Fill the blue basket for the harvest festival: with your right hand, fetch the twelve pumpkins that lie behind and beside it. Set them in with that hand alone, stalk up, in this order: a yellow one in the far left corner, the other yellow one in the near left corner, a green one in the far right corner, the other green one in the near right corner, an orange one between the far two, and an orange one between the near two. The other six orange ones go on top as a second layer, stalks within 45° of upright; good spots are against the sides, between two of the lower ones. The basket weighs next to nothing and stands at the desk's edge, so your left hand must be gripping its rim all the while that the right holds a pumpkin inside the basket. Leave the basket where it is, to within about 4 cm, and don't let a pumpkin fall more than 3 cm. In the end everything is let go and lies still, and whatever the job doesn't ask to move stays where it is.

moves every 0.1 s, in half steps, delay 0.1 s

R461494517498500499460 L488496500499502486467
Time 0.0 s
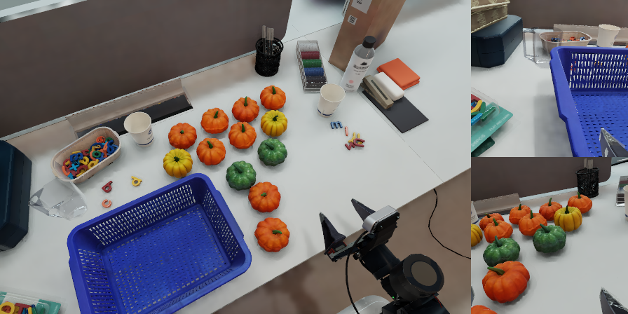C559 R554652310453513588588520544088 L426656244467514593594492535088

R419488535497498501460 L476492502499504469467
R383464554499496497462 L486482517503512449480
R363444565497494498481 L501480531507516435500
R351456566485486489492 L509492537506516428500
R350482563474482481500 L507500536505514425500
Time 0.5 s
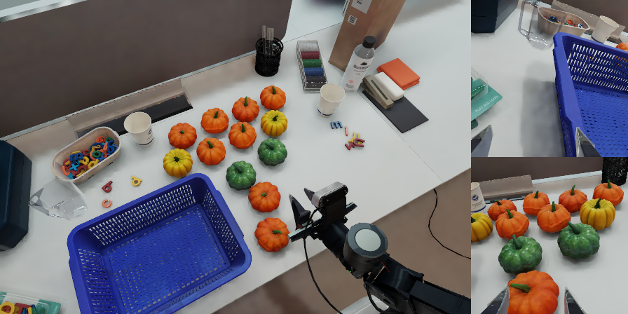C559 R526651322449528581586516548037 L423658247481530593583454532055

R350502558466478472500 L505504537505514425500
R349514553461472467500 L505504537505514425500
R351518549460472466500 L505506537505514425500
R353520546459472463500 L505506537504514424500
R359524543460472464500 L506504542504512427500
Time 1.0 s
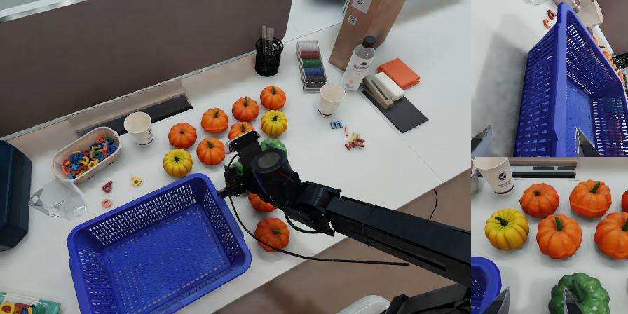C559 R488652338447561559580511559036 L425664255510535593540413529055

R365526541461472467500 L510504547505512430500
R402538528469478473500 L515500547506510448500
R434546516477484480500 L519498545506508464500
R471528502486492488500 L512490527505506482500
R492508493494496494500 L503488511506504494500
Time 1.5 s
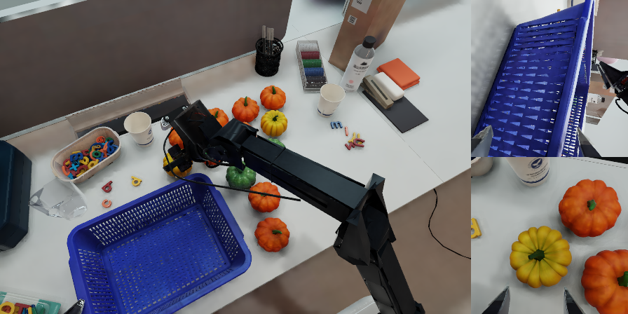C559 R466662346454581537573511567036 L428667264526528592505404527055

R498492492 L501488503
R497490494 L501492503
R498492495 L502492501
R498494495 L502492501
R498494495 L502492501
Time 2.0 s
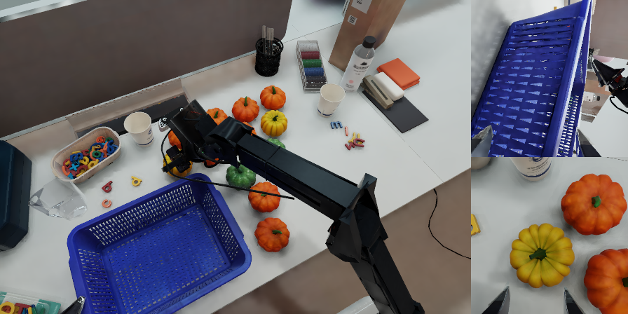C559 R466661346455581536573510568036 L428666264528526592504404526055

R497494496 L499494502
R498494499
R500494500
R500496500
hold
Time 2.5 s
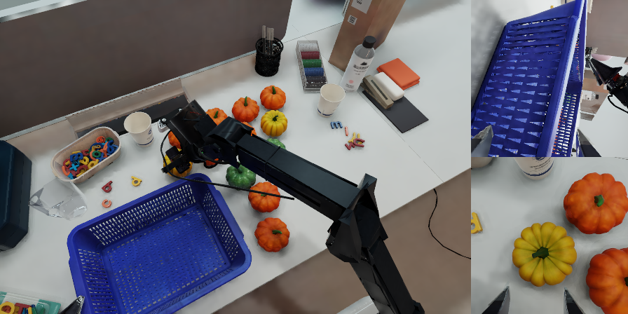C559 R466661345454581536573511568036 L428665264528526593505403525055

R482526513 L502498505500500500460
R464556523502498501500 L503494511500500500460
R459578528 L501496510500498500460
R463582525 L499502506499498502479
R477544517 L500514500493496496488
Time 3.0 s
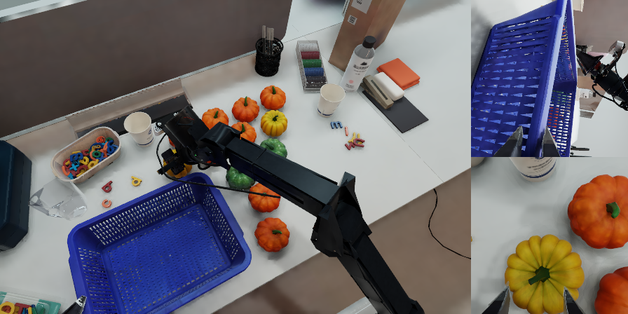C559 R460673350455582536572510569036 L428663266528523593508403521012

R489514508 L499516497493496496489
R494500503 L499518497493496496489
R496502503 L499516497493496496490
R496502503 L499516497493496496490
R497504501 L501514498493496496490
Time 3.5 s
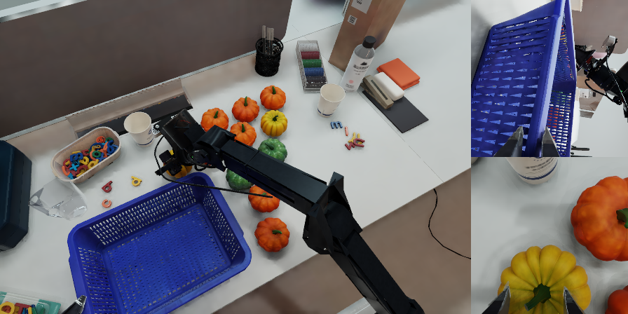C559 R459674351454581536572510569036 L428663266529523593508403521012

R499504502 L501514498493496496490
R500506500 L499514497493496496490
L497512496495496497490
L497512496495496497490
L499510497495496497490
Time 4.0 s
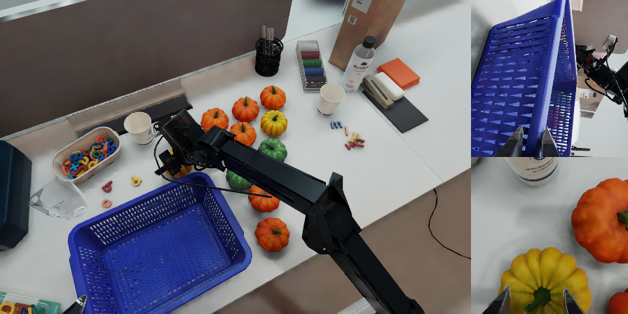C559 R458674351453581536572511569036 L428663266528523593508403521012

L497510498495498497490
L497510498495498497490
L499508497
L499508497
L498506499
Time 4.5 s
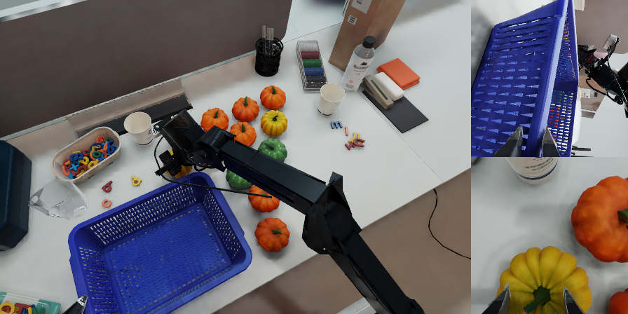C559 R459674351454581536572510569036 L428663266528524593508403522012

L498506499
L498506499
L498506499
L498506499
L498506499
L498506499
L498506499
L498506499
R500498500502500501464 L498504499
R500498500500500500464 L498504499
R500496500500500500478 L498506499
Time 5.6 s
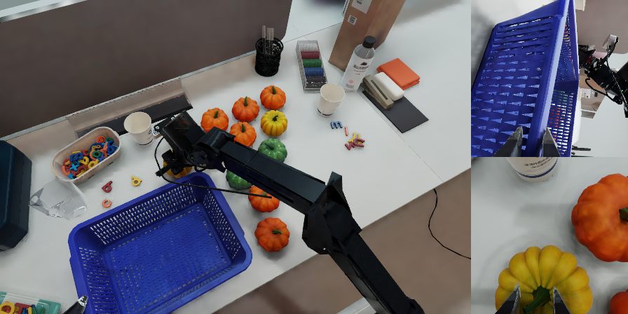C559 R459674351454580538572509569009 L428663266528524593508403523012

R500502496497500501492 L498506499
R504474493498502499494 L497504498
R505446491500502500494 L496504500
R506398469503494499494 L497504501
R508366449507488499495 L498504499
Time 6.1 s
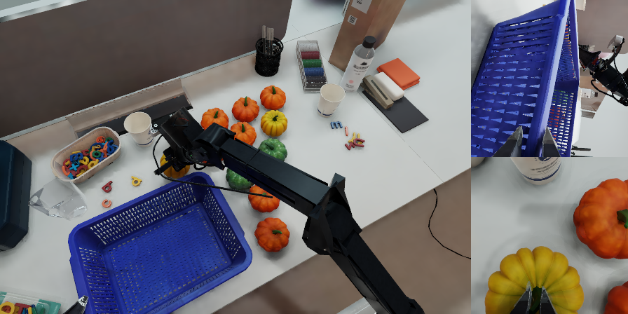C559 R459668348454582535571510570006 L428663266529524593508403523013

R499360415511480497495 L498504499
R491378389512474495495 L498504499
R474428366515468490495 L498504499
R464458356515466490495 L498504499
R447496361517464491495 L497504501
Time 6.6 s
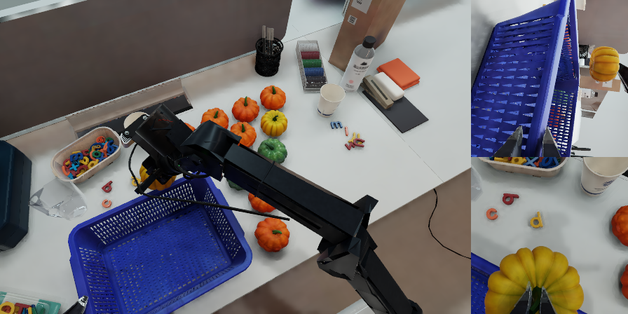C559 R454644324449580531556504583006 L429663266529524593508403523013

R438524369518466492495 L497504501
R426552390520468493495
R419568404518470496495 L497502501
R421596428516474495495 L498504499
R428612448515478494495 L498504499
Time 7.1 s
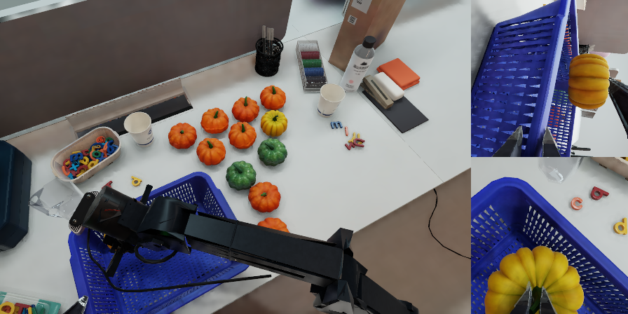C559 R437657291446581523527490596006 L429663266529524593508403523013

R448592478513486498495 L497502501
R467570498508492502495 L497502501
R482526511506498506495 L496502500
R489504512504500505495 L496502500
R494494510 L497502501
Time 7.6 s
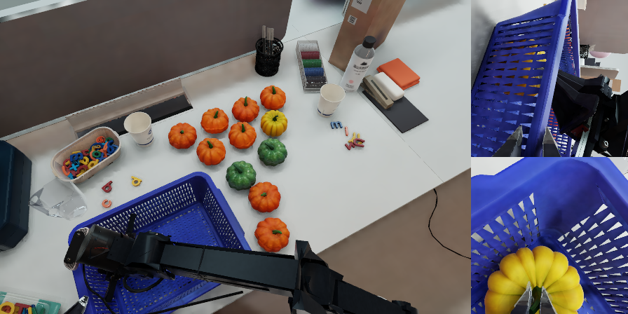C559 R431673287446581522519486597006 L429664266529524593508403523013

R495494509
R497496510 L497502501
R498498508 L496502500
R497498505 L496502500
R498498503 L497502501
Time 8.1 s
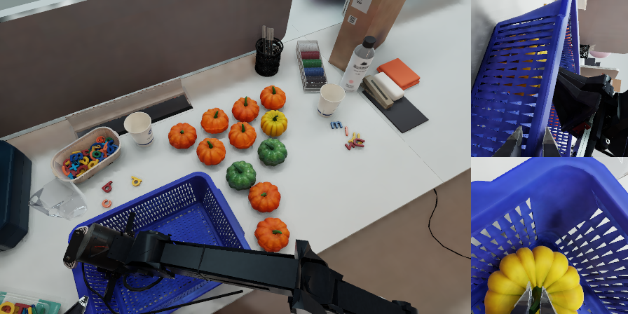C559 R430673287445581523519486597006 L429664266529524593508403523013

hold
L497502501
L496502500
L496502500
hold
R500500500500500500531
R500500500500500500531
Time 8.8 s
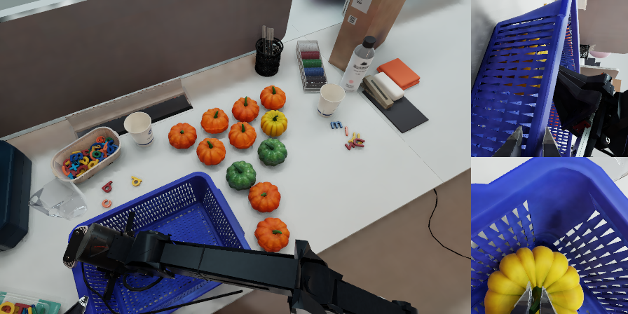C559 R430673288445580523520485597013 L429664266529524593508403523013

R523472513500502500522
R545446525500504500505
R576432556498508499500
R597434584494514499500
R610460603491518495500
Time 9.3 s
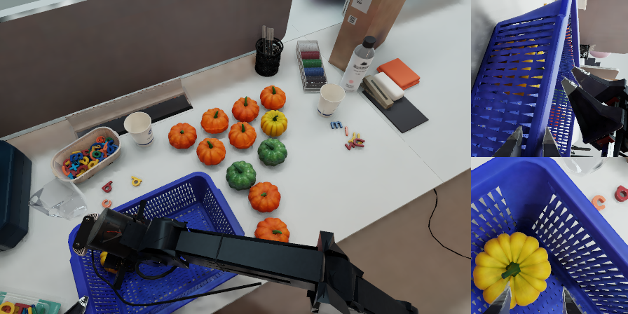C559 R442662297446580526525486596035 L429664266529524593508403523013

R613476602491518495500
R610486598491516495500
R606488594490514497500
R607492596490514497500
R608498597490516497500
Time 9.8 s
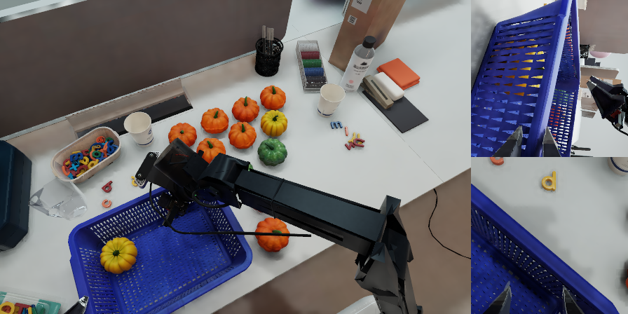C559 R468658325454583530541490591035 L429664266529524593508403523013

R609504596489516496500
R608506595489516496500
R608510593489516496500
R608512595490516497500
R603518594489514496500
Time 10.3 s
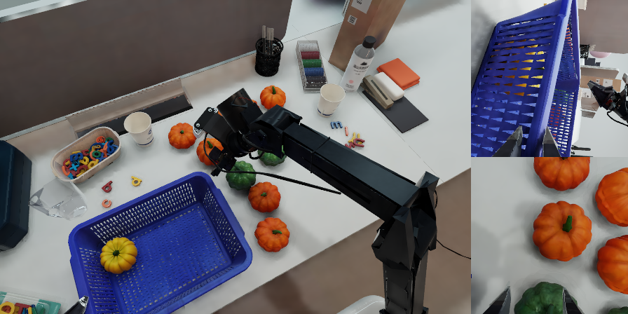C559 R495658351461586533556494583035 L429664266529524593508403523013

R604528593487514495500
R603536590486516497500
R602538589488516498500
R590548585488516498500
R585554582488516498500
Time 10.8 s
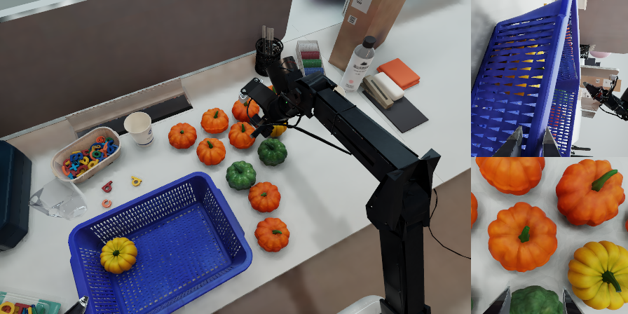C559 R521666376469589533569497573035 L429664266529524593508403523013

R553558557489512499500
R522554531488506500500
R498530508492500502500
R496512495495498502500
R496500491
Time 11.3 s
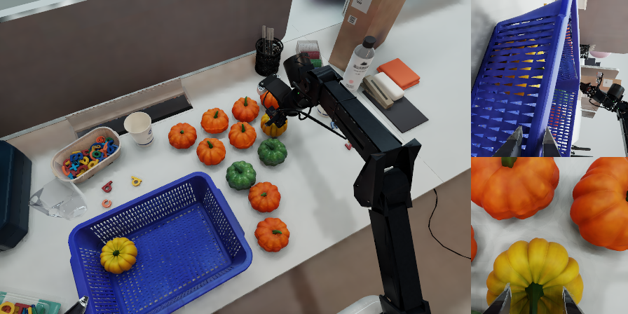C559 R528675386473591531573498568035 L429664266529524593508403523013

R496500491
R498500492
R498500492
R497500494
R498500495
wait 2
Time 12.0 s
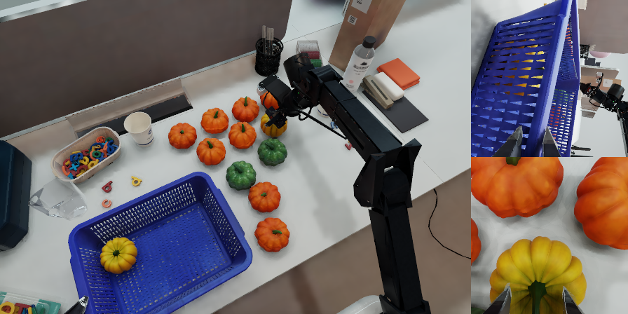C559 R528675385472591530573500569035 L429664266529524593508403523013

hold
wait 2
R500500500499500502464
R500500500500500500464
R500500500500500500478
R502500501500502500493
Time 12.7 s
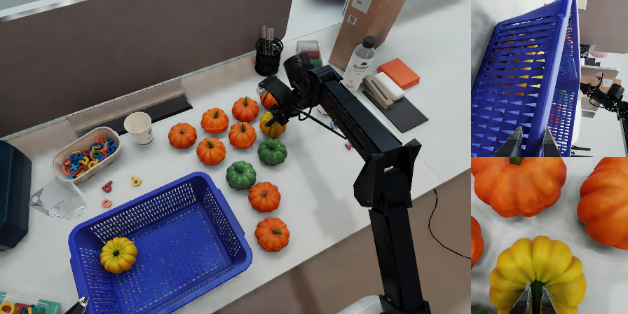C559 R528675385471591529573501569006 L429664266529524593508403523013

R496476491500502500495
R490452481
R464424445502498501500
R441404421503496502496
R421410396502492501496
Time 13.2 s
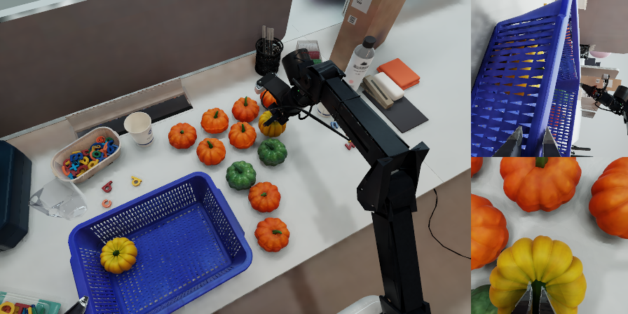C559 R522663376470591529571501570005 L429664266529524593508403523013

R419426386500492500496
R421442383498494499496
R421448383498494499496
R418458381499494502496
R417466378497494501496
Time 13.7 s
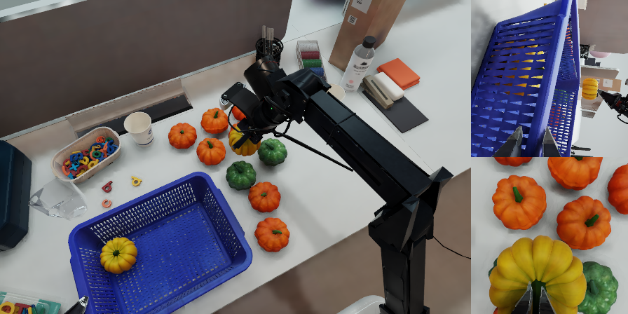C559 R501648347467591525564502577005 L429664266529524593508403523013

R417478378500494500496
R418486376500494500496
R415498377499492502496
R413506380499492502496
R412518382501494503496
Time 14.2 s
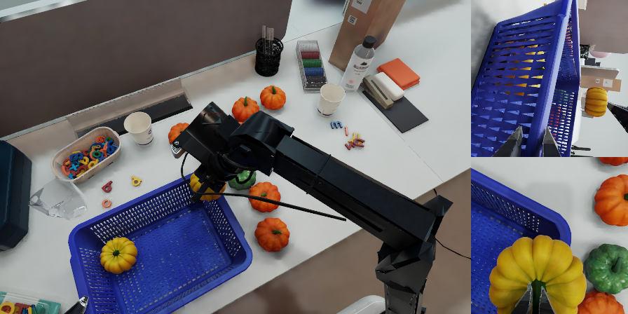C559 R481646315465592520555503583005 L429664266529524593508403523013

R410526383501494503496
R410542386502494501496
R411548388502496501496
R409552392501496503496
R408556394500496504496
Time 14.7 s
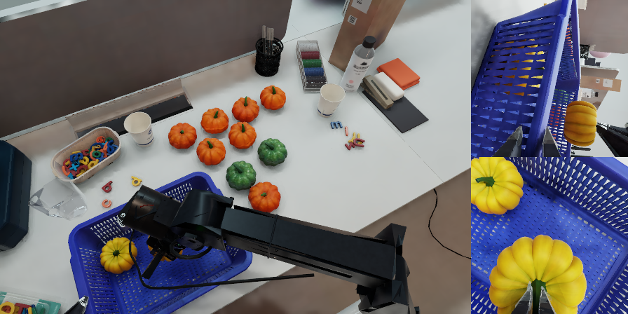C559 R460656285464592516547504588005 L429664266529524593508403523013

R412566403501496503496
R417572410503496504496
R441566442
R460554469503500504496
R475526495503502506496
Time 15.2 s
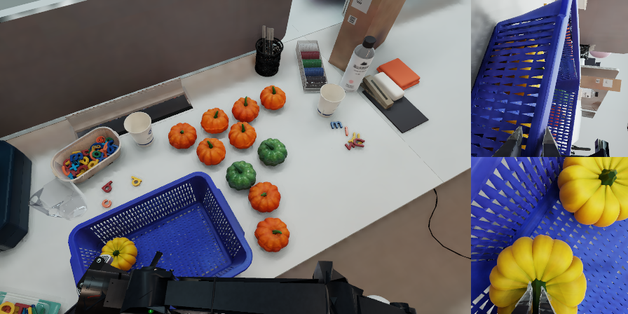C559 R445672264463592513542504591005 L429664266529524593508403523013

R487510507503504504496
R492500509
R494500506
R497502505
R497502505
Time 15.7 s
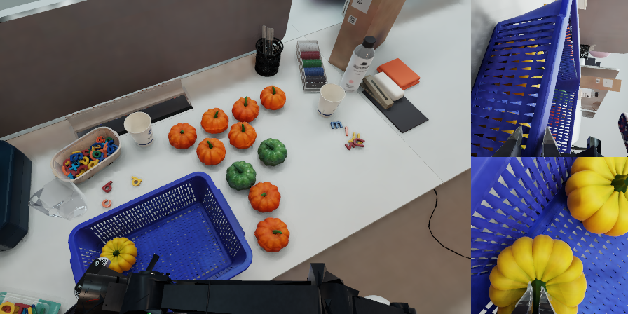C559 R444673265462591513543505590005 L429664266529524593508403523013

R497502505
hold
hold
hold
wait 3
R500500500500500500532
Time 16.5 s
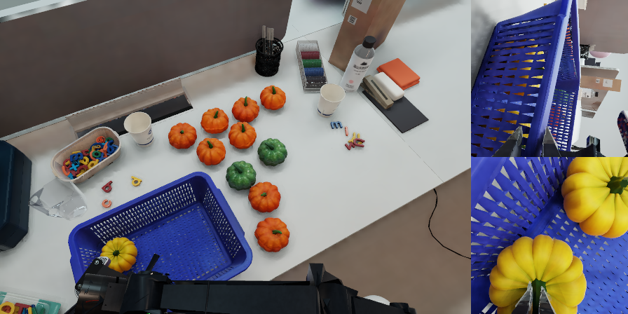C559 R444673266462591514544504590005 L429664266529524593508403523013

R500500500500500500532
R524476523500500500523
R549452548501502498505
R579442588499504497500
R599446615498506495500
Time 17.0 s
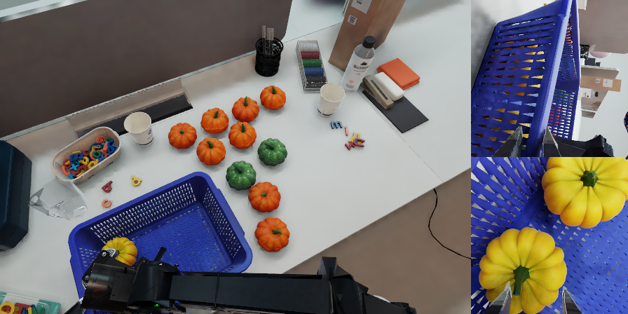C559 R451667274462591515546504589035 L429664266529524593508403523013

R608466627498506492500
R608474622497504489500
R605478616494504490500
R606480614494504490500
R609486616495504488500
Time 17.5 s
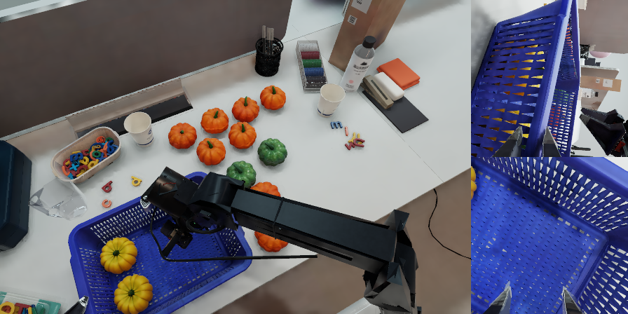C559 R476659307470594518555502583035 L429664266529524593508403523013

R609490616495504488500
R606496614494504490500
R601498614495502493500
R579512588495500493500
R559520563493500492500
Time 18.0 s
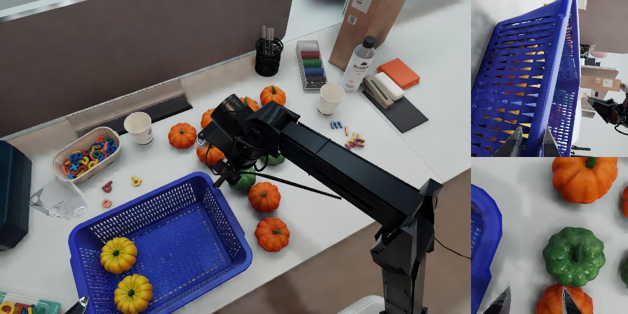C559 R501658338478596519562499578035 L429664266529524593508403523013

R524514523493496496500
R507506499494496499500
R495502488495494502500
R495502488495496502500
R497504489
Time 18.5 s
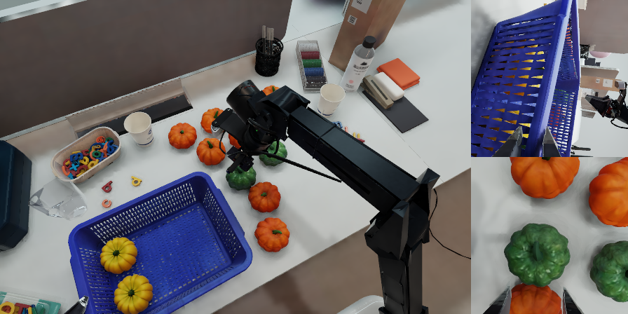C559 R504659342479596518562499578035 L429664266529524593508403523013

R499502490
R499502493
R498502495
hold
hold
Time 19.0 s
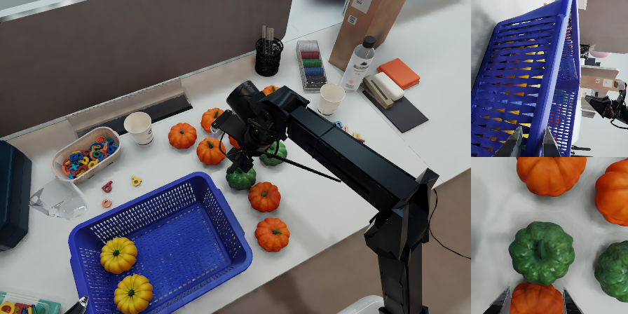C559 R504660340479596516561501579035 L429664266529524593508403523013

hold
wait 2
R493536505
R486572513
R480586516
R478578520
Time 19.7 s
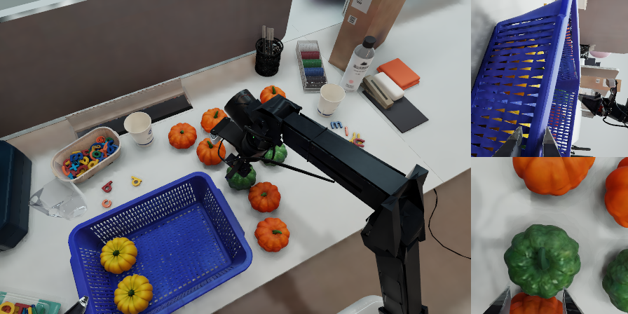C559 R503671341480597513561501579035 L429664266529524593508403523013

R482540515505500503500
R491512509
R497496505
R501496503
R501496503
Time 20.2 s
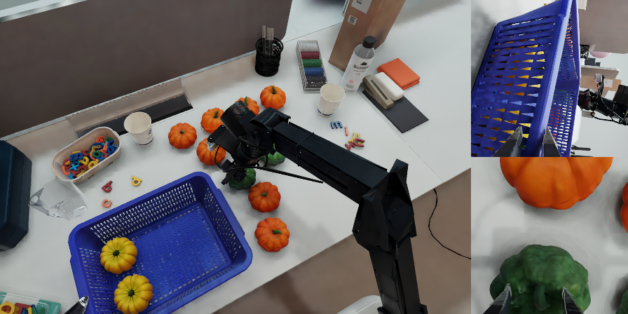C559 R501676343479597515561501579035 L429664266529524593508403523013

hold
hold
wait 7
R500500500500500500465
R500500500500500500464
R500500500500500500479
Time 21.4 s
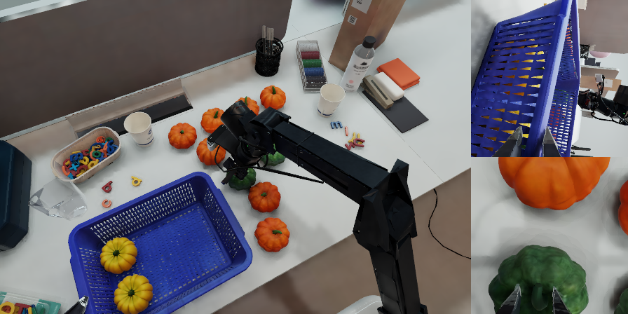C559 R501676343479597515561500579008 L429664266529524593508403523013

R500500500500500500493
R499474497500500500495
R501446494500500500495
R495404472500502500495
R491378451498504499495
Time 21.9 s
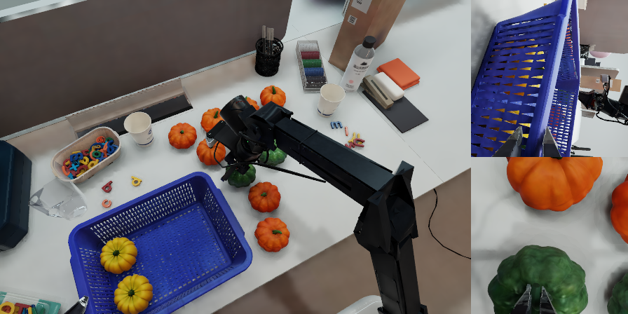C559 R500667342479596517561500579006 L429664266529524593508403523013

R470384419496506500495
R456400398494510499495
R432444384493514496495
R417476382493518496495
R412546407492520493495
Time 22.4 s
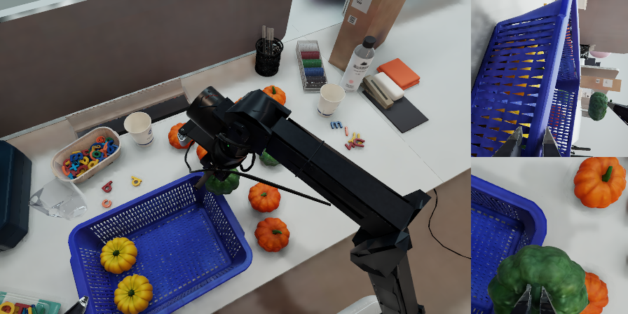C559 R484644320477596518564501576006 L429664266529524593508403523013

R415590434494522494495
R434622483497520496495
R455636519500518500495
R476610530503512502495
R484580525503508504495
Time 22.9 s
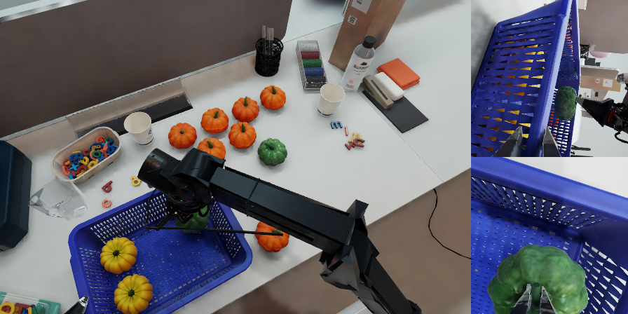C559 R472670312483597517572500569006 L429664266529524593508403523013

R490538517503504504495
R493516508
R499508502
R501506503
R502506501
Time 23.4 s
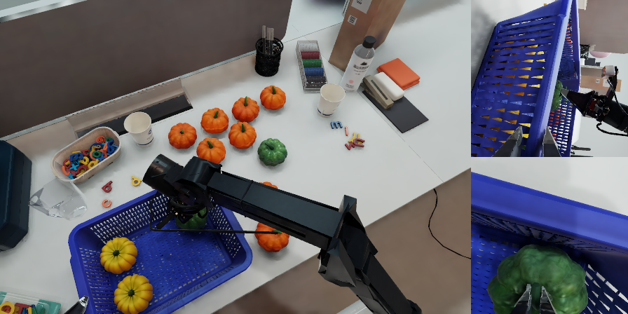C559 R471674314482596519573501568006 L429664266529524593508403523013

R502506501
R501504503
R501504503
R502504501
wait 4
R500500500500500500531
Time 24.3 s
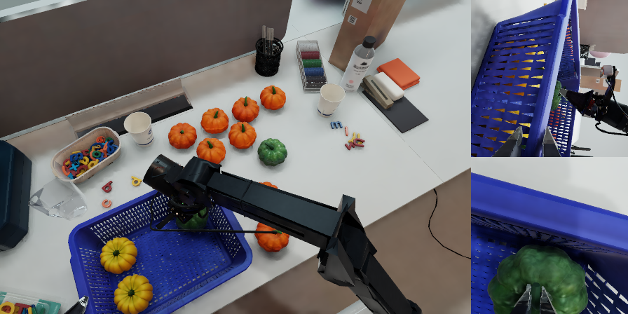C559 R471675314482597519574501568006 L429664266529524593508403523013

R500498500500500500531
R516460509500498500522
R531422518501496498505
R566404546501482498500
R597406573499468497500
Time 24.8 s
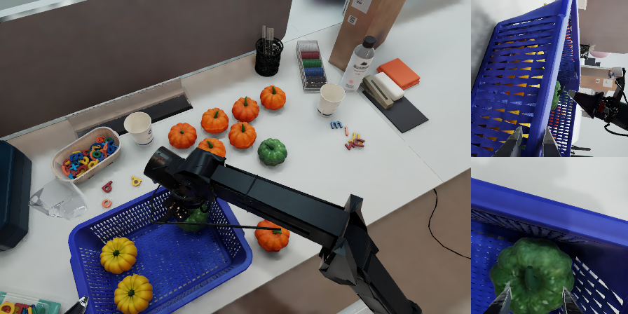C559 R475664318482596519572500570035 L429664266529524593508403523013

R621442591498456495500
R627474592498450495500
R624500590498446495500
R619510590497444496500
R615512590499446497500
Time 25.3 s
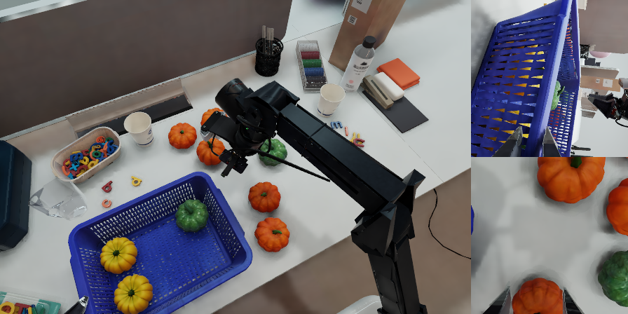C559 R506657343480597512547499588035 L429664266529524593508403523013

R610514589499450497500
R584516570497458498500
R561512550497464498500
R523508515495474502500
R503504495495486502500
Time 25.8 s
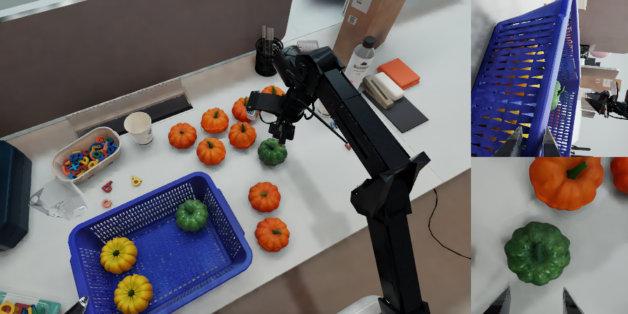C559 R527660361480598507522498597035 L429664266529524593508403523013

R493500487494494503500
R492498489495496504500
R493500492495496504500
R493502492
R495500493
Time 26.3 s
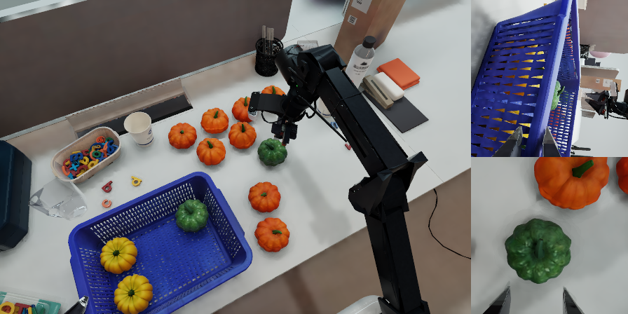C559 R526660360479598505520500598035 L429664266529524593508403523013

R497500496
hold
hold
hold
hold
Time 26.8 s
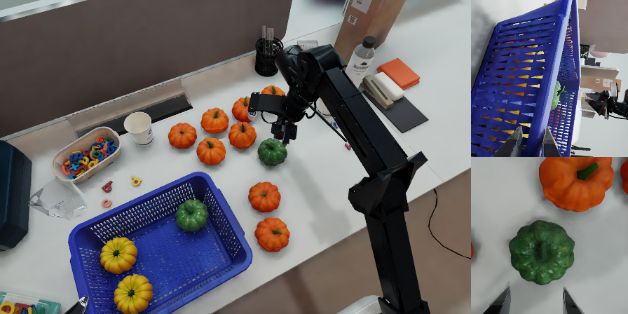C559 R526660359478598504519500598035 L429664266529524593508403523013

hold
R492536502501516494500
R485570506501530489500
R483578514506530490500
R487564520508526493500
R494528519508516498500
R500504516507508499500
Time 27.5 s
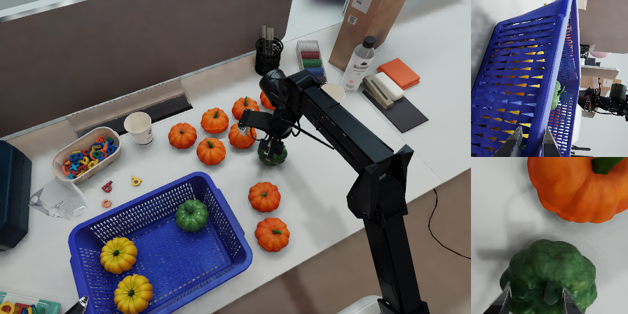C559 R523676359485599505534500594035 L429664266529524593508403523013

R504496509505504498500
R505498507504504497500
R506496506
R506496506
R504496505
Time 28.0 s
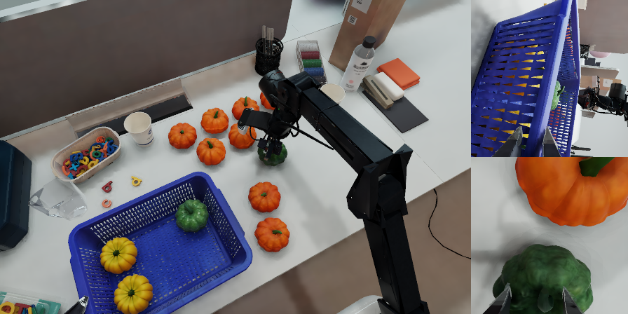C559 R523677360486599507536499593035 L429664266529524593508403523013

R503496504
R501496503
R502498501
hold
hold
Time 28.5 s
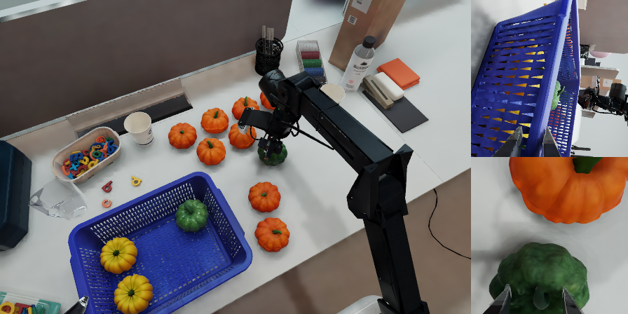C559 R523676360487599508536498593035 L429664266529524593508403523013

hold
hold
R500500500500500500464
R498500499500500500464
R498500499500500500479
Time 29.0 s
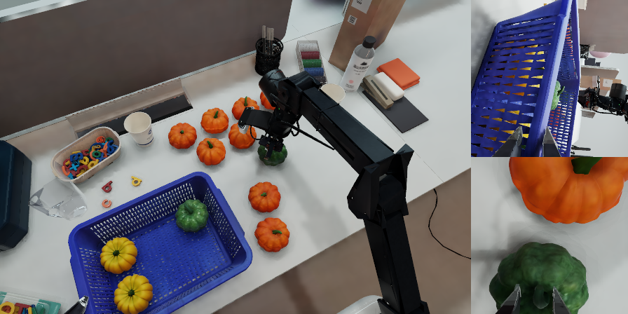C559 R523676360487599508536498593015 L429664266529524593508403523013

R500500500500500500493
R496478491500500500495
R492454482500500500495
R473428446500500500495
R454416415
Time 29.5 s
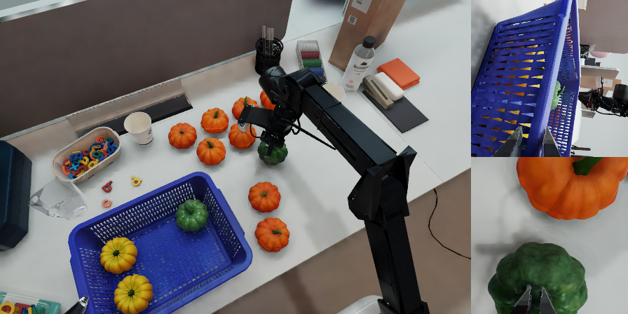C559 R522669357487599509537497593006 L429664266529524593508403523013

R434420389497498501495
R428432384
R428444384
R428448384497502498495
R422454381497500498495
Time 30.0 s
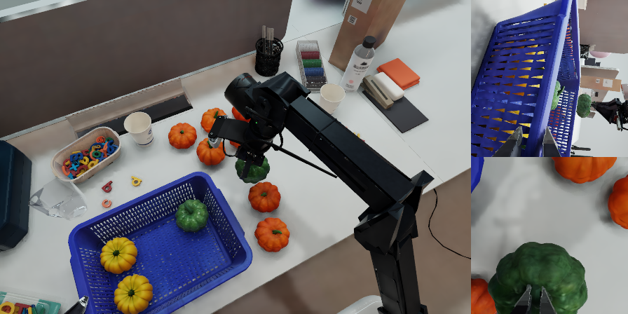C559 R503651331486599508534497594006 L429664266529524593508403523013

R422460381
R424482377
R428506375495502497495
R444550384495502497495
R459584392
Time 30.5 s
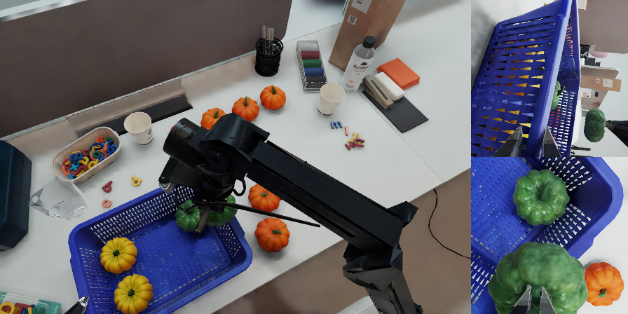C559 R486649301486599506532499595006 L429664266529524593508403523013

R477610427
R483616456503502506495
R488594484503502506495
R487568499503502506495
R486532504503502506495
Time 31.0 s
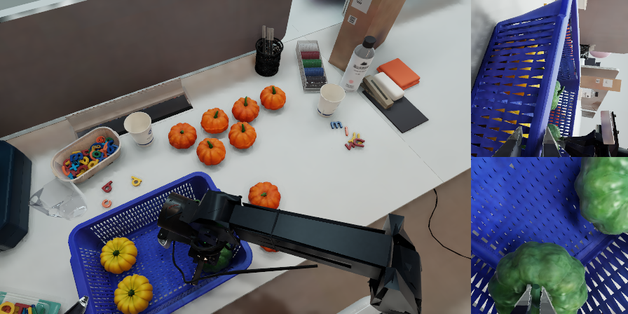C559 R485672289488599505532499595006 L429664266529524593508403523013

R492510502
R495502502
hold
hold
hold
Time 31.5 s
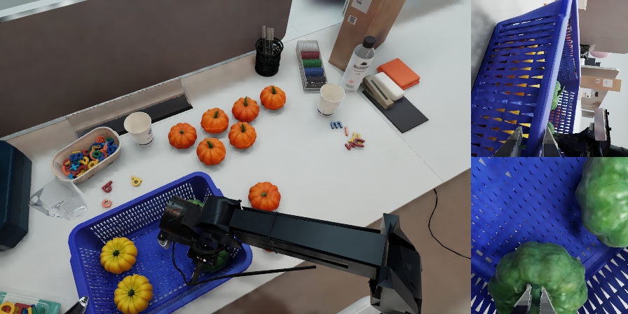C559 R483674289486599507533499594006 L429664266529524593508403523013

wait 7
R500500500501500498531
R500500500500500500531
R506468515500502500522
R512436532500504500505
R521422573502512505500
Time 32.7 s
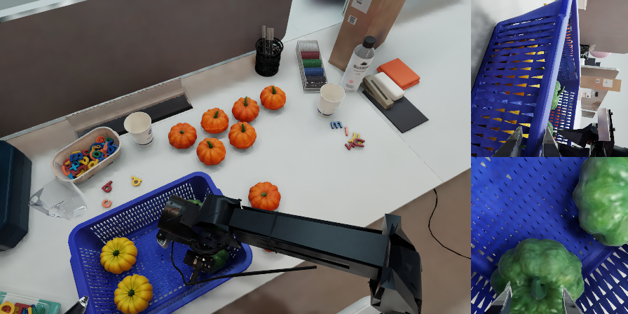C559 R483669292485599508535498594035 L429664266529524593508403523013

R534426606502520508500
R540448630505526512500
R539466634504526514500
R537490635505528516500
R533506638504528518500
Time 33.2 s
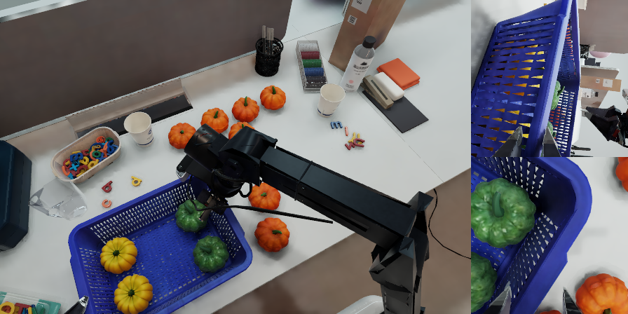C559 R492658323478596516556499583035 L429664266529524593508403523013

R533520638504528518500
R533524638505528519500
R531528637507526520500
R530530638507526520500
R524534633506524517500
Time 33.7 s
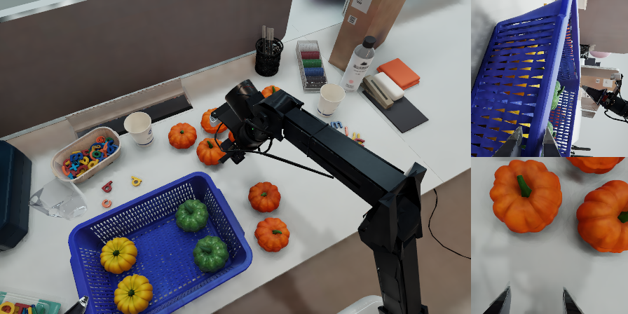C559 R502665356472592526574504567035 L429664266529524593508403523013

R521538626505522516500
R508538592502516513500
R499538559501510510500
R491518525501504507500
R490502510502500505500
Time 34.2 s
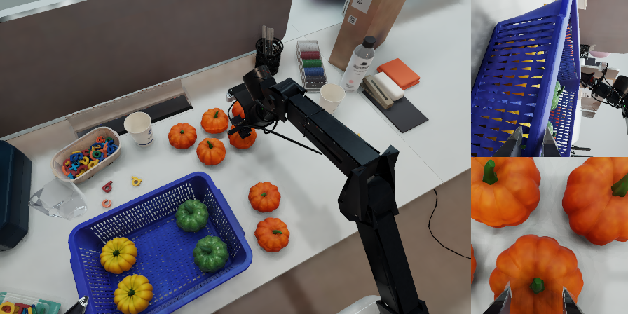C559 R505675375470590531582507557035 L429664266529524593508403523013

R493492505
R494494503
R495498502
R496498503
R496498503
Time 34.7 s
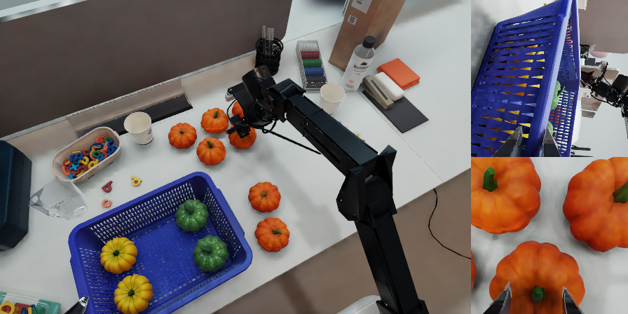C559 R504674376469589532582508557035 L429664266529524593508403523013

hold
hold
hold
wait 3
R500500500500500500464
R500500500500500500464
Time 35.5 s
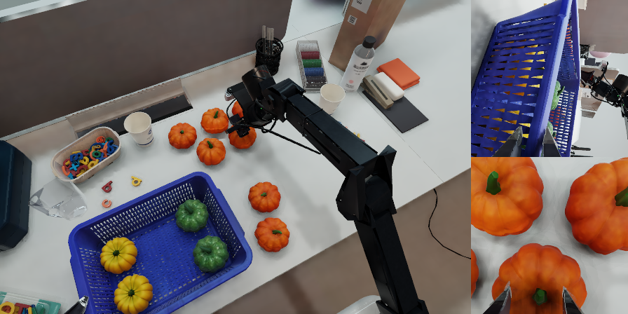C559 R504674376468589532582508557022 L429664266529524593508403523013

R500500500500500500479
R500500500500500500495
R498474492
R493448484
R473416450500498500496
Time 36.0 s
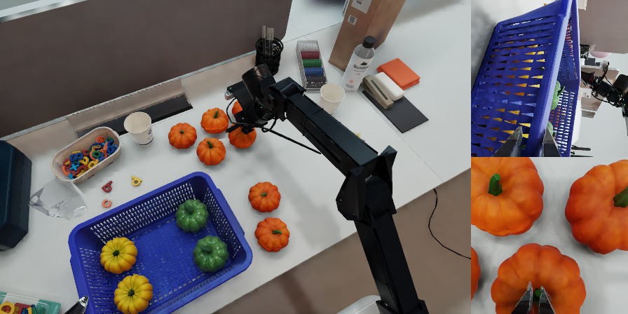C559 R503671376468589532582509557005 L429664266529524593508403523013

R455398420500494500496
R437396391500492500496
R433406382501492498496
R433430373499494497496
R433442371497494496496
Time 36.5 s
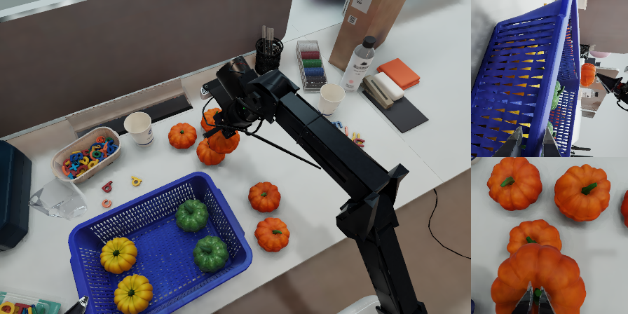C559 R487649352465589530577509563005 L429664266529524593508403523013

R429460369499492497496
R427474368499492497496
R424498370499492497496
R423516375501492498496
R422546390501492498496
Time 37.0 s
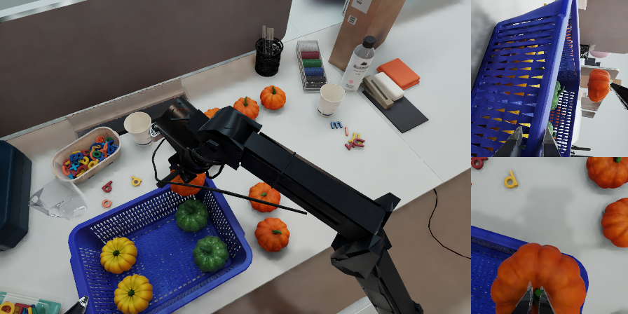C559 R468646320464590525570509571005 L429664266529524593508403523013

R416564405503492499496
R425592433504494500496
R435618452503494499496
R458598481
R474570501
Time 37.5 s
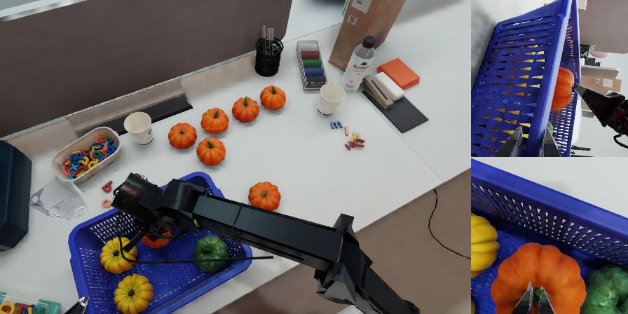C559 R452669301463591521564508576005 L429664266529524593508403523013

R487530507505502503496
R493508508
R500500504
R503500504
R503500504
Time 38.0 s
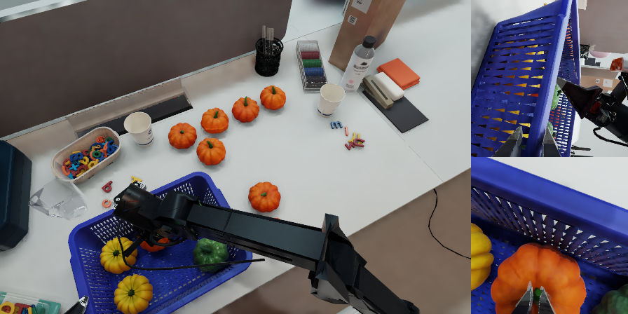C559 R450673302462590522564509576005 L429664266529524593508403523013

R503500504
hold
hold
hold
hold
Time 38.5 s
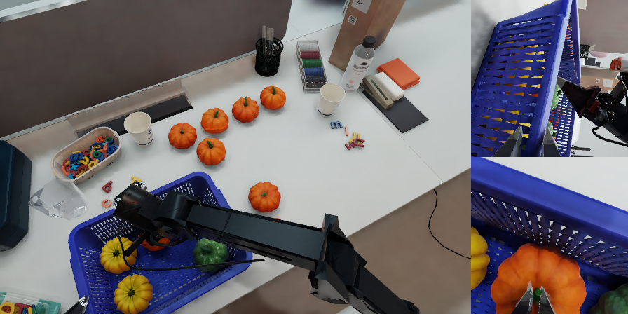C559 R451673303462590523565507576005 L429664266529524593508403523013

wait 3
R500498500500500500532
R500498500500500500532
R513466514501502503523
R527434529501502503505
R546420574504508505500
R560428609507512508500
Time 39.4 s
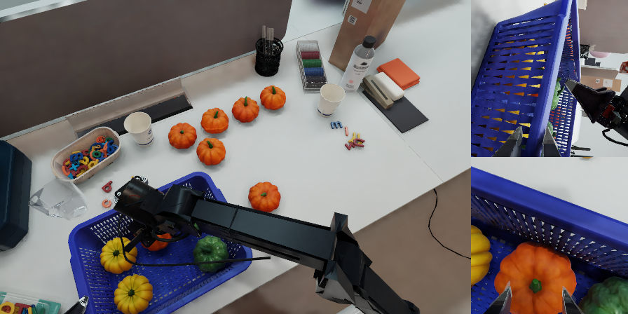C559 R454663308460588525566508575035 L429664266529524593508403523013

R567456634509516508500
R563474636509514508500
R557490635510514510500
R554498633509512512500
R552508637511514513500
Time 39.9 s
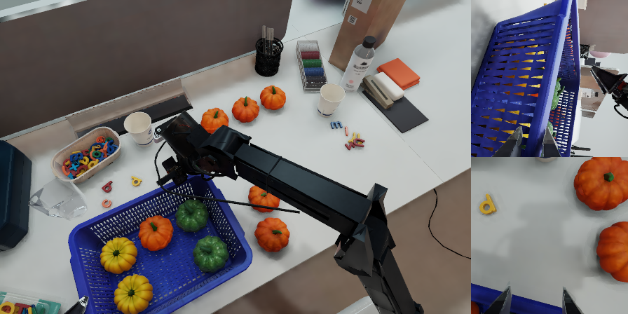C559 R470657342460583539577507564035 L429664266529524593508403523013

R548518639513514514500
R547540637509514512500
R547550634509512512500
R538554629509510512500
R528554626511510513500
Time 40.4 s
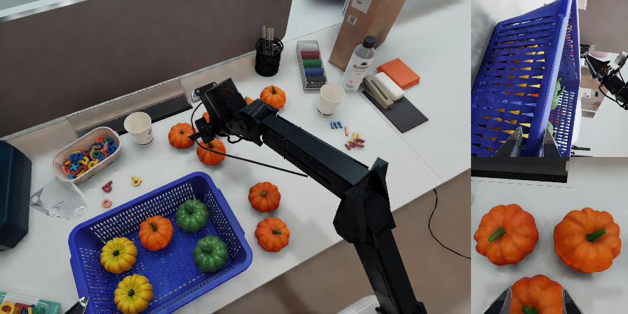C559 R483665376459575552584509553035 L429664266529524593508403523013

R509550590508506511500
R495546559505504507500
R485522526
R490506510
R495500502
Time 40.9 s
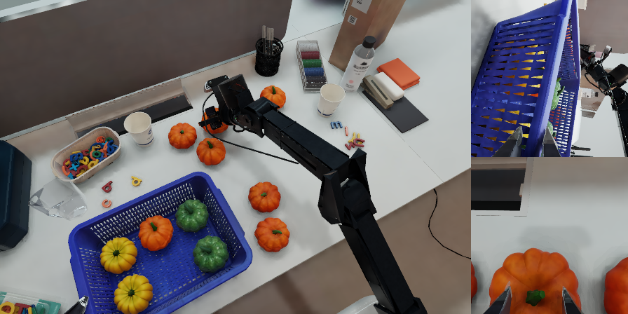C559 R485674389459571556586510550035 L429664266529524593508403523013

R495500502
R496500500
R496502500
hold
hold
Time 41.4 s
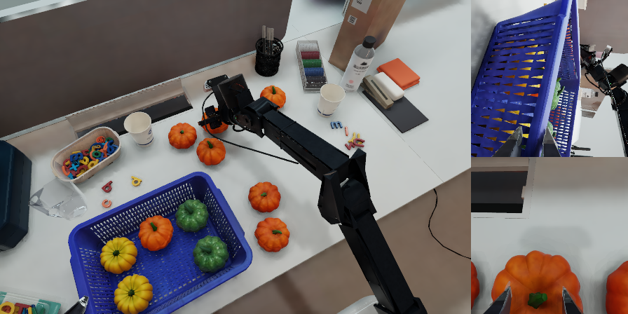C559 R484674389457571556586511551035 L429664266529524593508403523013

hold
hold
hold
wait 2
R502500501500500500465
R502500501500500500465
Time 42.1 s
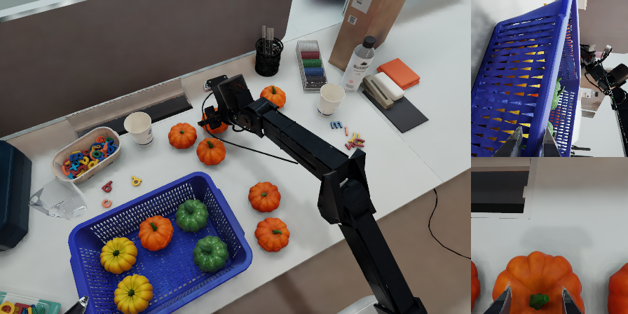C559 R484674389457571556585511551021 L429664266529524593508403523013

R502500501500500500479
R504502500498500499493
R506480490497502496495
R505454480497500496495
R499418444497494501495
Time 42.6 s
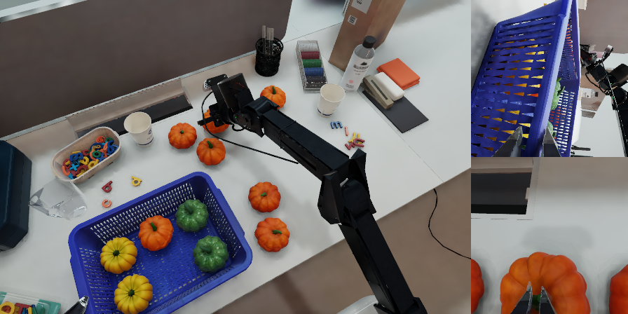C559 R485672388458572555586511551005 L429664266529524593508403523013

R487382413499486506495
R472378381498480508496
R468400365495476509496
R470432353492474507496
R470446348489474508496
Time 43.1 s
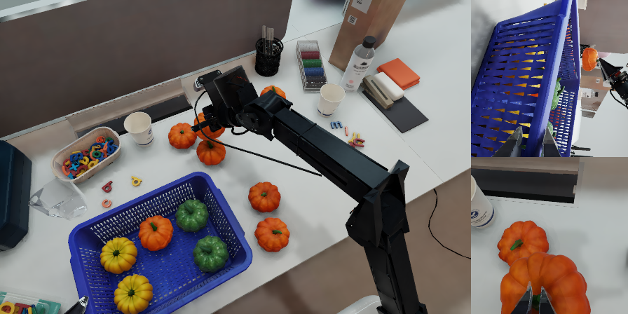C559 R480649361448572546577516562005 L429664266529524593508403523013

R470460345491474509496
R468470340490472510496
R467488342491472511496
R468500344491472511496
R468518349491474511496
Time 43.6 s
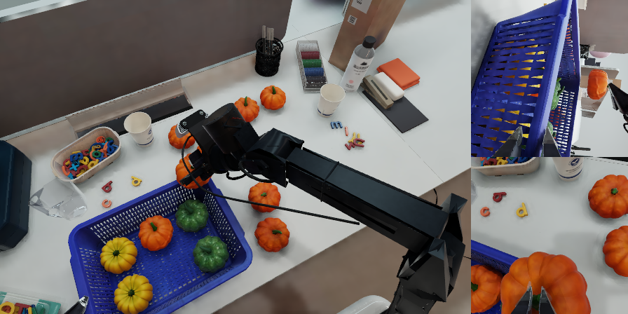C559 R473645323437572528560524576005 L429664266529524593508403523013

R467530351490474513496
R467546358492474514496
R467556362492474514496
R467568378493476512496
R468576390493476512496
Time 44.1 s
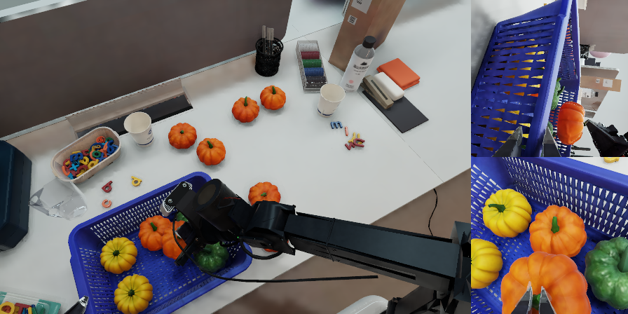C559 R468660288429570508542532585005 L429664266529524593508403523013

R473566430494484510496
R480558461495490509496
R486524488498496508496
R491504495499498506496
R493492496499498506496
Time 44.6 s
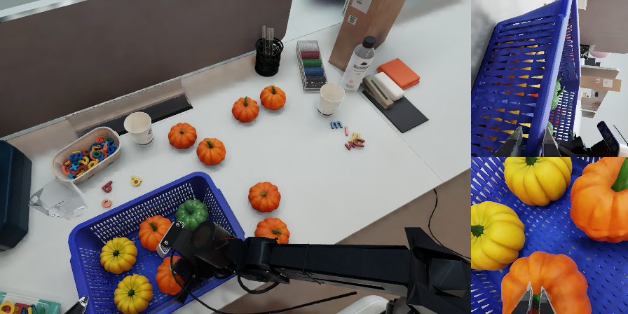C559 R464672279426567501534536587005 L429664266529524593508403523013

R496494495
R498498495
R498498495
R497498496
R498496499
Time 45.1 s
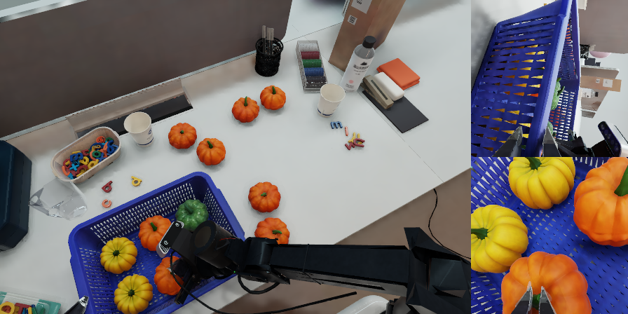C559 R464671279425566501533537587005 L429664266529524593508403523013

R499498497
hold
hold
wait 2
R500500500500500500532
R500498500500500500532
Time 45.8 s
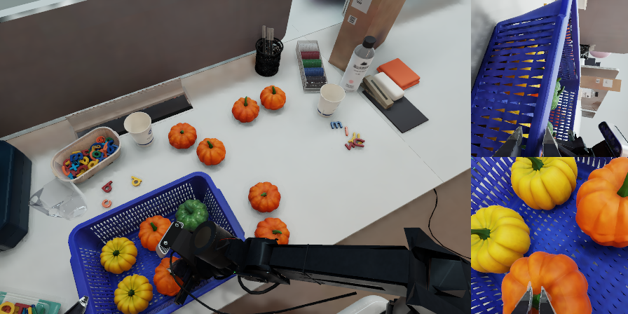C559 R464671278425566500533537587012 L429664266529524593508403523013

R525468505501500498523
R550436509502500497505
R593426527509502489500
R628444542514504478500
R651480550518506471500
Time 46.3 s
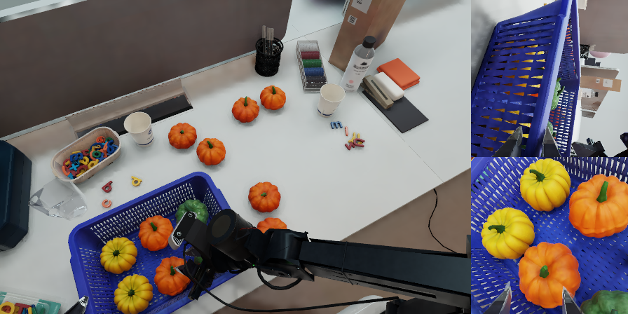C559 R478656282427568504535533588035 L429664266529524593508403523013

R657506551520506468500
R657536551521506466500
R654548552523506467500
R640570549520504468500
R623584546518502471500
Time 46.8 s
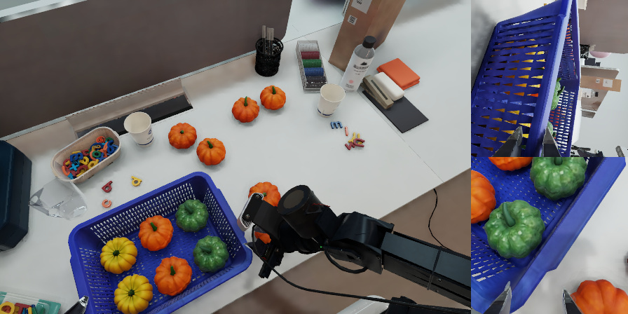C559 R513662295443580520545510588035 L429664266529524593508403523013

R574582535514500478500
R528568527512500486500
R503536520507498495500
R502514513
R502502505
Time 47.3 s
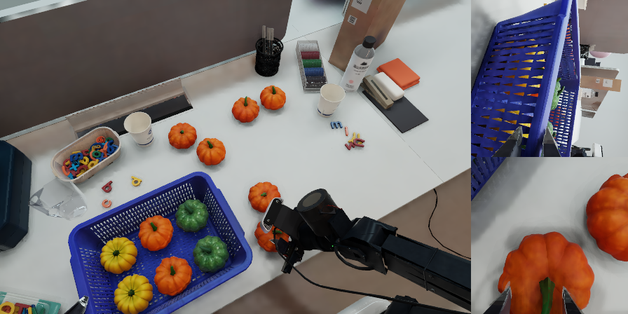C559 R523675300451583525546500589035 L429664266529524593508403523013

R503504502
R503504502
R502504501
hold
hold
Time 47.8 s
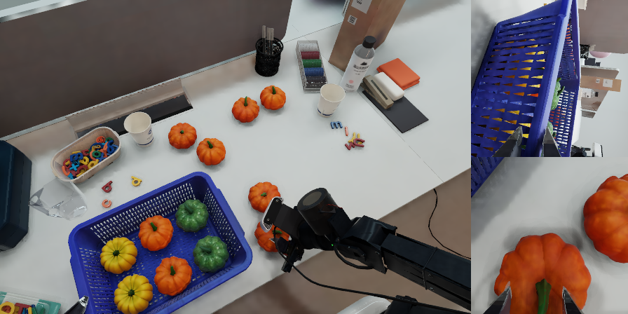C559 R523675300451583525546500589035 L429664266529524593508403523013

hold
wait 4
R502500501500502500465
R502500501500502500465
R502500501500500500479
R500500500500500500494
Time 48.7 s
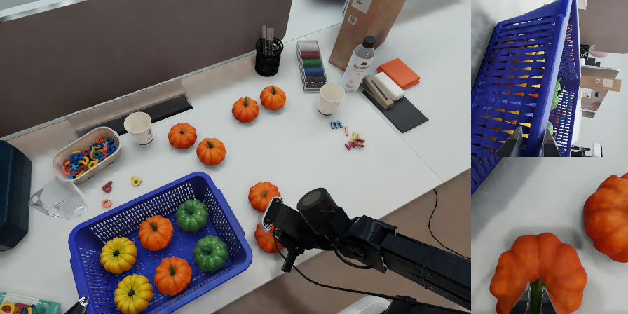C559 R523675300451584525546500589006 L429664266529524593508403523013

R501470498500500500494
R499442497500500500495
R480398503
R463374505501496498495
R423386503498492499495
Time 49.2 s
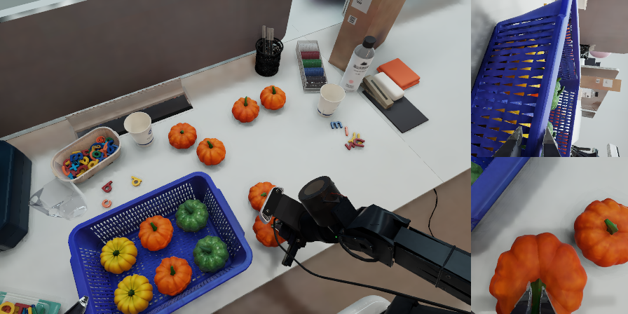C559 R519657302450582527545498590006 L429664266529524593508403523013

R395412499497490496495
R367454492496490495495
R355478490499492497495
R348508486499494497495
R349518484500494500495
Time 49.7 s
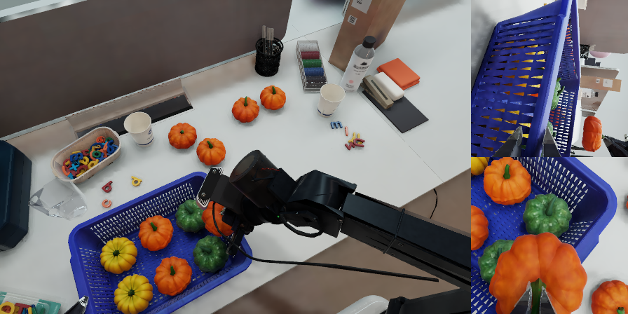C559 R486646301450584521535498594006 L429664266529524593508403523013

R346526485500494500495
R346530485502494501495
R355540485502494501495
R364548486500494500495
R406550491
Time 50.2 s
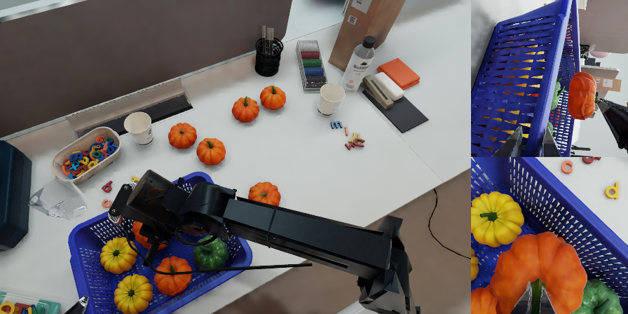C559 R449656297448584518528497596006 L429664266529524593508403523013

R446550495501498498495
R477526501
R489504503
R498498499
hold
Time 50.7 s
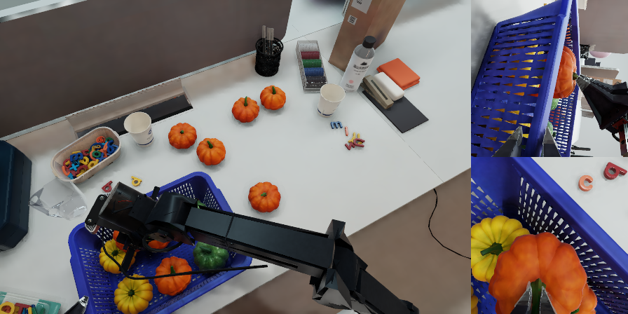C559 R443662297449584517527497596006 L429664266529524593508403523013

hold
hold
hold
hold
hold
hold
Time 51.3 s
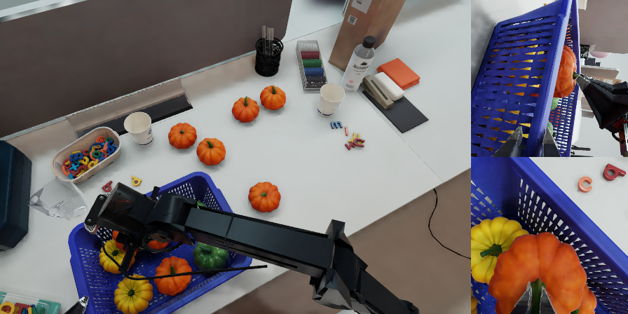C559 R442662297449584518528496596006 L429664266529524593508403523013

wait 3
R500500500498500499531
R500500500500500500531
R500500500499500502522
R498500499499500502505
R510472524501504503500
R519446547502508505500
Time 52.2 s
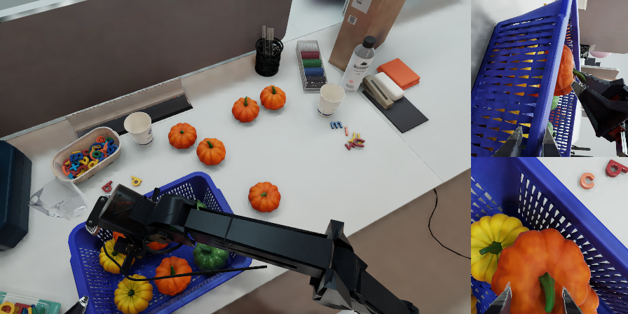C559 R443663296449584517527497596035 L429664266529524593508403523013

R531456595504520509500
R539480634506530510500
R539508652508536511500
R538520650509538512500
R535528646508540514500
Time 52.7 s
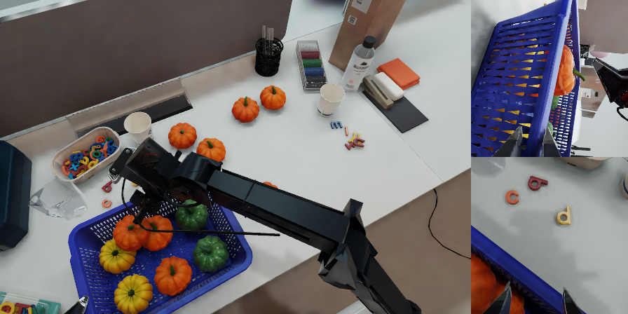C559 R451657326448579533549496587035 L429664266529524593508403523013

R535534643508540514500
R538544645508540514500
R540548646508540514500
R531552637508536514500
R523554630507532513500
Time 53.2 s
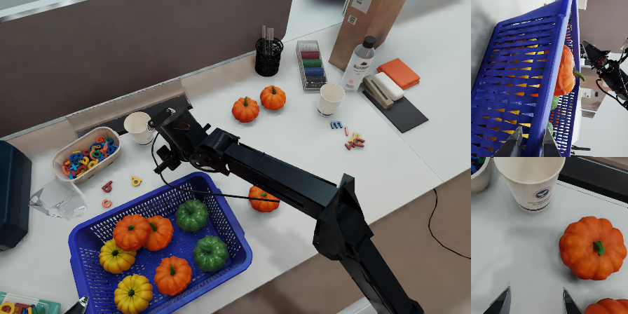C559 R460668360453571552573497569035 L429664266529524593508403523013

R506546595506524510500
R498542565503516506500
R492522530503508504500
R498510512
R503500506
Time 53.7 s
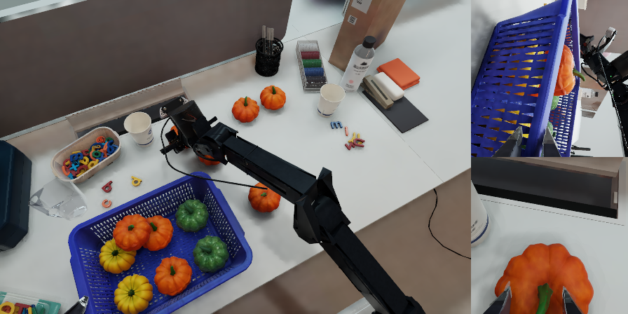C559 R460675373456568559579499561035 L429664266529524593508403523013

R505502507
R503502506
R503502506
R504502505
R503502504
R502504501
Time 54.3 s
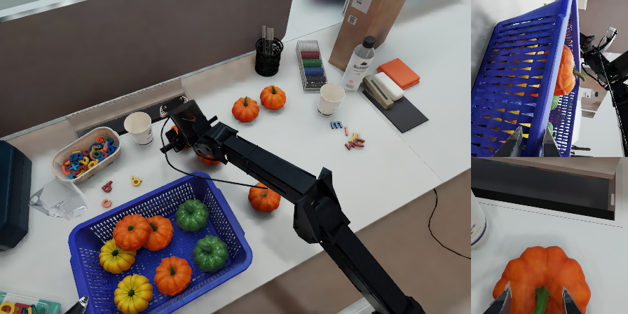C559 R460675374456567560580499560035 L429664266529524593508403523013

R502502501
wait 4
R500502500500500500465
R500502500500500500465
R500500500500500500479
R500500500500500500494
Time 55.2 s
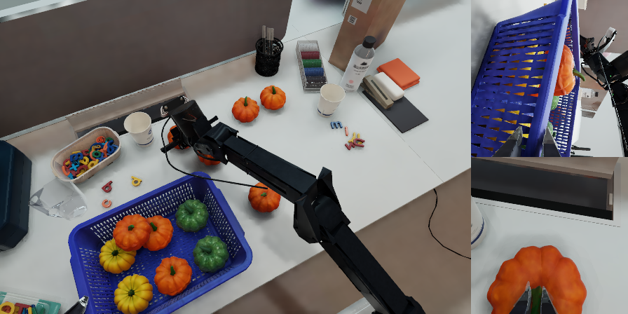C559 R460675374457567560580499560006 L429664266529524593508403523013

R499476486500500500494
R498450471500498500495
R485422428500494500495
R474396391502490501495
R462394364502486501495
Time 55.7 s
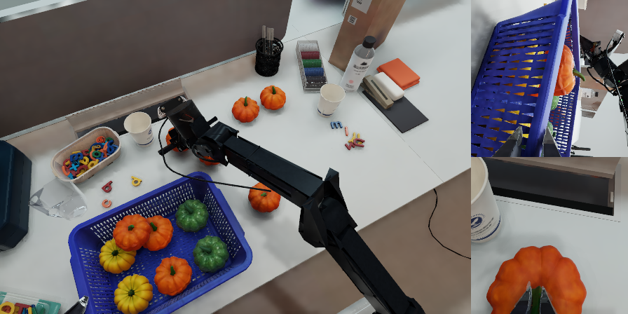C559 R459668366456568559579498561006 L429664266529524593508403523013

R461406357502484501495
R468424356501484498495
R470432357501486498495
R467436353501484498495
R468442349500482500495
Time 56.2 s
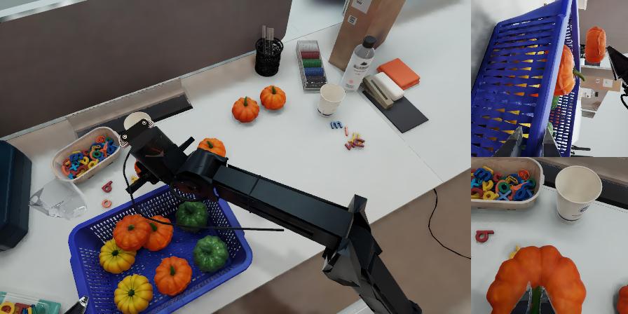C559 R448646328447567552569497573006 L429664266529524593508403523013

R469460347501482498495
R471472346501482498495
R471502346501480498495
R475524348501480498495
R475560373502482501495
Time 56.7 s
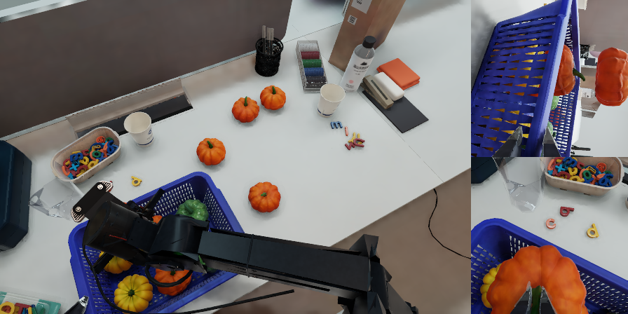C559 R440645290441568542554495584006 L429664266529524593508403523013

R475582394503484504495
R478574442502490505495
R482556479502496505495
R489528496
R495508502
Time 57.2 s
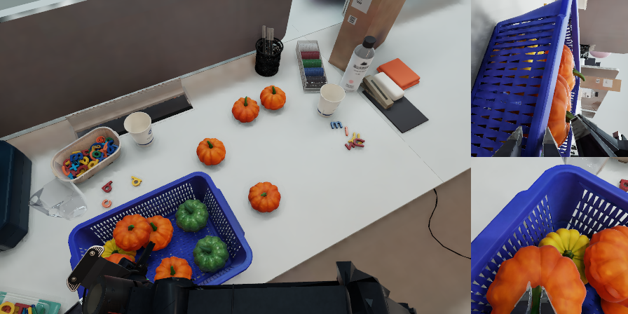C559 R436661276437568537547495588006 L429664266529524593508403523013

hold
hold
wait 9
R500500500500500500531
R500498500500500500531
R500500500500500500522
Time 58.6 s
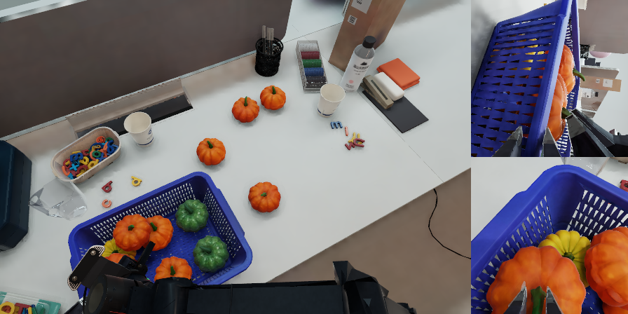C559 R436661276436567538547496588031 L429664266529524593508403523013

R500500500500500500505
R521476523
R544454545500502500500
R566448587499506502500
R577458621501508503500
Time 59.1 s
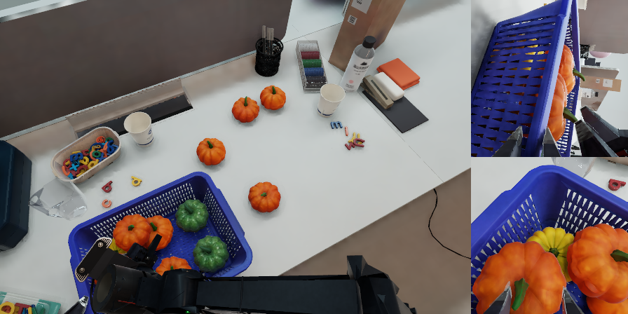C559 R443655283437567539549496587035 L429664266529524593508403523013

R582484635500508500500
R580492632499506502500
R578498626499504502500
R578500622500504504500
R582506624501506503500
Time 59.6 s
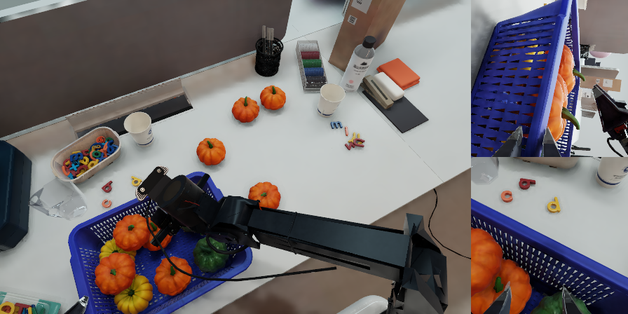C559 R464655318442568545558496581035 L429664266529524593508403523013

R583508622501506503500
R584510620501504503500
R585514619500504504500
R585514619500504504500
R585520619499506502500
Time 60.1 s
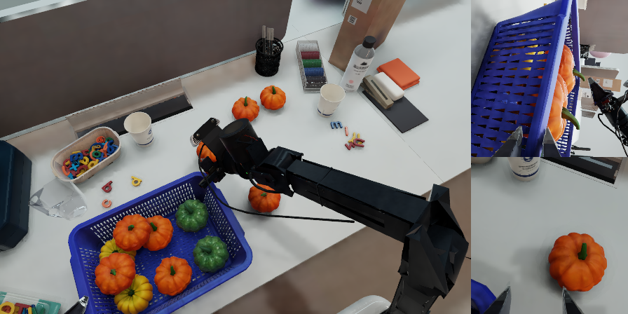C559 R487659349445567550566497575035 L429664266529524593508403523013

R586522617499504502500
R583518618499504502500
R582518619501504503500
R583520618499504502500
R582524619496504503500
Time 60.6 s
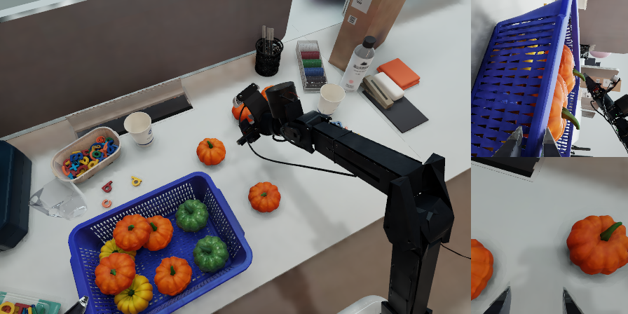C559 R509664380450567555572497569035 L429664266529524593508403523013

R579524620496504503500
R572528616496502503500
R565530614495502502500
R537534585495500502500
R514536556495500502500
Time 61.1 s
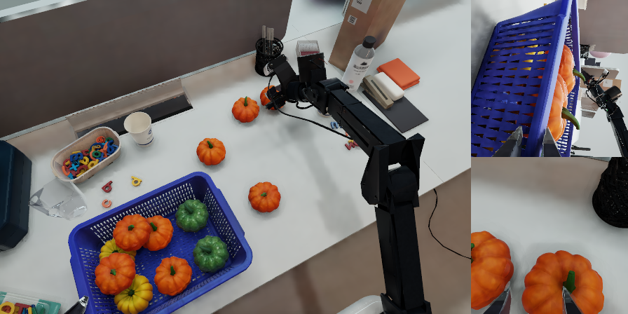C559 R528671411454567559577497563035 L429664266529524593508403523013

R494520519496498503500
R487506499496496503500
R490496494498496503500
R492498493
R494500494
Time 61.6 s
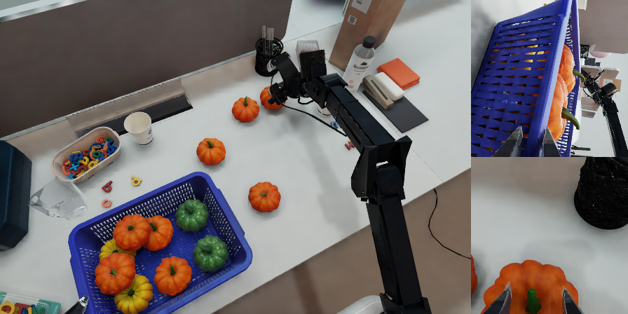C559 R528675414454567558577498563035 L429664266529524593508403523013

R493496496
R496496495
R497498496
hold
hold
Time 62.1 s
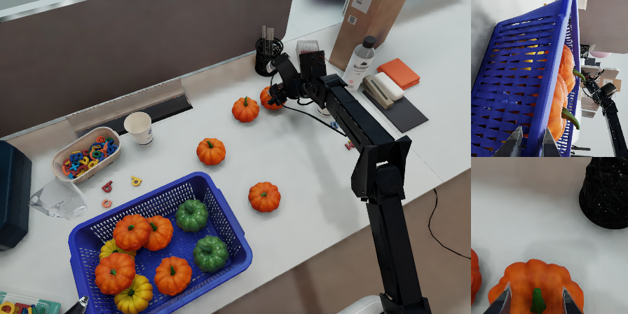C559 R527675413453567557577499564035 L429664266529524593508403523013

hold
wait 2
R500498500500500500465
R500498500500500500465
R500498500500500500478
R502500501498500499494
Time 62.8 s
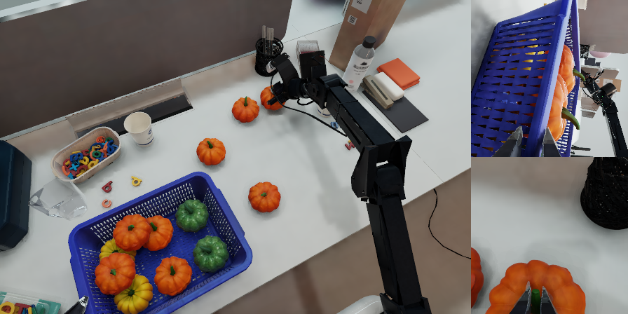C559 R527675413452567557576500565006 L429664266529524593508403523013

R495476488500500500495
R488454473500500500495
R462436433500496500495
R441422401503494499495
R422426381503492502495
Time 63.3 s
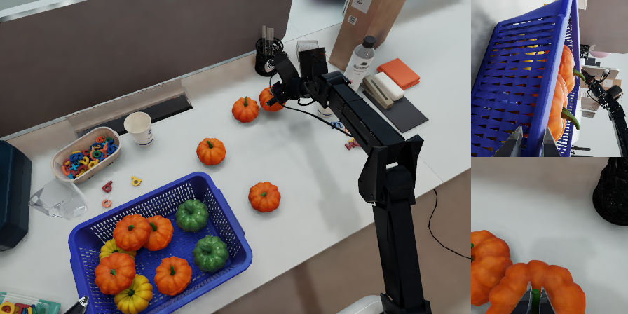C559 R522665401452569554574500567005 L429664266529524593508403523013

R420434377503494502496
R423444379503494502496
R426448378503494502495
R423452376502494501495
R423454376502494501496
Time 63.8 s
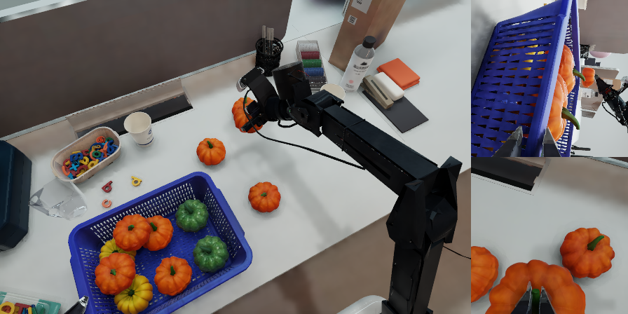C559 R502650369446567551568499573005 L429664266529524593508403523013

R420464373500494500495
R420474373498494499496
R417490373498494499496
R415500374498494499496
R412518379498494499496
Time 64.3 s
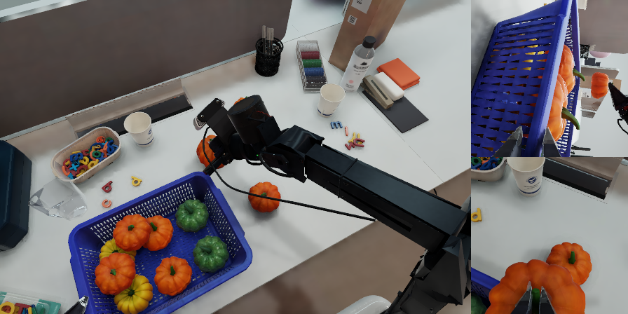C559 R481643336442567546560498580005 L429664266529524593508403523013

R409530385499494502496
R413554401501496503496
R414578415502498501496
R441582453500500500496
R462570481
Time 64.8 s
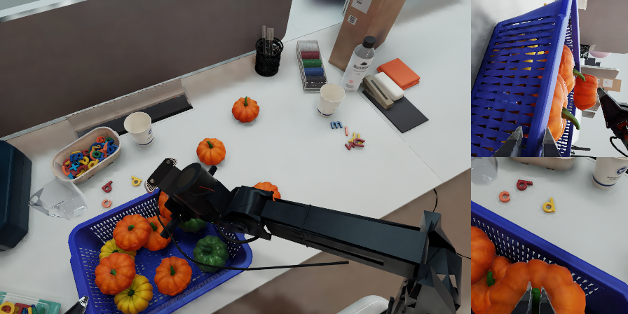C559 R461657310438568540553498585005 L429664266529524593508403523013

R484534505
R492512509
R498502508
R499502506
R499504506
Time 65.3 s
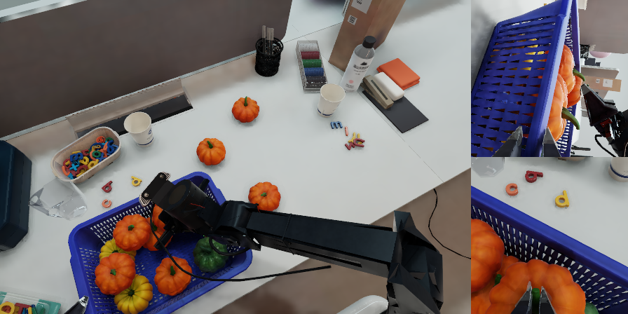C559 R459661311438567540554499584005 L429664266529524593508403523013

R499504506
R500504504
R499502502
hold
hold
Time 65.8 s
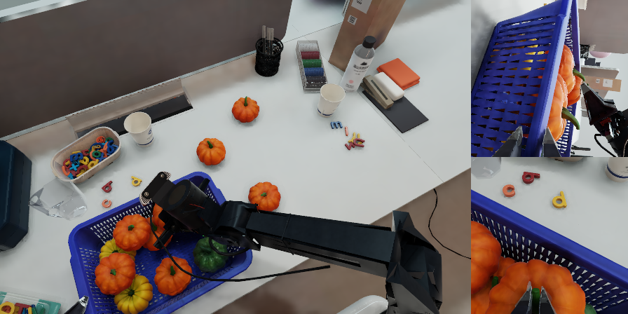C559 R459661311438567542555499583005 L429664266529524593508403523013

hold
hold
hold
R500500500500500500532
R500500500500500500532
R500500500500500500522
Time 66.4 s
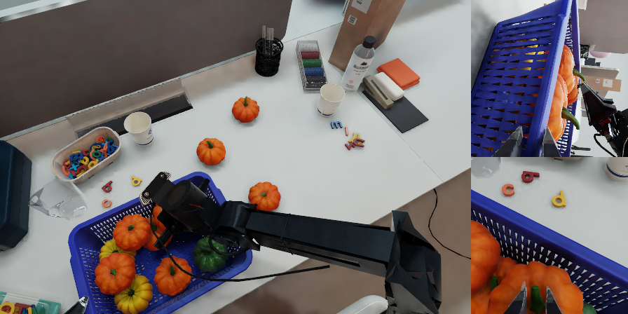C559 R459661312439567542555499583031 L429664266529524593508403523013

R500500500500500500505
R521472521499498497500
R542444540497496494500
R559456591493492484500
R565486630489488478500
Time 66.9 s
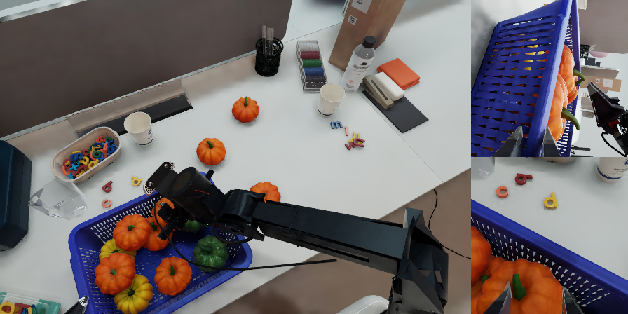C559 R464653320440569540555499584035 L429664266529524593508403523013

R571536643486484472500
R572564634483480470500
R561576621482480471500
R552582612482480474500
R528582568486484481500
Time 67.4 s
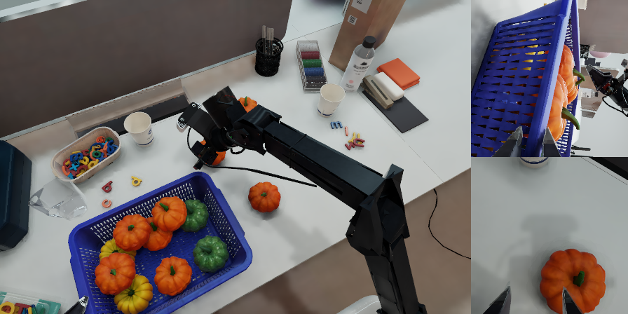C559 R479665357452583529548498587035 L429664266529524593508403523013

R509576533489488487500
R492540502493490496500
R492510493496492500500
R498496492497494501500
R499500490
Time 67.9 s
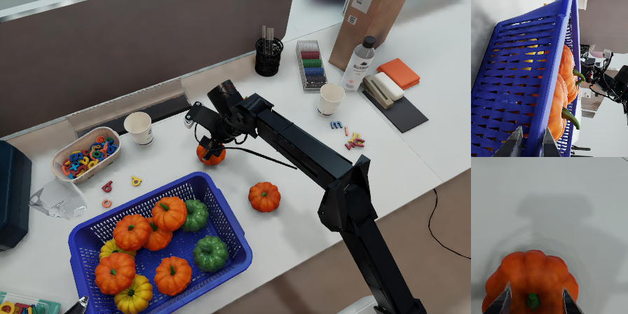C559 R481674363456586524545498589035 L429664266529524593508403523013

R501504489
R501504489
R500502491
R500500496
hold
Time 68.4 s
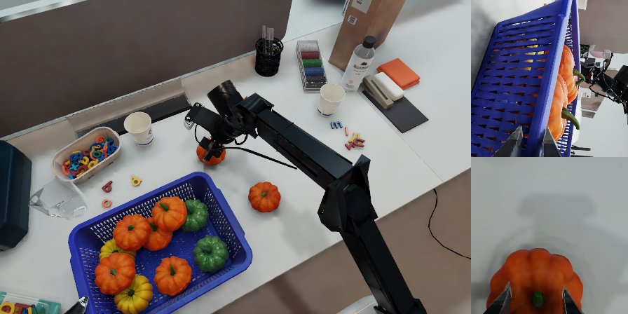C559 R481675361455587522544500590035 L429664266529524593508403523013

hold
hold
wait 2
R500498500500500500465
R500498500500500500465
R500498500500500500478
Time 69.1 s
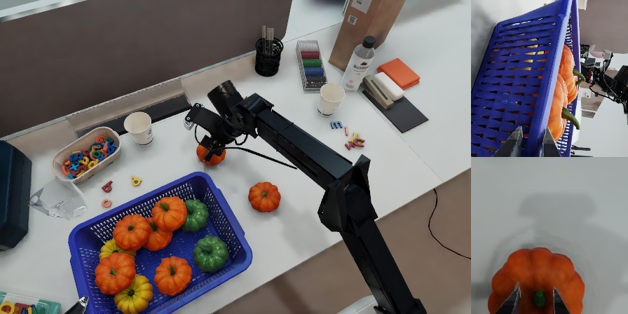C559 R481675361455587521543500590006 L429664266529524593508403523013

R499498502500500500494
R502470497502500501495
R503446490
R506406464
R504368440501498503496
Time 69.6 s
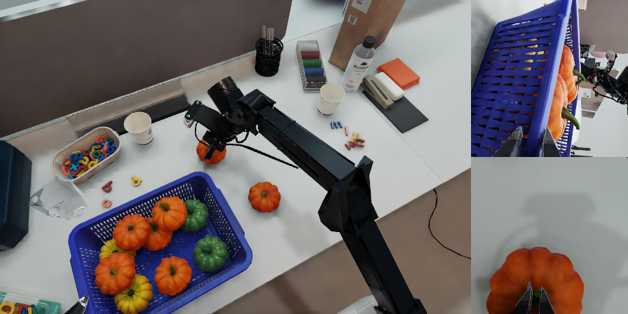C559 R481667359456587521543500590005 L429664266529524593508403523013

R494368408500496500496
R490388387498496499496
R479428365497496496496
R470452357499496497496
R458482357501496498496
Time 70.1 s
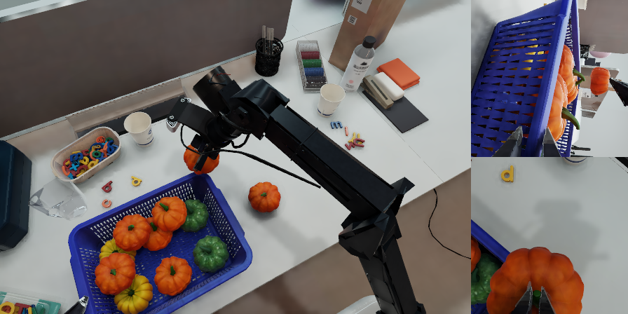C559 R477643331454587518536500593005 L429664266529524593508403523013

R452500361502498501496
R447516365501500503496
R446526367501500503496
R444534370501500503496
R445540373503500504496
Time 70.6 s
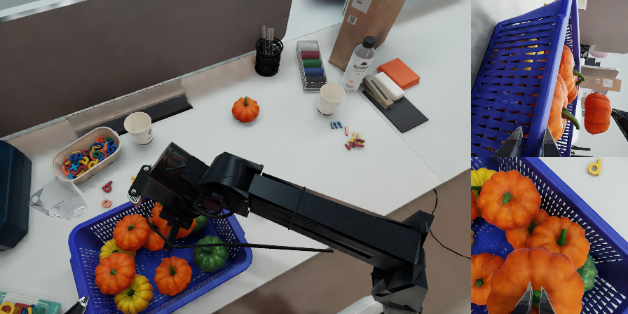C559 R465648295454588514530501596005 L429664266529524593508403523013

R447546378
R449550387503502504496
R461550423
R475554459
R487532490503506502496
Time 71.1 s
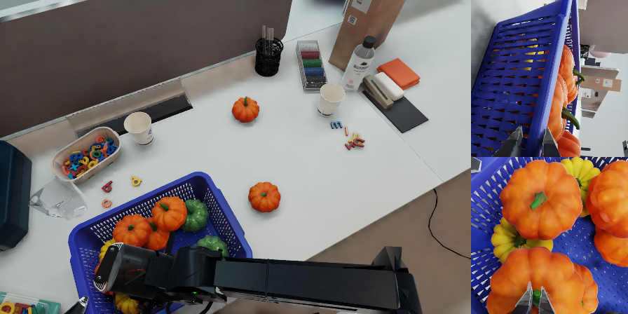C559 R455660269453588512526501597005 L429664266529524593508403523013

R492510507503506502496
R495500509
R498502508
R498502508
R498502508
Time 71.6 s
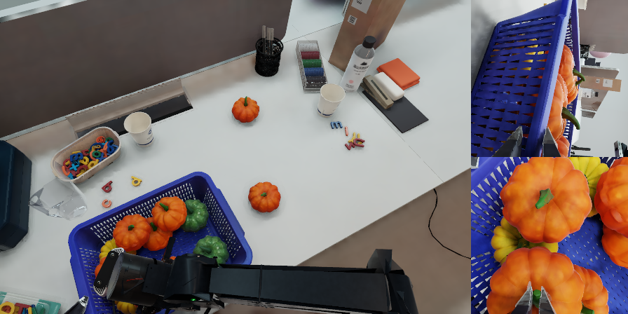C559 R455661269453587513527501596005 L429664266529524593508403523013

R498502508
R500500504
hold
hold
hold
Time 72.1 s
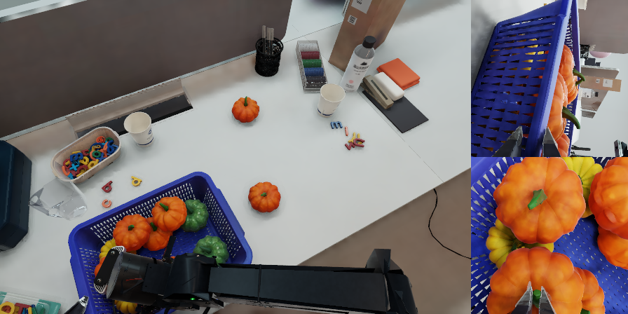C559 R454661270453587514529500596005 L429664266529524593508403523013

hold
hold
R500500500500500500532
R500500500500500500532
R500500500500500500523
R500500500500500500505
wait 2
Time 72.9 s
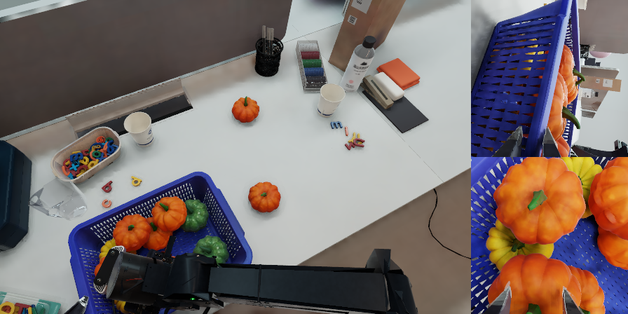C559 R454661270453587514529500596035 L429664266529524593508403523013

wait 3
R525470512501496498500
R548440525502494497500
R589442559503484490500
R616462588504478484500
R629496605506472478500
R628514599506468476500
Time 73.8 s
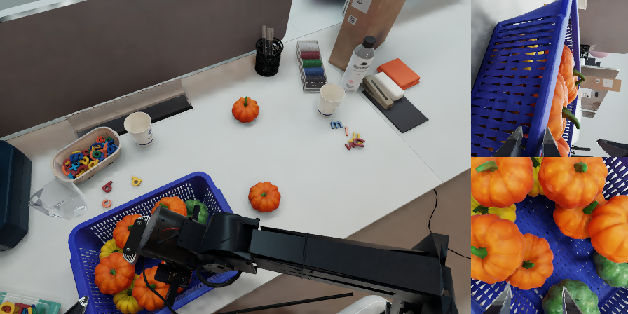C559 R474652288458590513521495598035 L429664266529524593508403523013

R623528592506464478500
R623534592505464480500
R621542591506464481500
R618550589506464481500
R607564583505466480500
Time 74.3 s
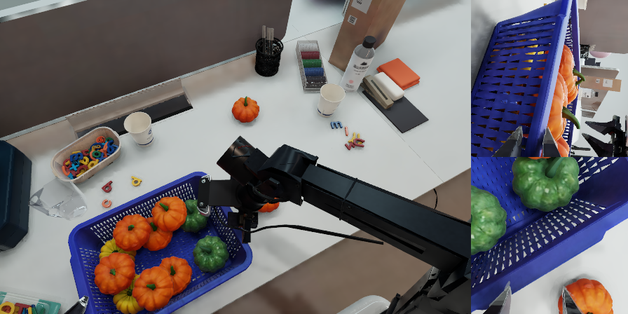C559 R505661313472595510499489599035 L429664266529524593508403523013

R597574577504466481500
R559578549501472487500
R527568526499478493500
R503538506500486500500
R500514500499492502500
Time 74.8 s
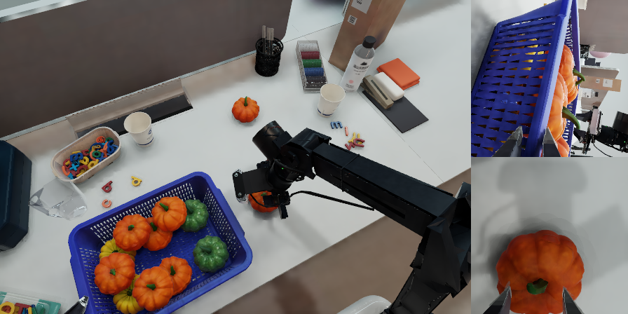C559 R519676324480598508481488598035 L429664266529524593508403523013

R497502496
R498500492
R498500492
R499500493
R499500493
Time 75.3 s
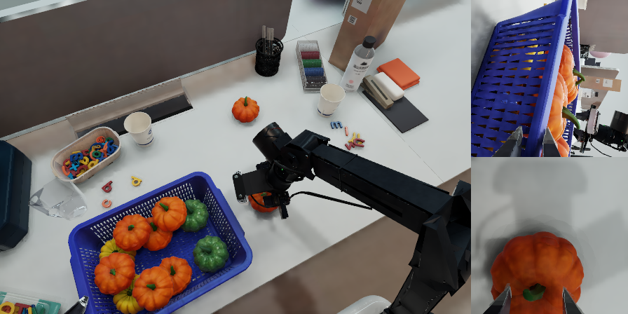C559 R518676325479597508480488597035 L429664266529524593508403523013

R501500494
R502500497
hold
hold
hold
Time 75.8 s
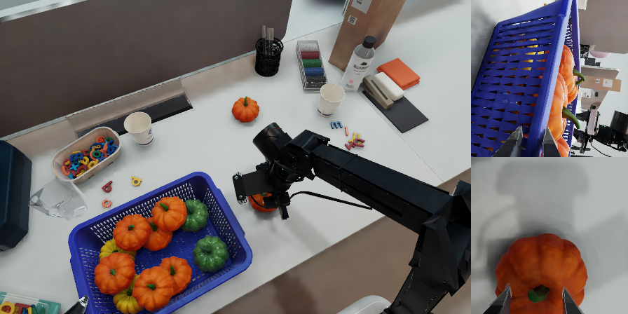C559 R518676324479598507480489597035 L429664266529524593508403523013

hold
R500500500500500500464
R500500500500500500464
R500500500500500500478
R501502498498502499493
R499476493498502499494
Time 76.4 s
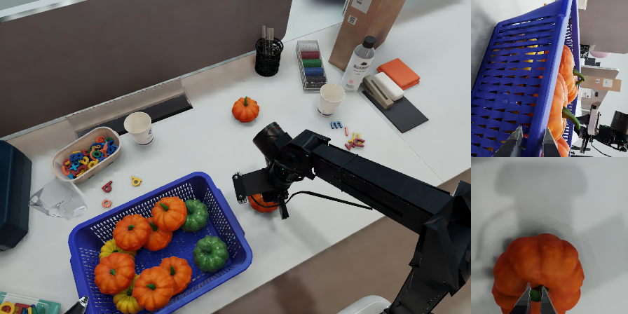C559 R518676324479597507479488597006 L429664266529524593508403523013

R499450490498502499495
R482408471502502501495
R465382453504504500495
R444382428507506499495
R436400414507510499495
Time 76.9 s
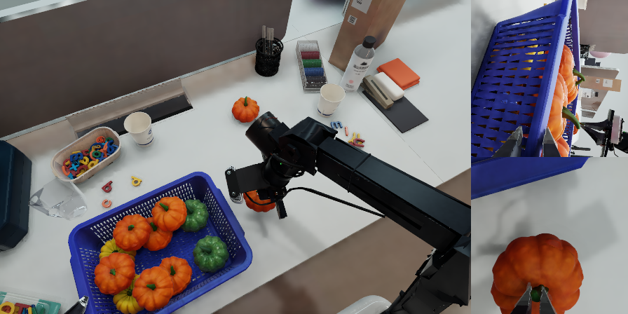C559 R511655316478597509480486597006 L429664266529524593508403523013

R420436400507512499495
R411460397507514499495
R403498400508516498495
R399526402510516499495
R405552415510516499495
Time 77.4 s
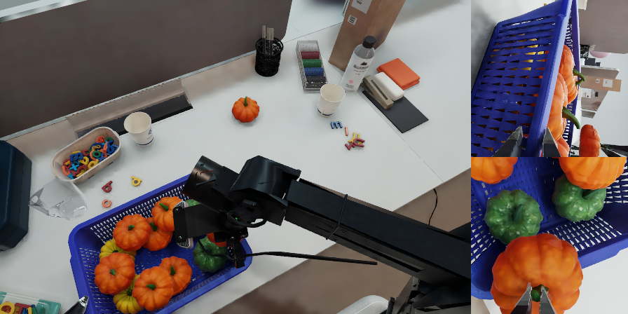C559 R492648292480597514483482597006 L429664266529524593508403523013

R408564428511514504495
R433562460510514506495
R457552483508510507495
R479526500506508506495
R487508507504504505495
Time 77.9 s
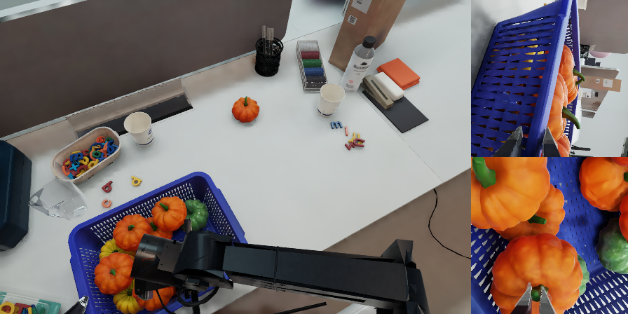C559 R477662278482597519488479597005 L429664266529524593508403523013

R492498507505502503495
R492498507
R493498508
R494496506
R494496503
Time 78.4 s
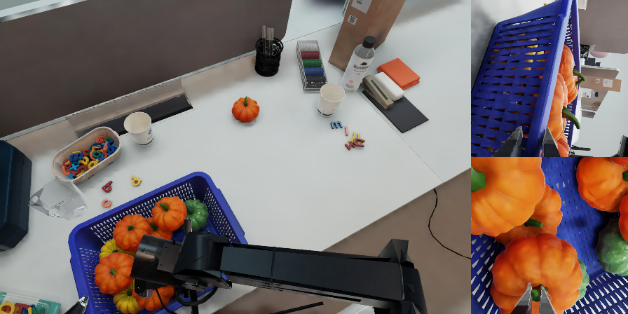C559 R477663279482596521490477597005 L429664266529524593508403523013

R495496502
R496498503
hold
hold
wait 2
R500500500500500500531
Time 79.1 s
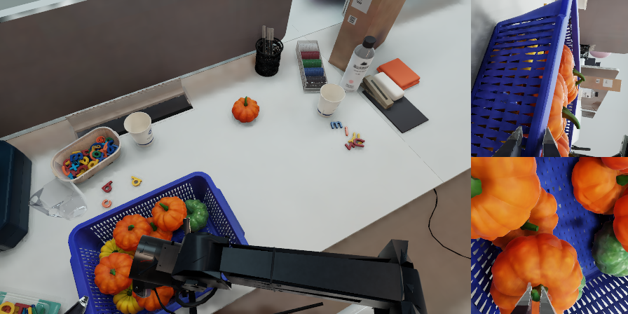C559 R476663279481596522490476597005 L429664266529524593508403523013

R500500500499500502531
R500500500499500502523
R500500500500500500505
R513476526499506502500
R525454550500510504500
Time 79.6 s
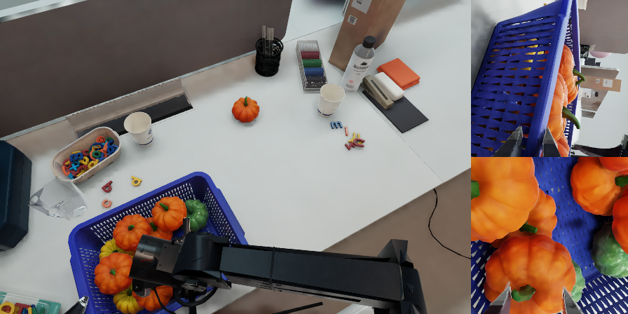C559 R476662280481596522491476597035 L429664266529524593508403523013

R537458598499522513500
R541472628500532521500
R539492643499536522500
R535500643500536525500
R532502639500536528500
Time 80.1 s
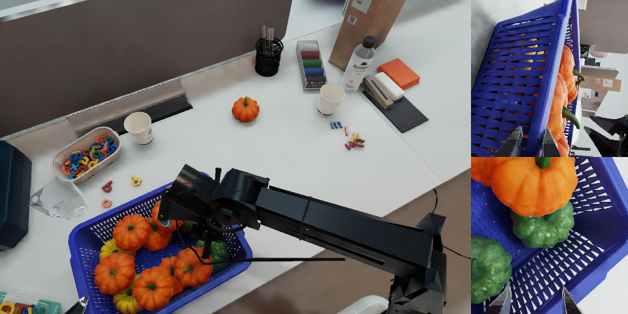C559 R486657311475593528522477595035 L429664266529524593508403523013

R531502641500538530500
R531504641501540531500
R531510641500542530500
R531516641500542530500
R532514644500542530500
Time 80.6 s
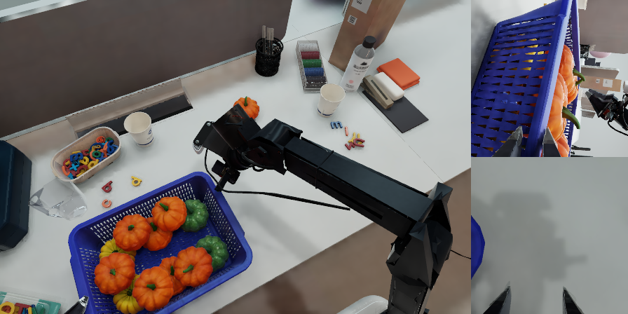C559 R496660346469587539557484581035 L429664266529524593508403523013

R531512646500542532500
R531514646500542532500
R529520645501542531500
R528524642501542531500
R522534636500538530500
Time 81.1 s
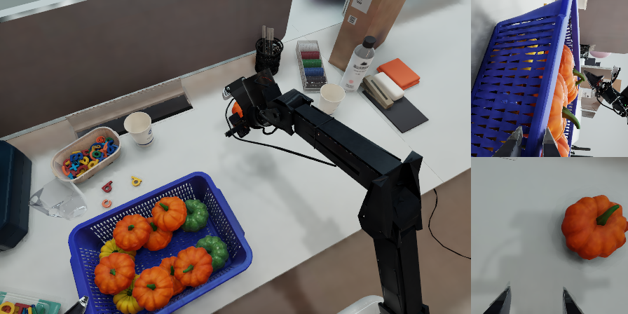C559 R505665382468579552584498554035 L429664266529524593508403523013

R517540629500536528500
R503542593500526521500
R492540560499516513500
R488520525501506507500
R494504506
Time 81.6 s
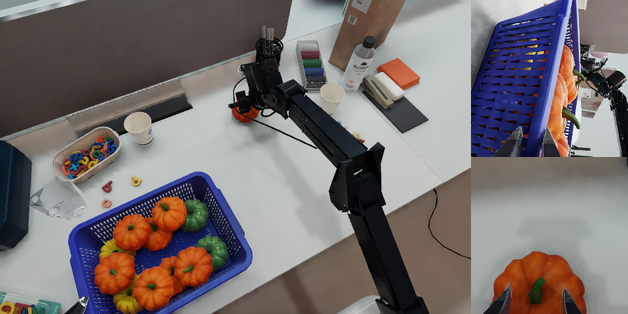C559 R507676402469575558592510537035 L429664266529524593508403523013

R496494503
R496492503
R496492503
R496492503
R497494501
R497496501
R497496501
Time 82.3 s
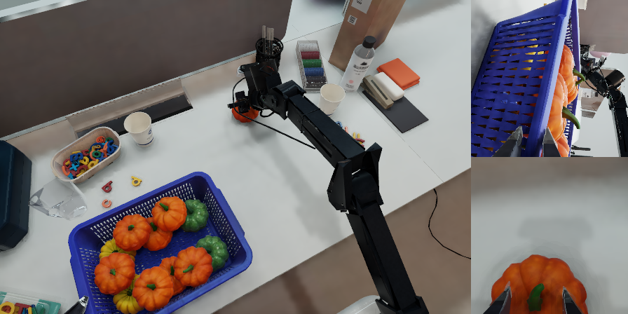C559 R507676403468575559592510537035 L429664266529524593508403523013

hold
hold
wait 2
R500498500499500502465
R498498499499500502465
R501500498498500499479
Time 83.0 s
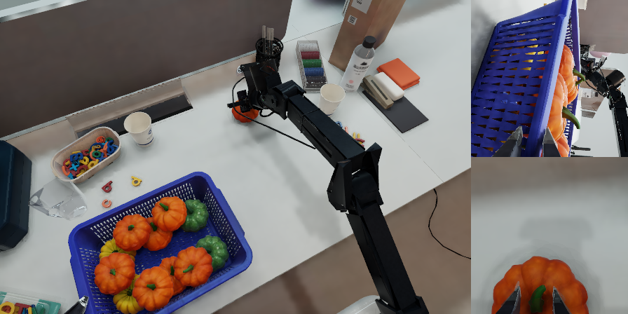C559 R506675403467574559592512537007 L429664266529524593508403523013

R504506497499500497493
R501482487499500497495
R495458472500500500495
R481434427500496500495
R465418395501490503495
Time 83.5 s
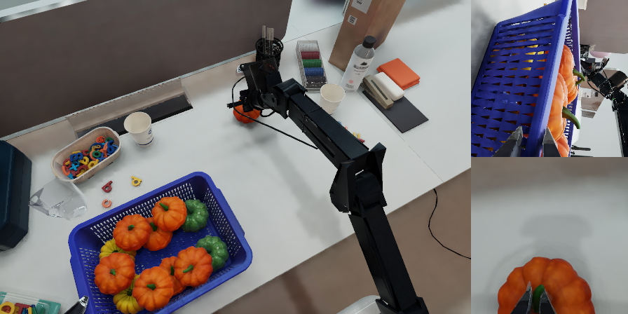C559 R506670396468576557592510537006 L429664266529524593508403523013

R449416375503486504495
R445424369503486504495
R449440366501488503495
R451446367501488503495
R451452363501486503495
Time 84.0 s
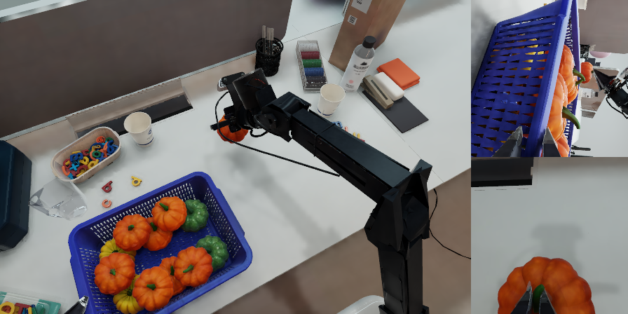C559 R493652363460575553586512549006 L429664266529524593508403523013

R451458358499486502495
R456470354499484502495
R461482352497484501495
R468504352497484501495
R475522353497484501495
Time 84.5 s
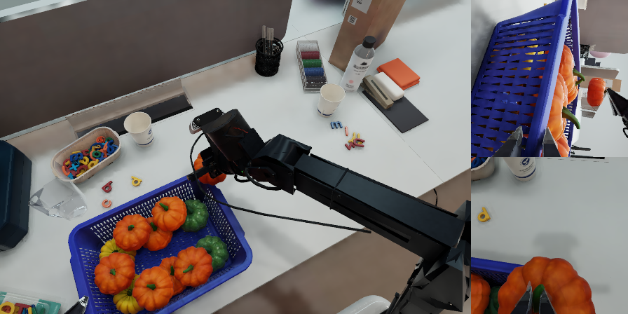C559 R482644327451574545577513562005 L429664266529524593508403523013

R482560373499484502495
R487582396501484503495
R491582442501492503495
R490564481502496505495
R490530501503500506495
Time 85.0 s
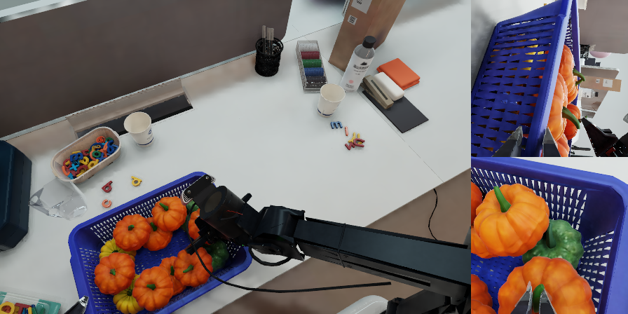C559 R480661304446575538569514571005 L429664266529524593508403523013

R494514506
R495502504
R499504502
R499506502
R499506502
R499506502
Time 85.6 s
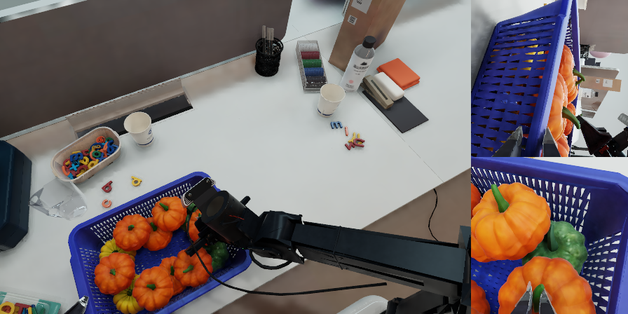C559 R479662305445574539569515570005 L429664266529524593508403523013

hold
hold
hold
hold
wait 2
R502500501500500500531
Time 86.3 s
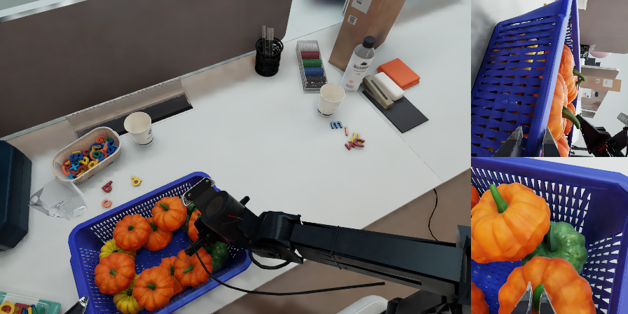C559 R479662305445574539570515570005 L429664266529524593508403523013

R502500501500500500531
R502500501500500500523
R500498500500500500505
R536470502
R571440503
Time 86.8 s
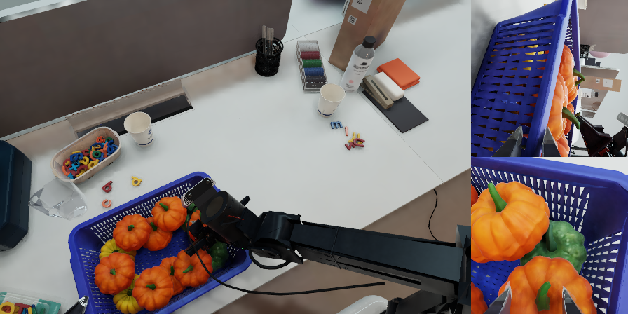C559 R481662304445574539570515570035 L429664266529524593508403523013

R615424512
R640428516
R627458514
R600478510499494497500
R548498500497494496500
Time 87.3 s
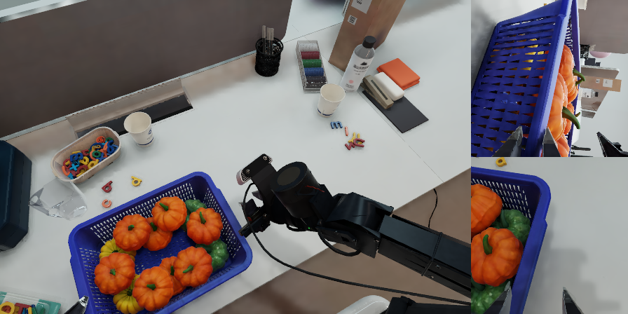C559 R509646310445573541571515568035 L429664266529524593508403523013

R515500494499494497500
R498502492
R497500494
R497500494
R497500494
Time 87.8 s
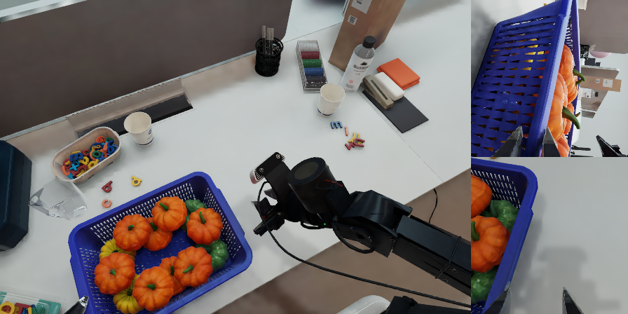C559 R511646310446573541571514569035 L429664266529524593508403523013

R498500495
hold
hold
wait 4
L497500501499498497540
L497498501499498497540
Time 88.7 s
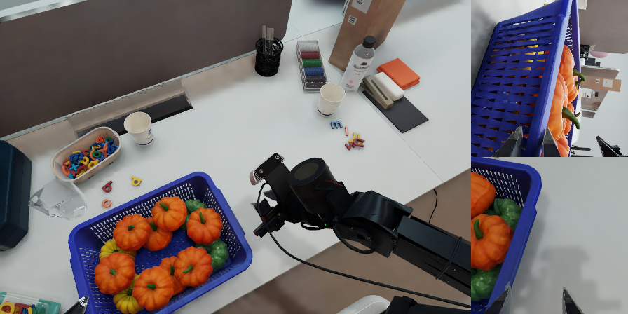C559 R511646310445573540570514570035 L429665266528526592505403525022

L496492503503500502533
L498476508511504509512
L499466511515506513500
L499464511515506513500
L487462482516508512500
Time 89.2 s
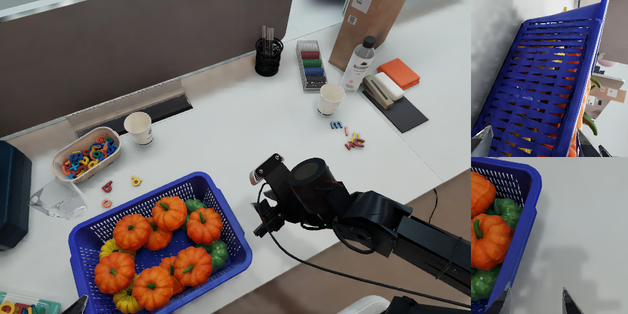C559 R511646310445573540570514570035 L428669265526531592500405532055

L476462452516508512500
L477466434513510510500
L481468427513512510500
L493470455514514508500
L508474486514514508500
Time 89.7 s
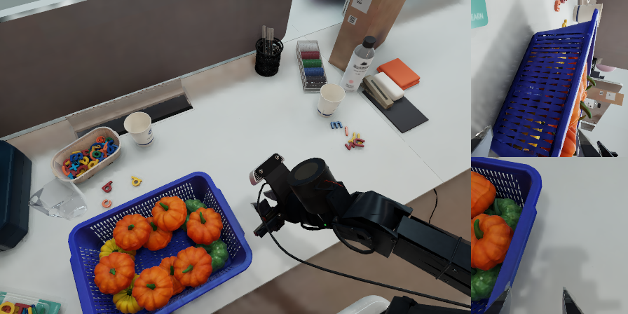C559 R511646310445573540570514570035 L421666251523531592500405532055

L509472505516512509500
L503470506516510509500
L502470508516508509500
L503472506516508509500
L502478505512506507500
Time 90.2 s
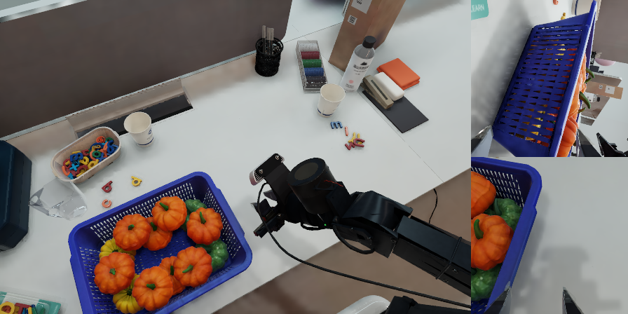C559 R511646310445573540570514570035 L422664251526528593503404528055

L503488504507504504500
L501492503
L500496500
hold
hold
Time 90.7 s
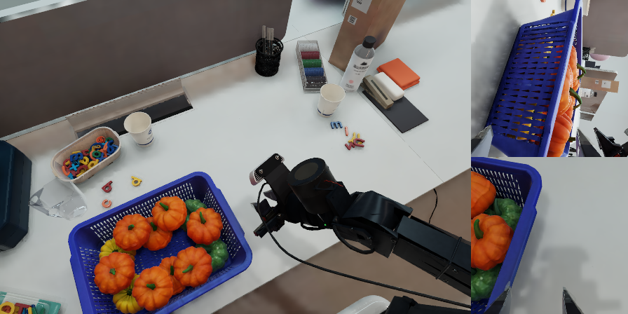C559 R511646310445573540570514570035 L422663251527525593505403525055

hold
hold
hold
hold
hold
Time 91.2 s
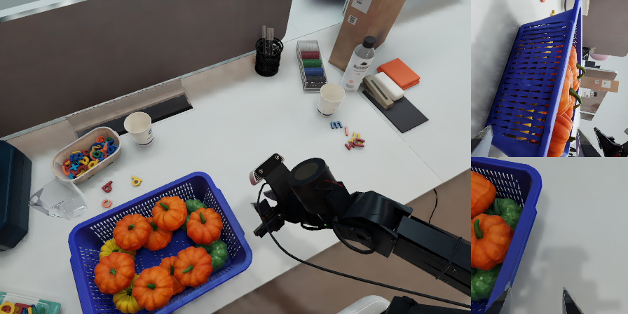C559 R511646310445573540570514570035 L422663251527525593505403525055

hold
hold
hold
hold
hold
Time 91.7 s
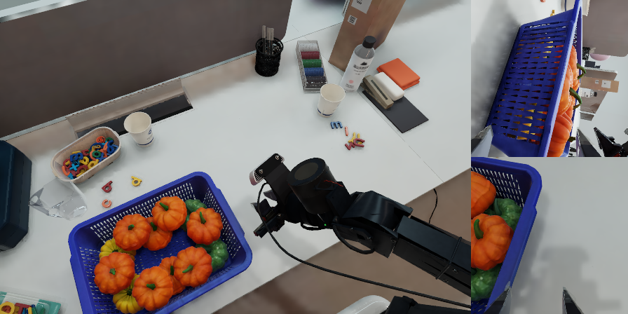C559 R511646310445573540570514570035 L422663251527525593505403525055

hold
hold
hold
hold
hold
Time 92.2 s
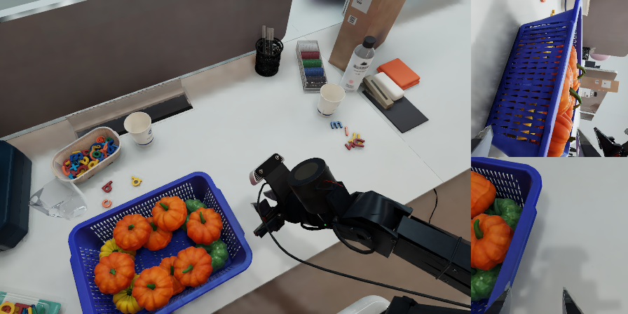C559 R511646310445573540570514570035 L422663251527525593505403525055

done
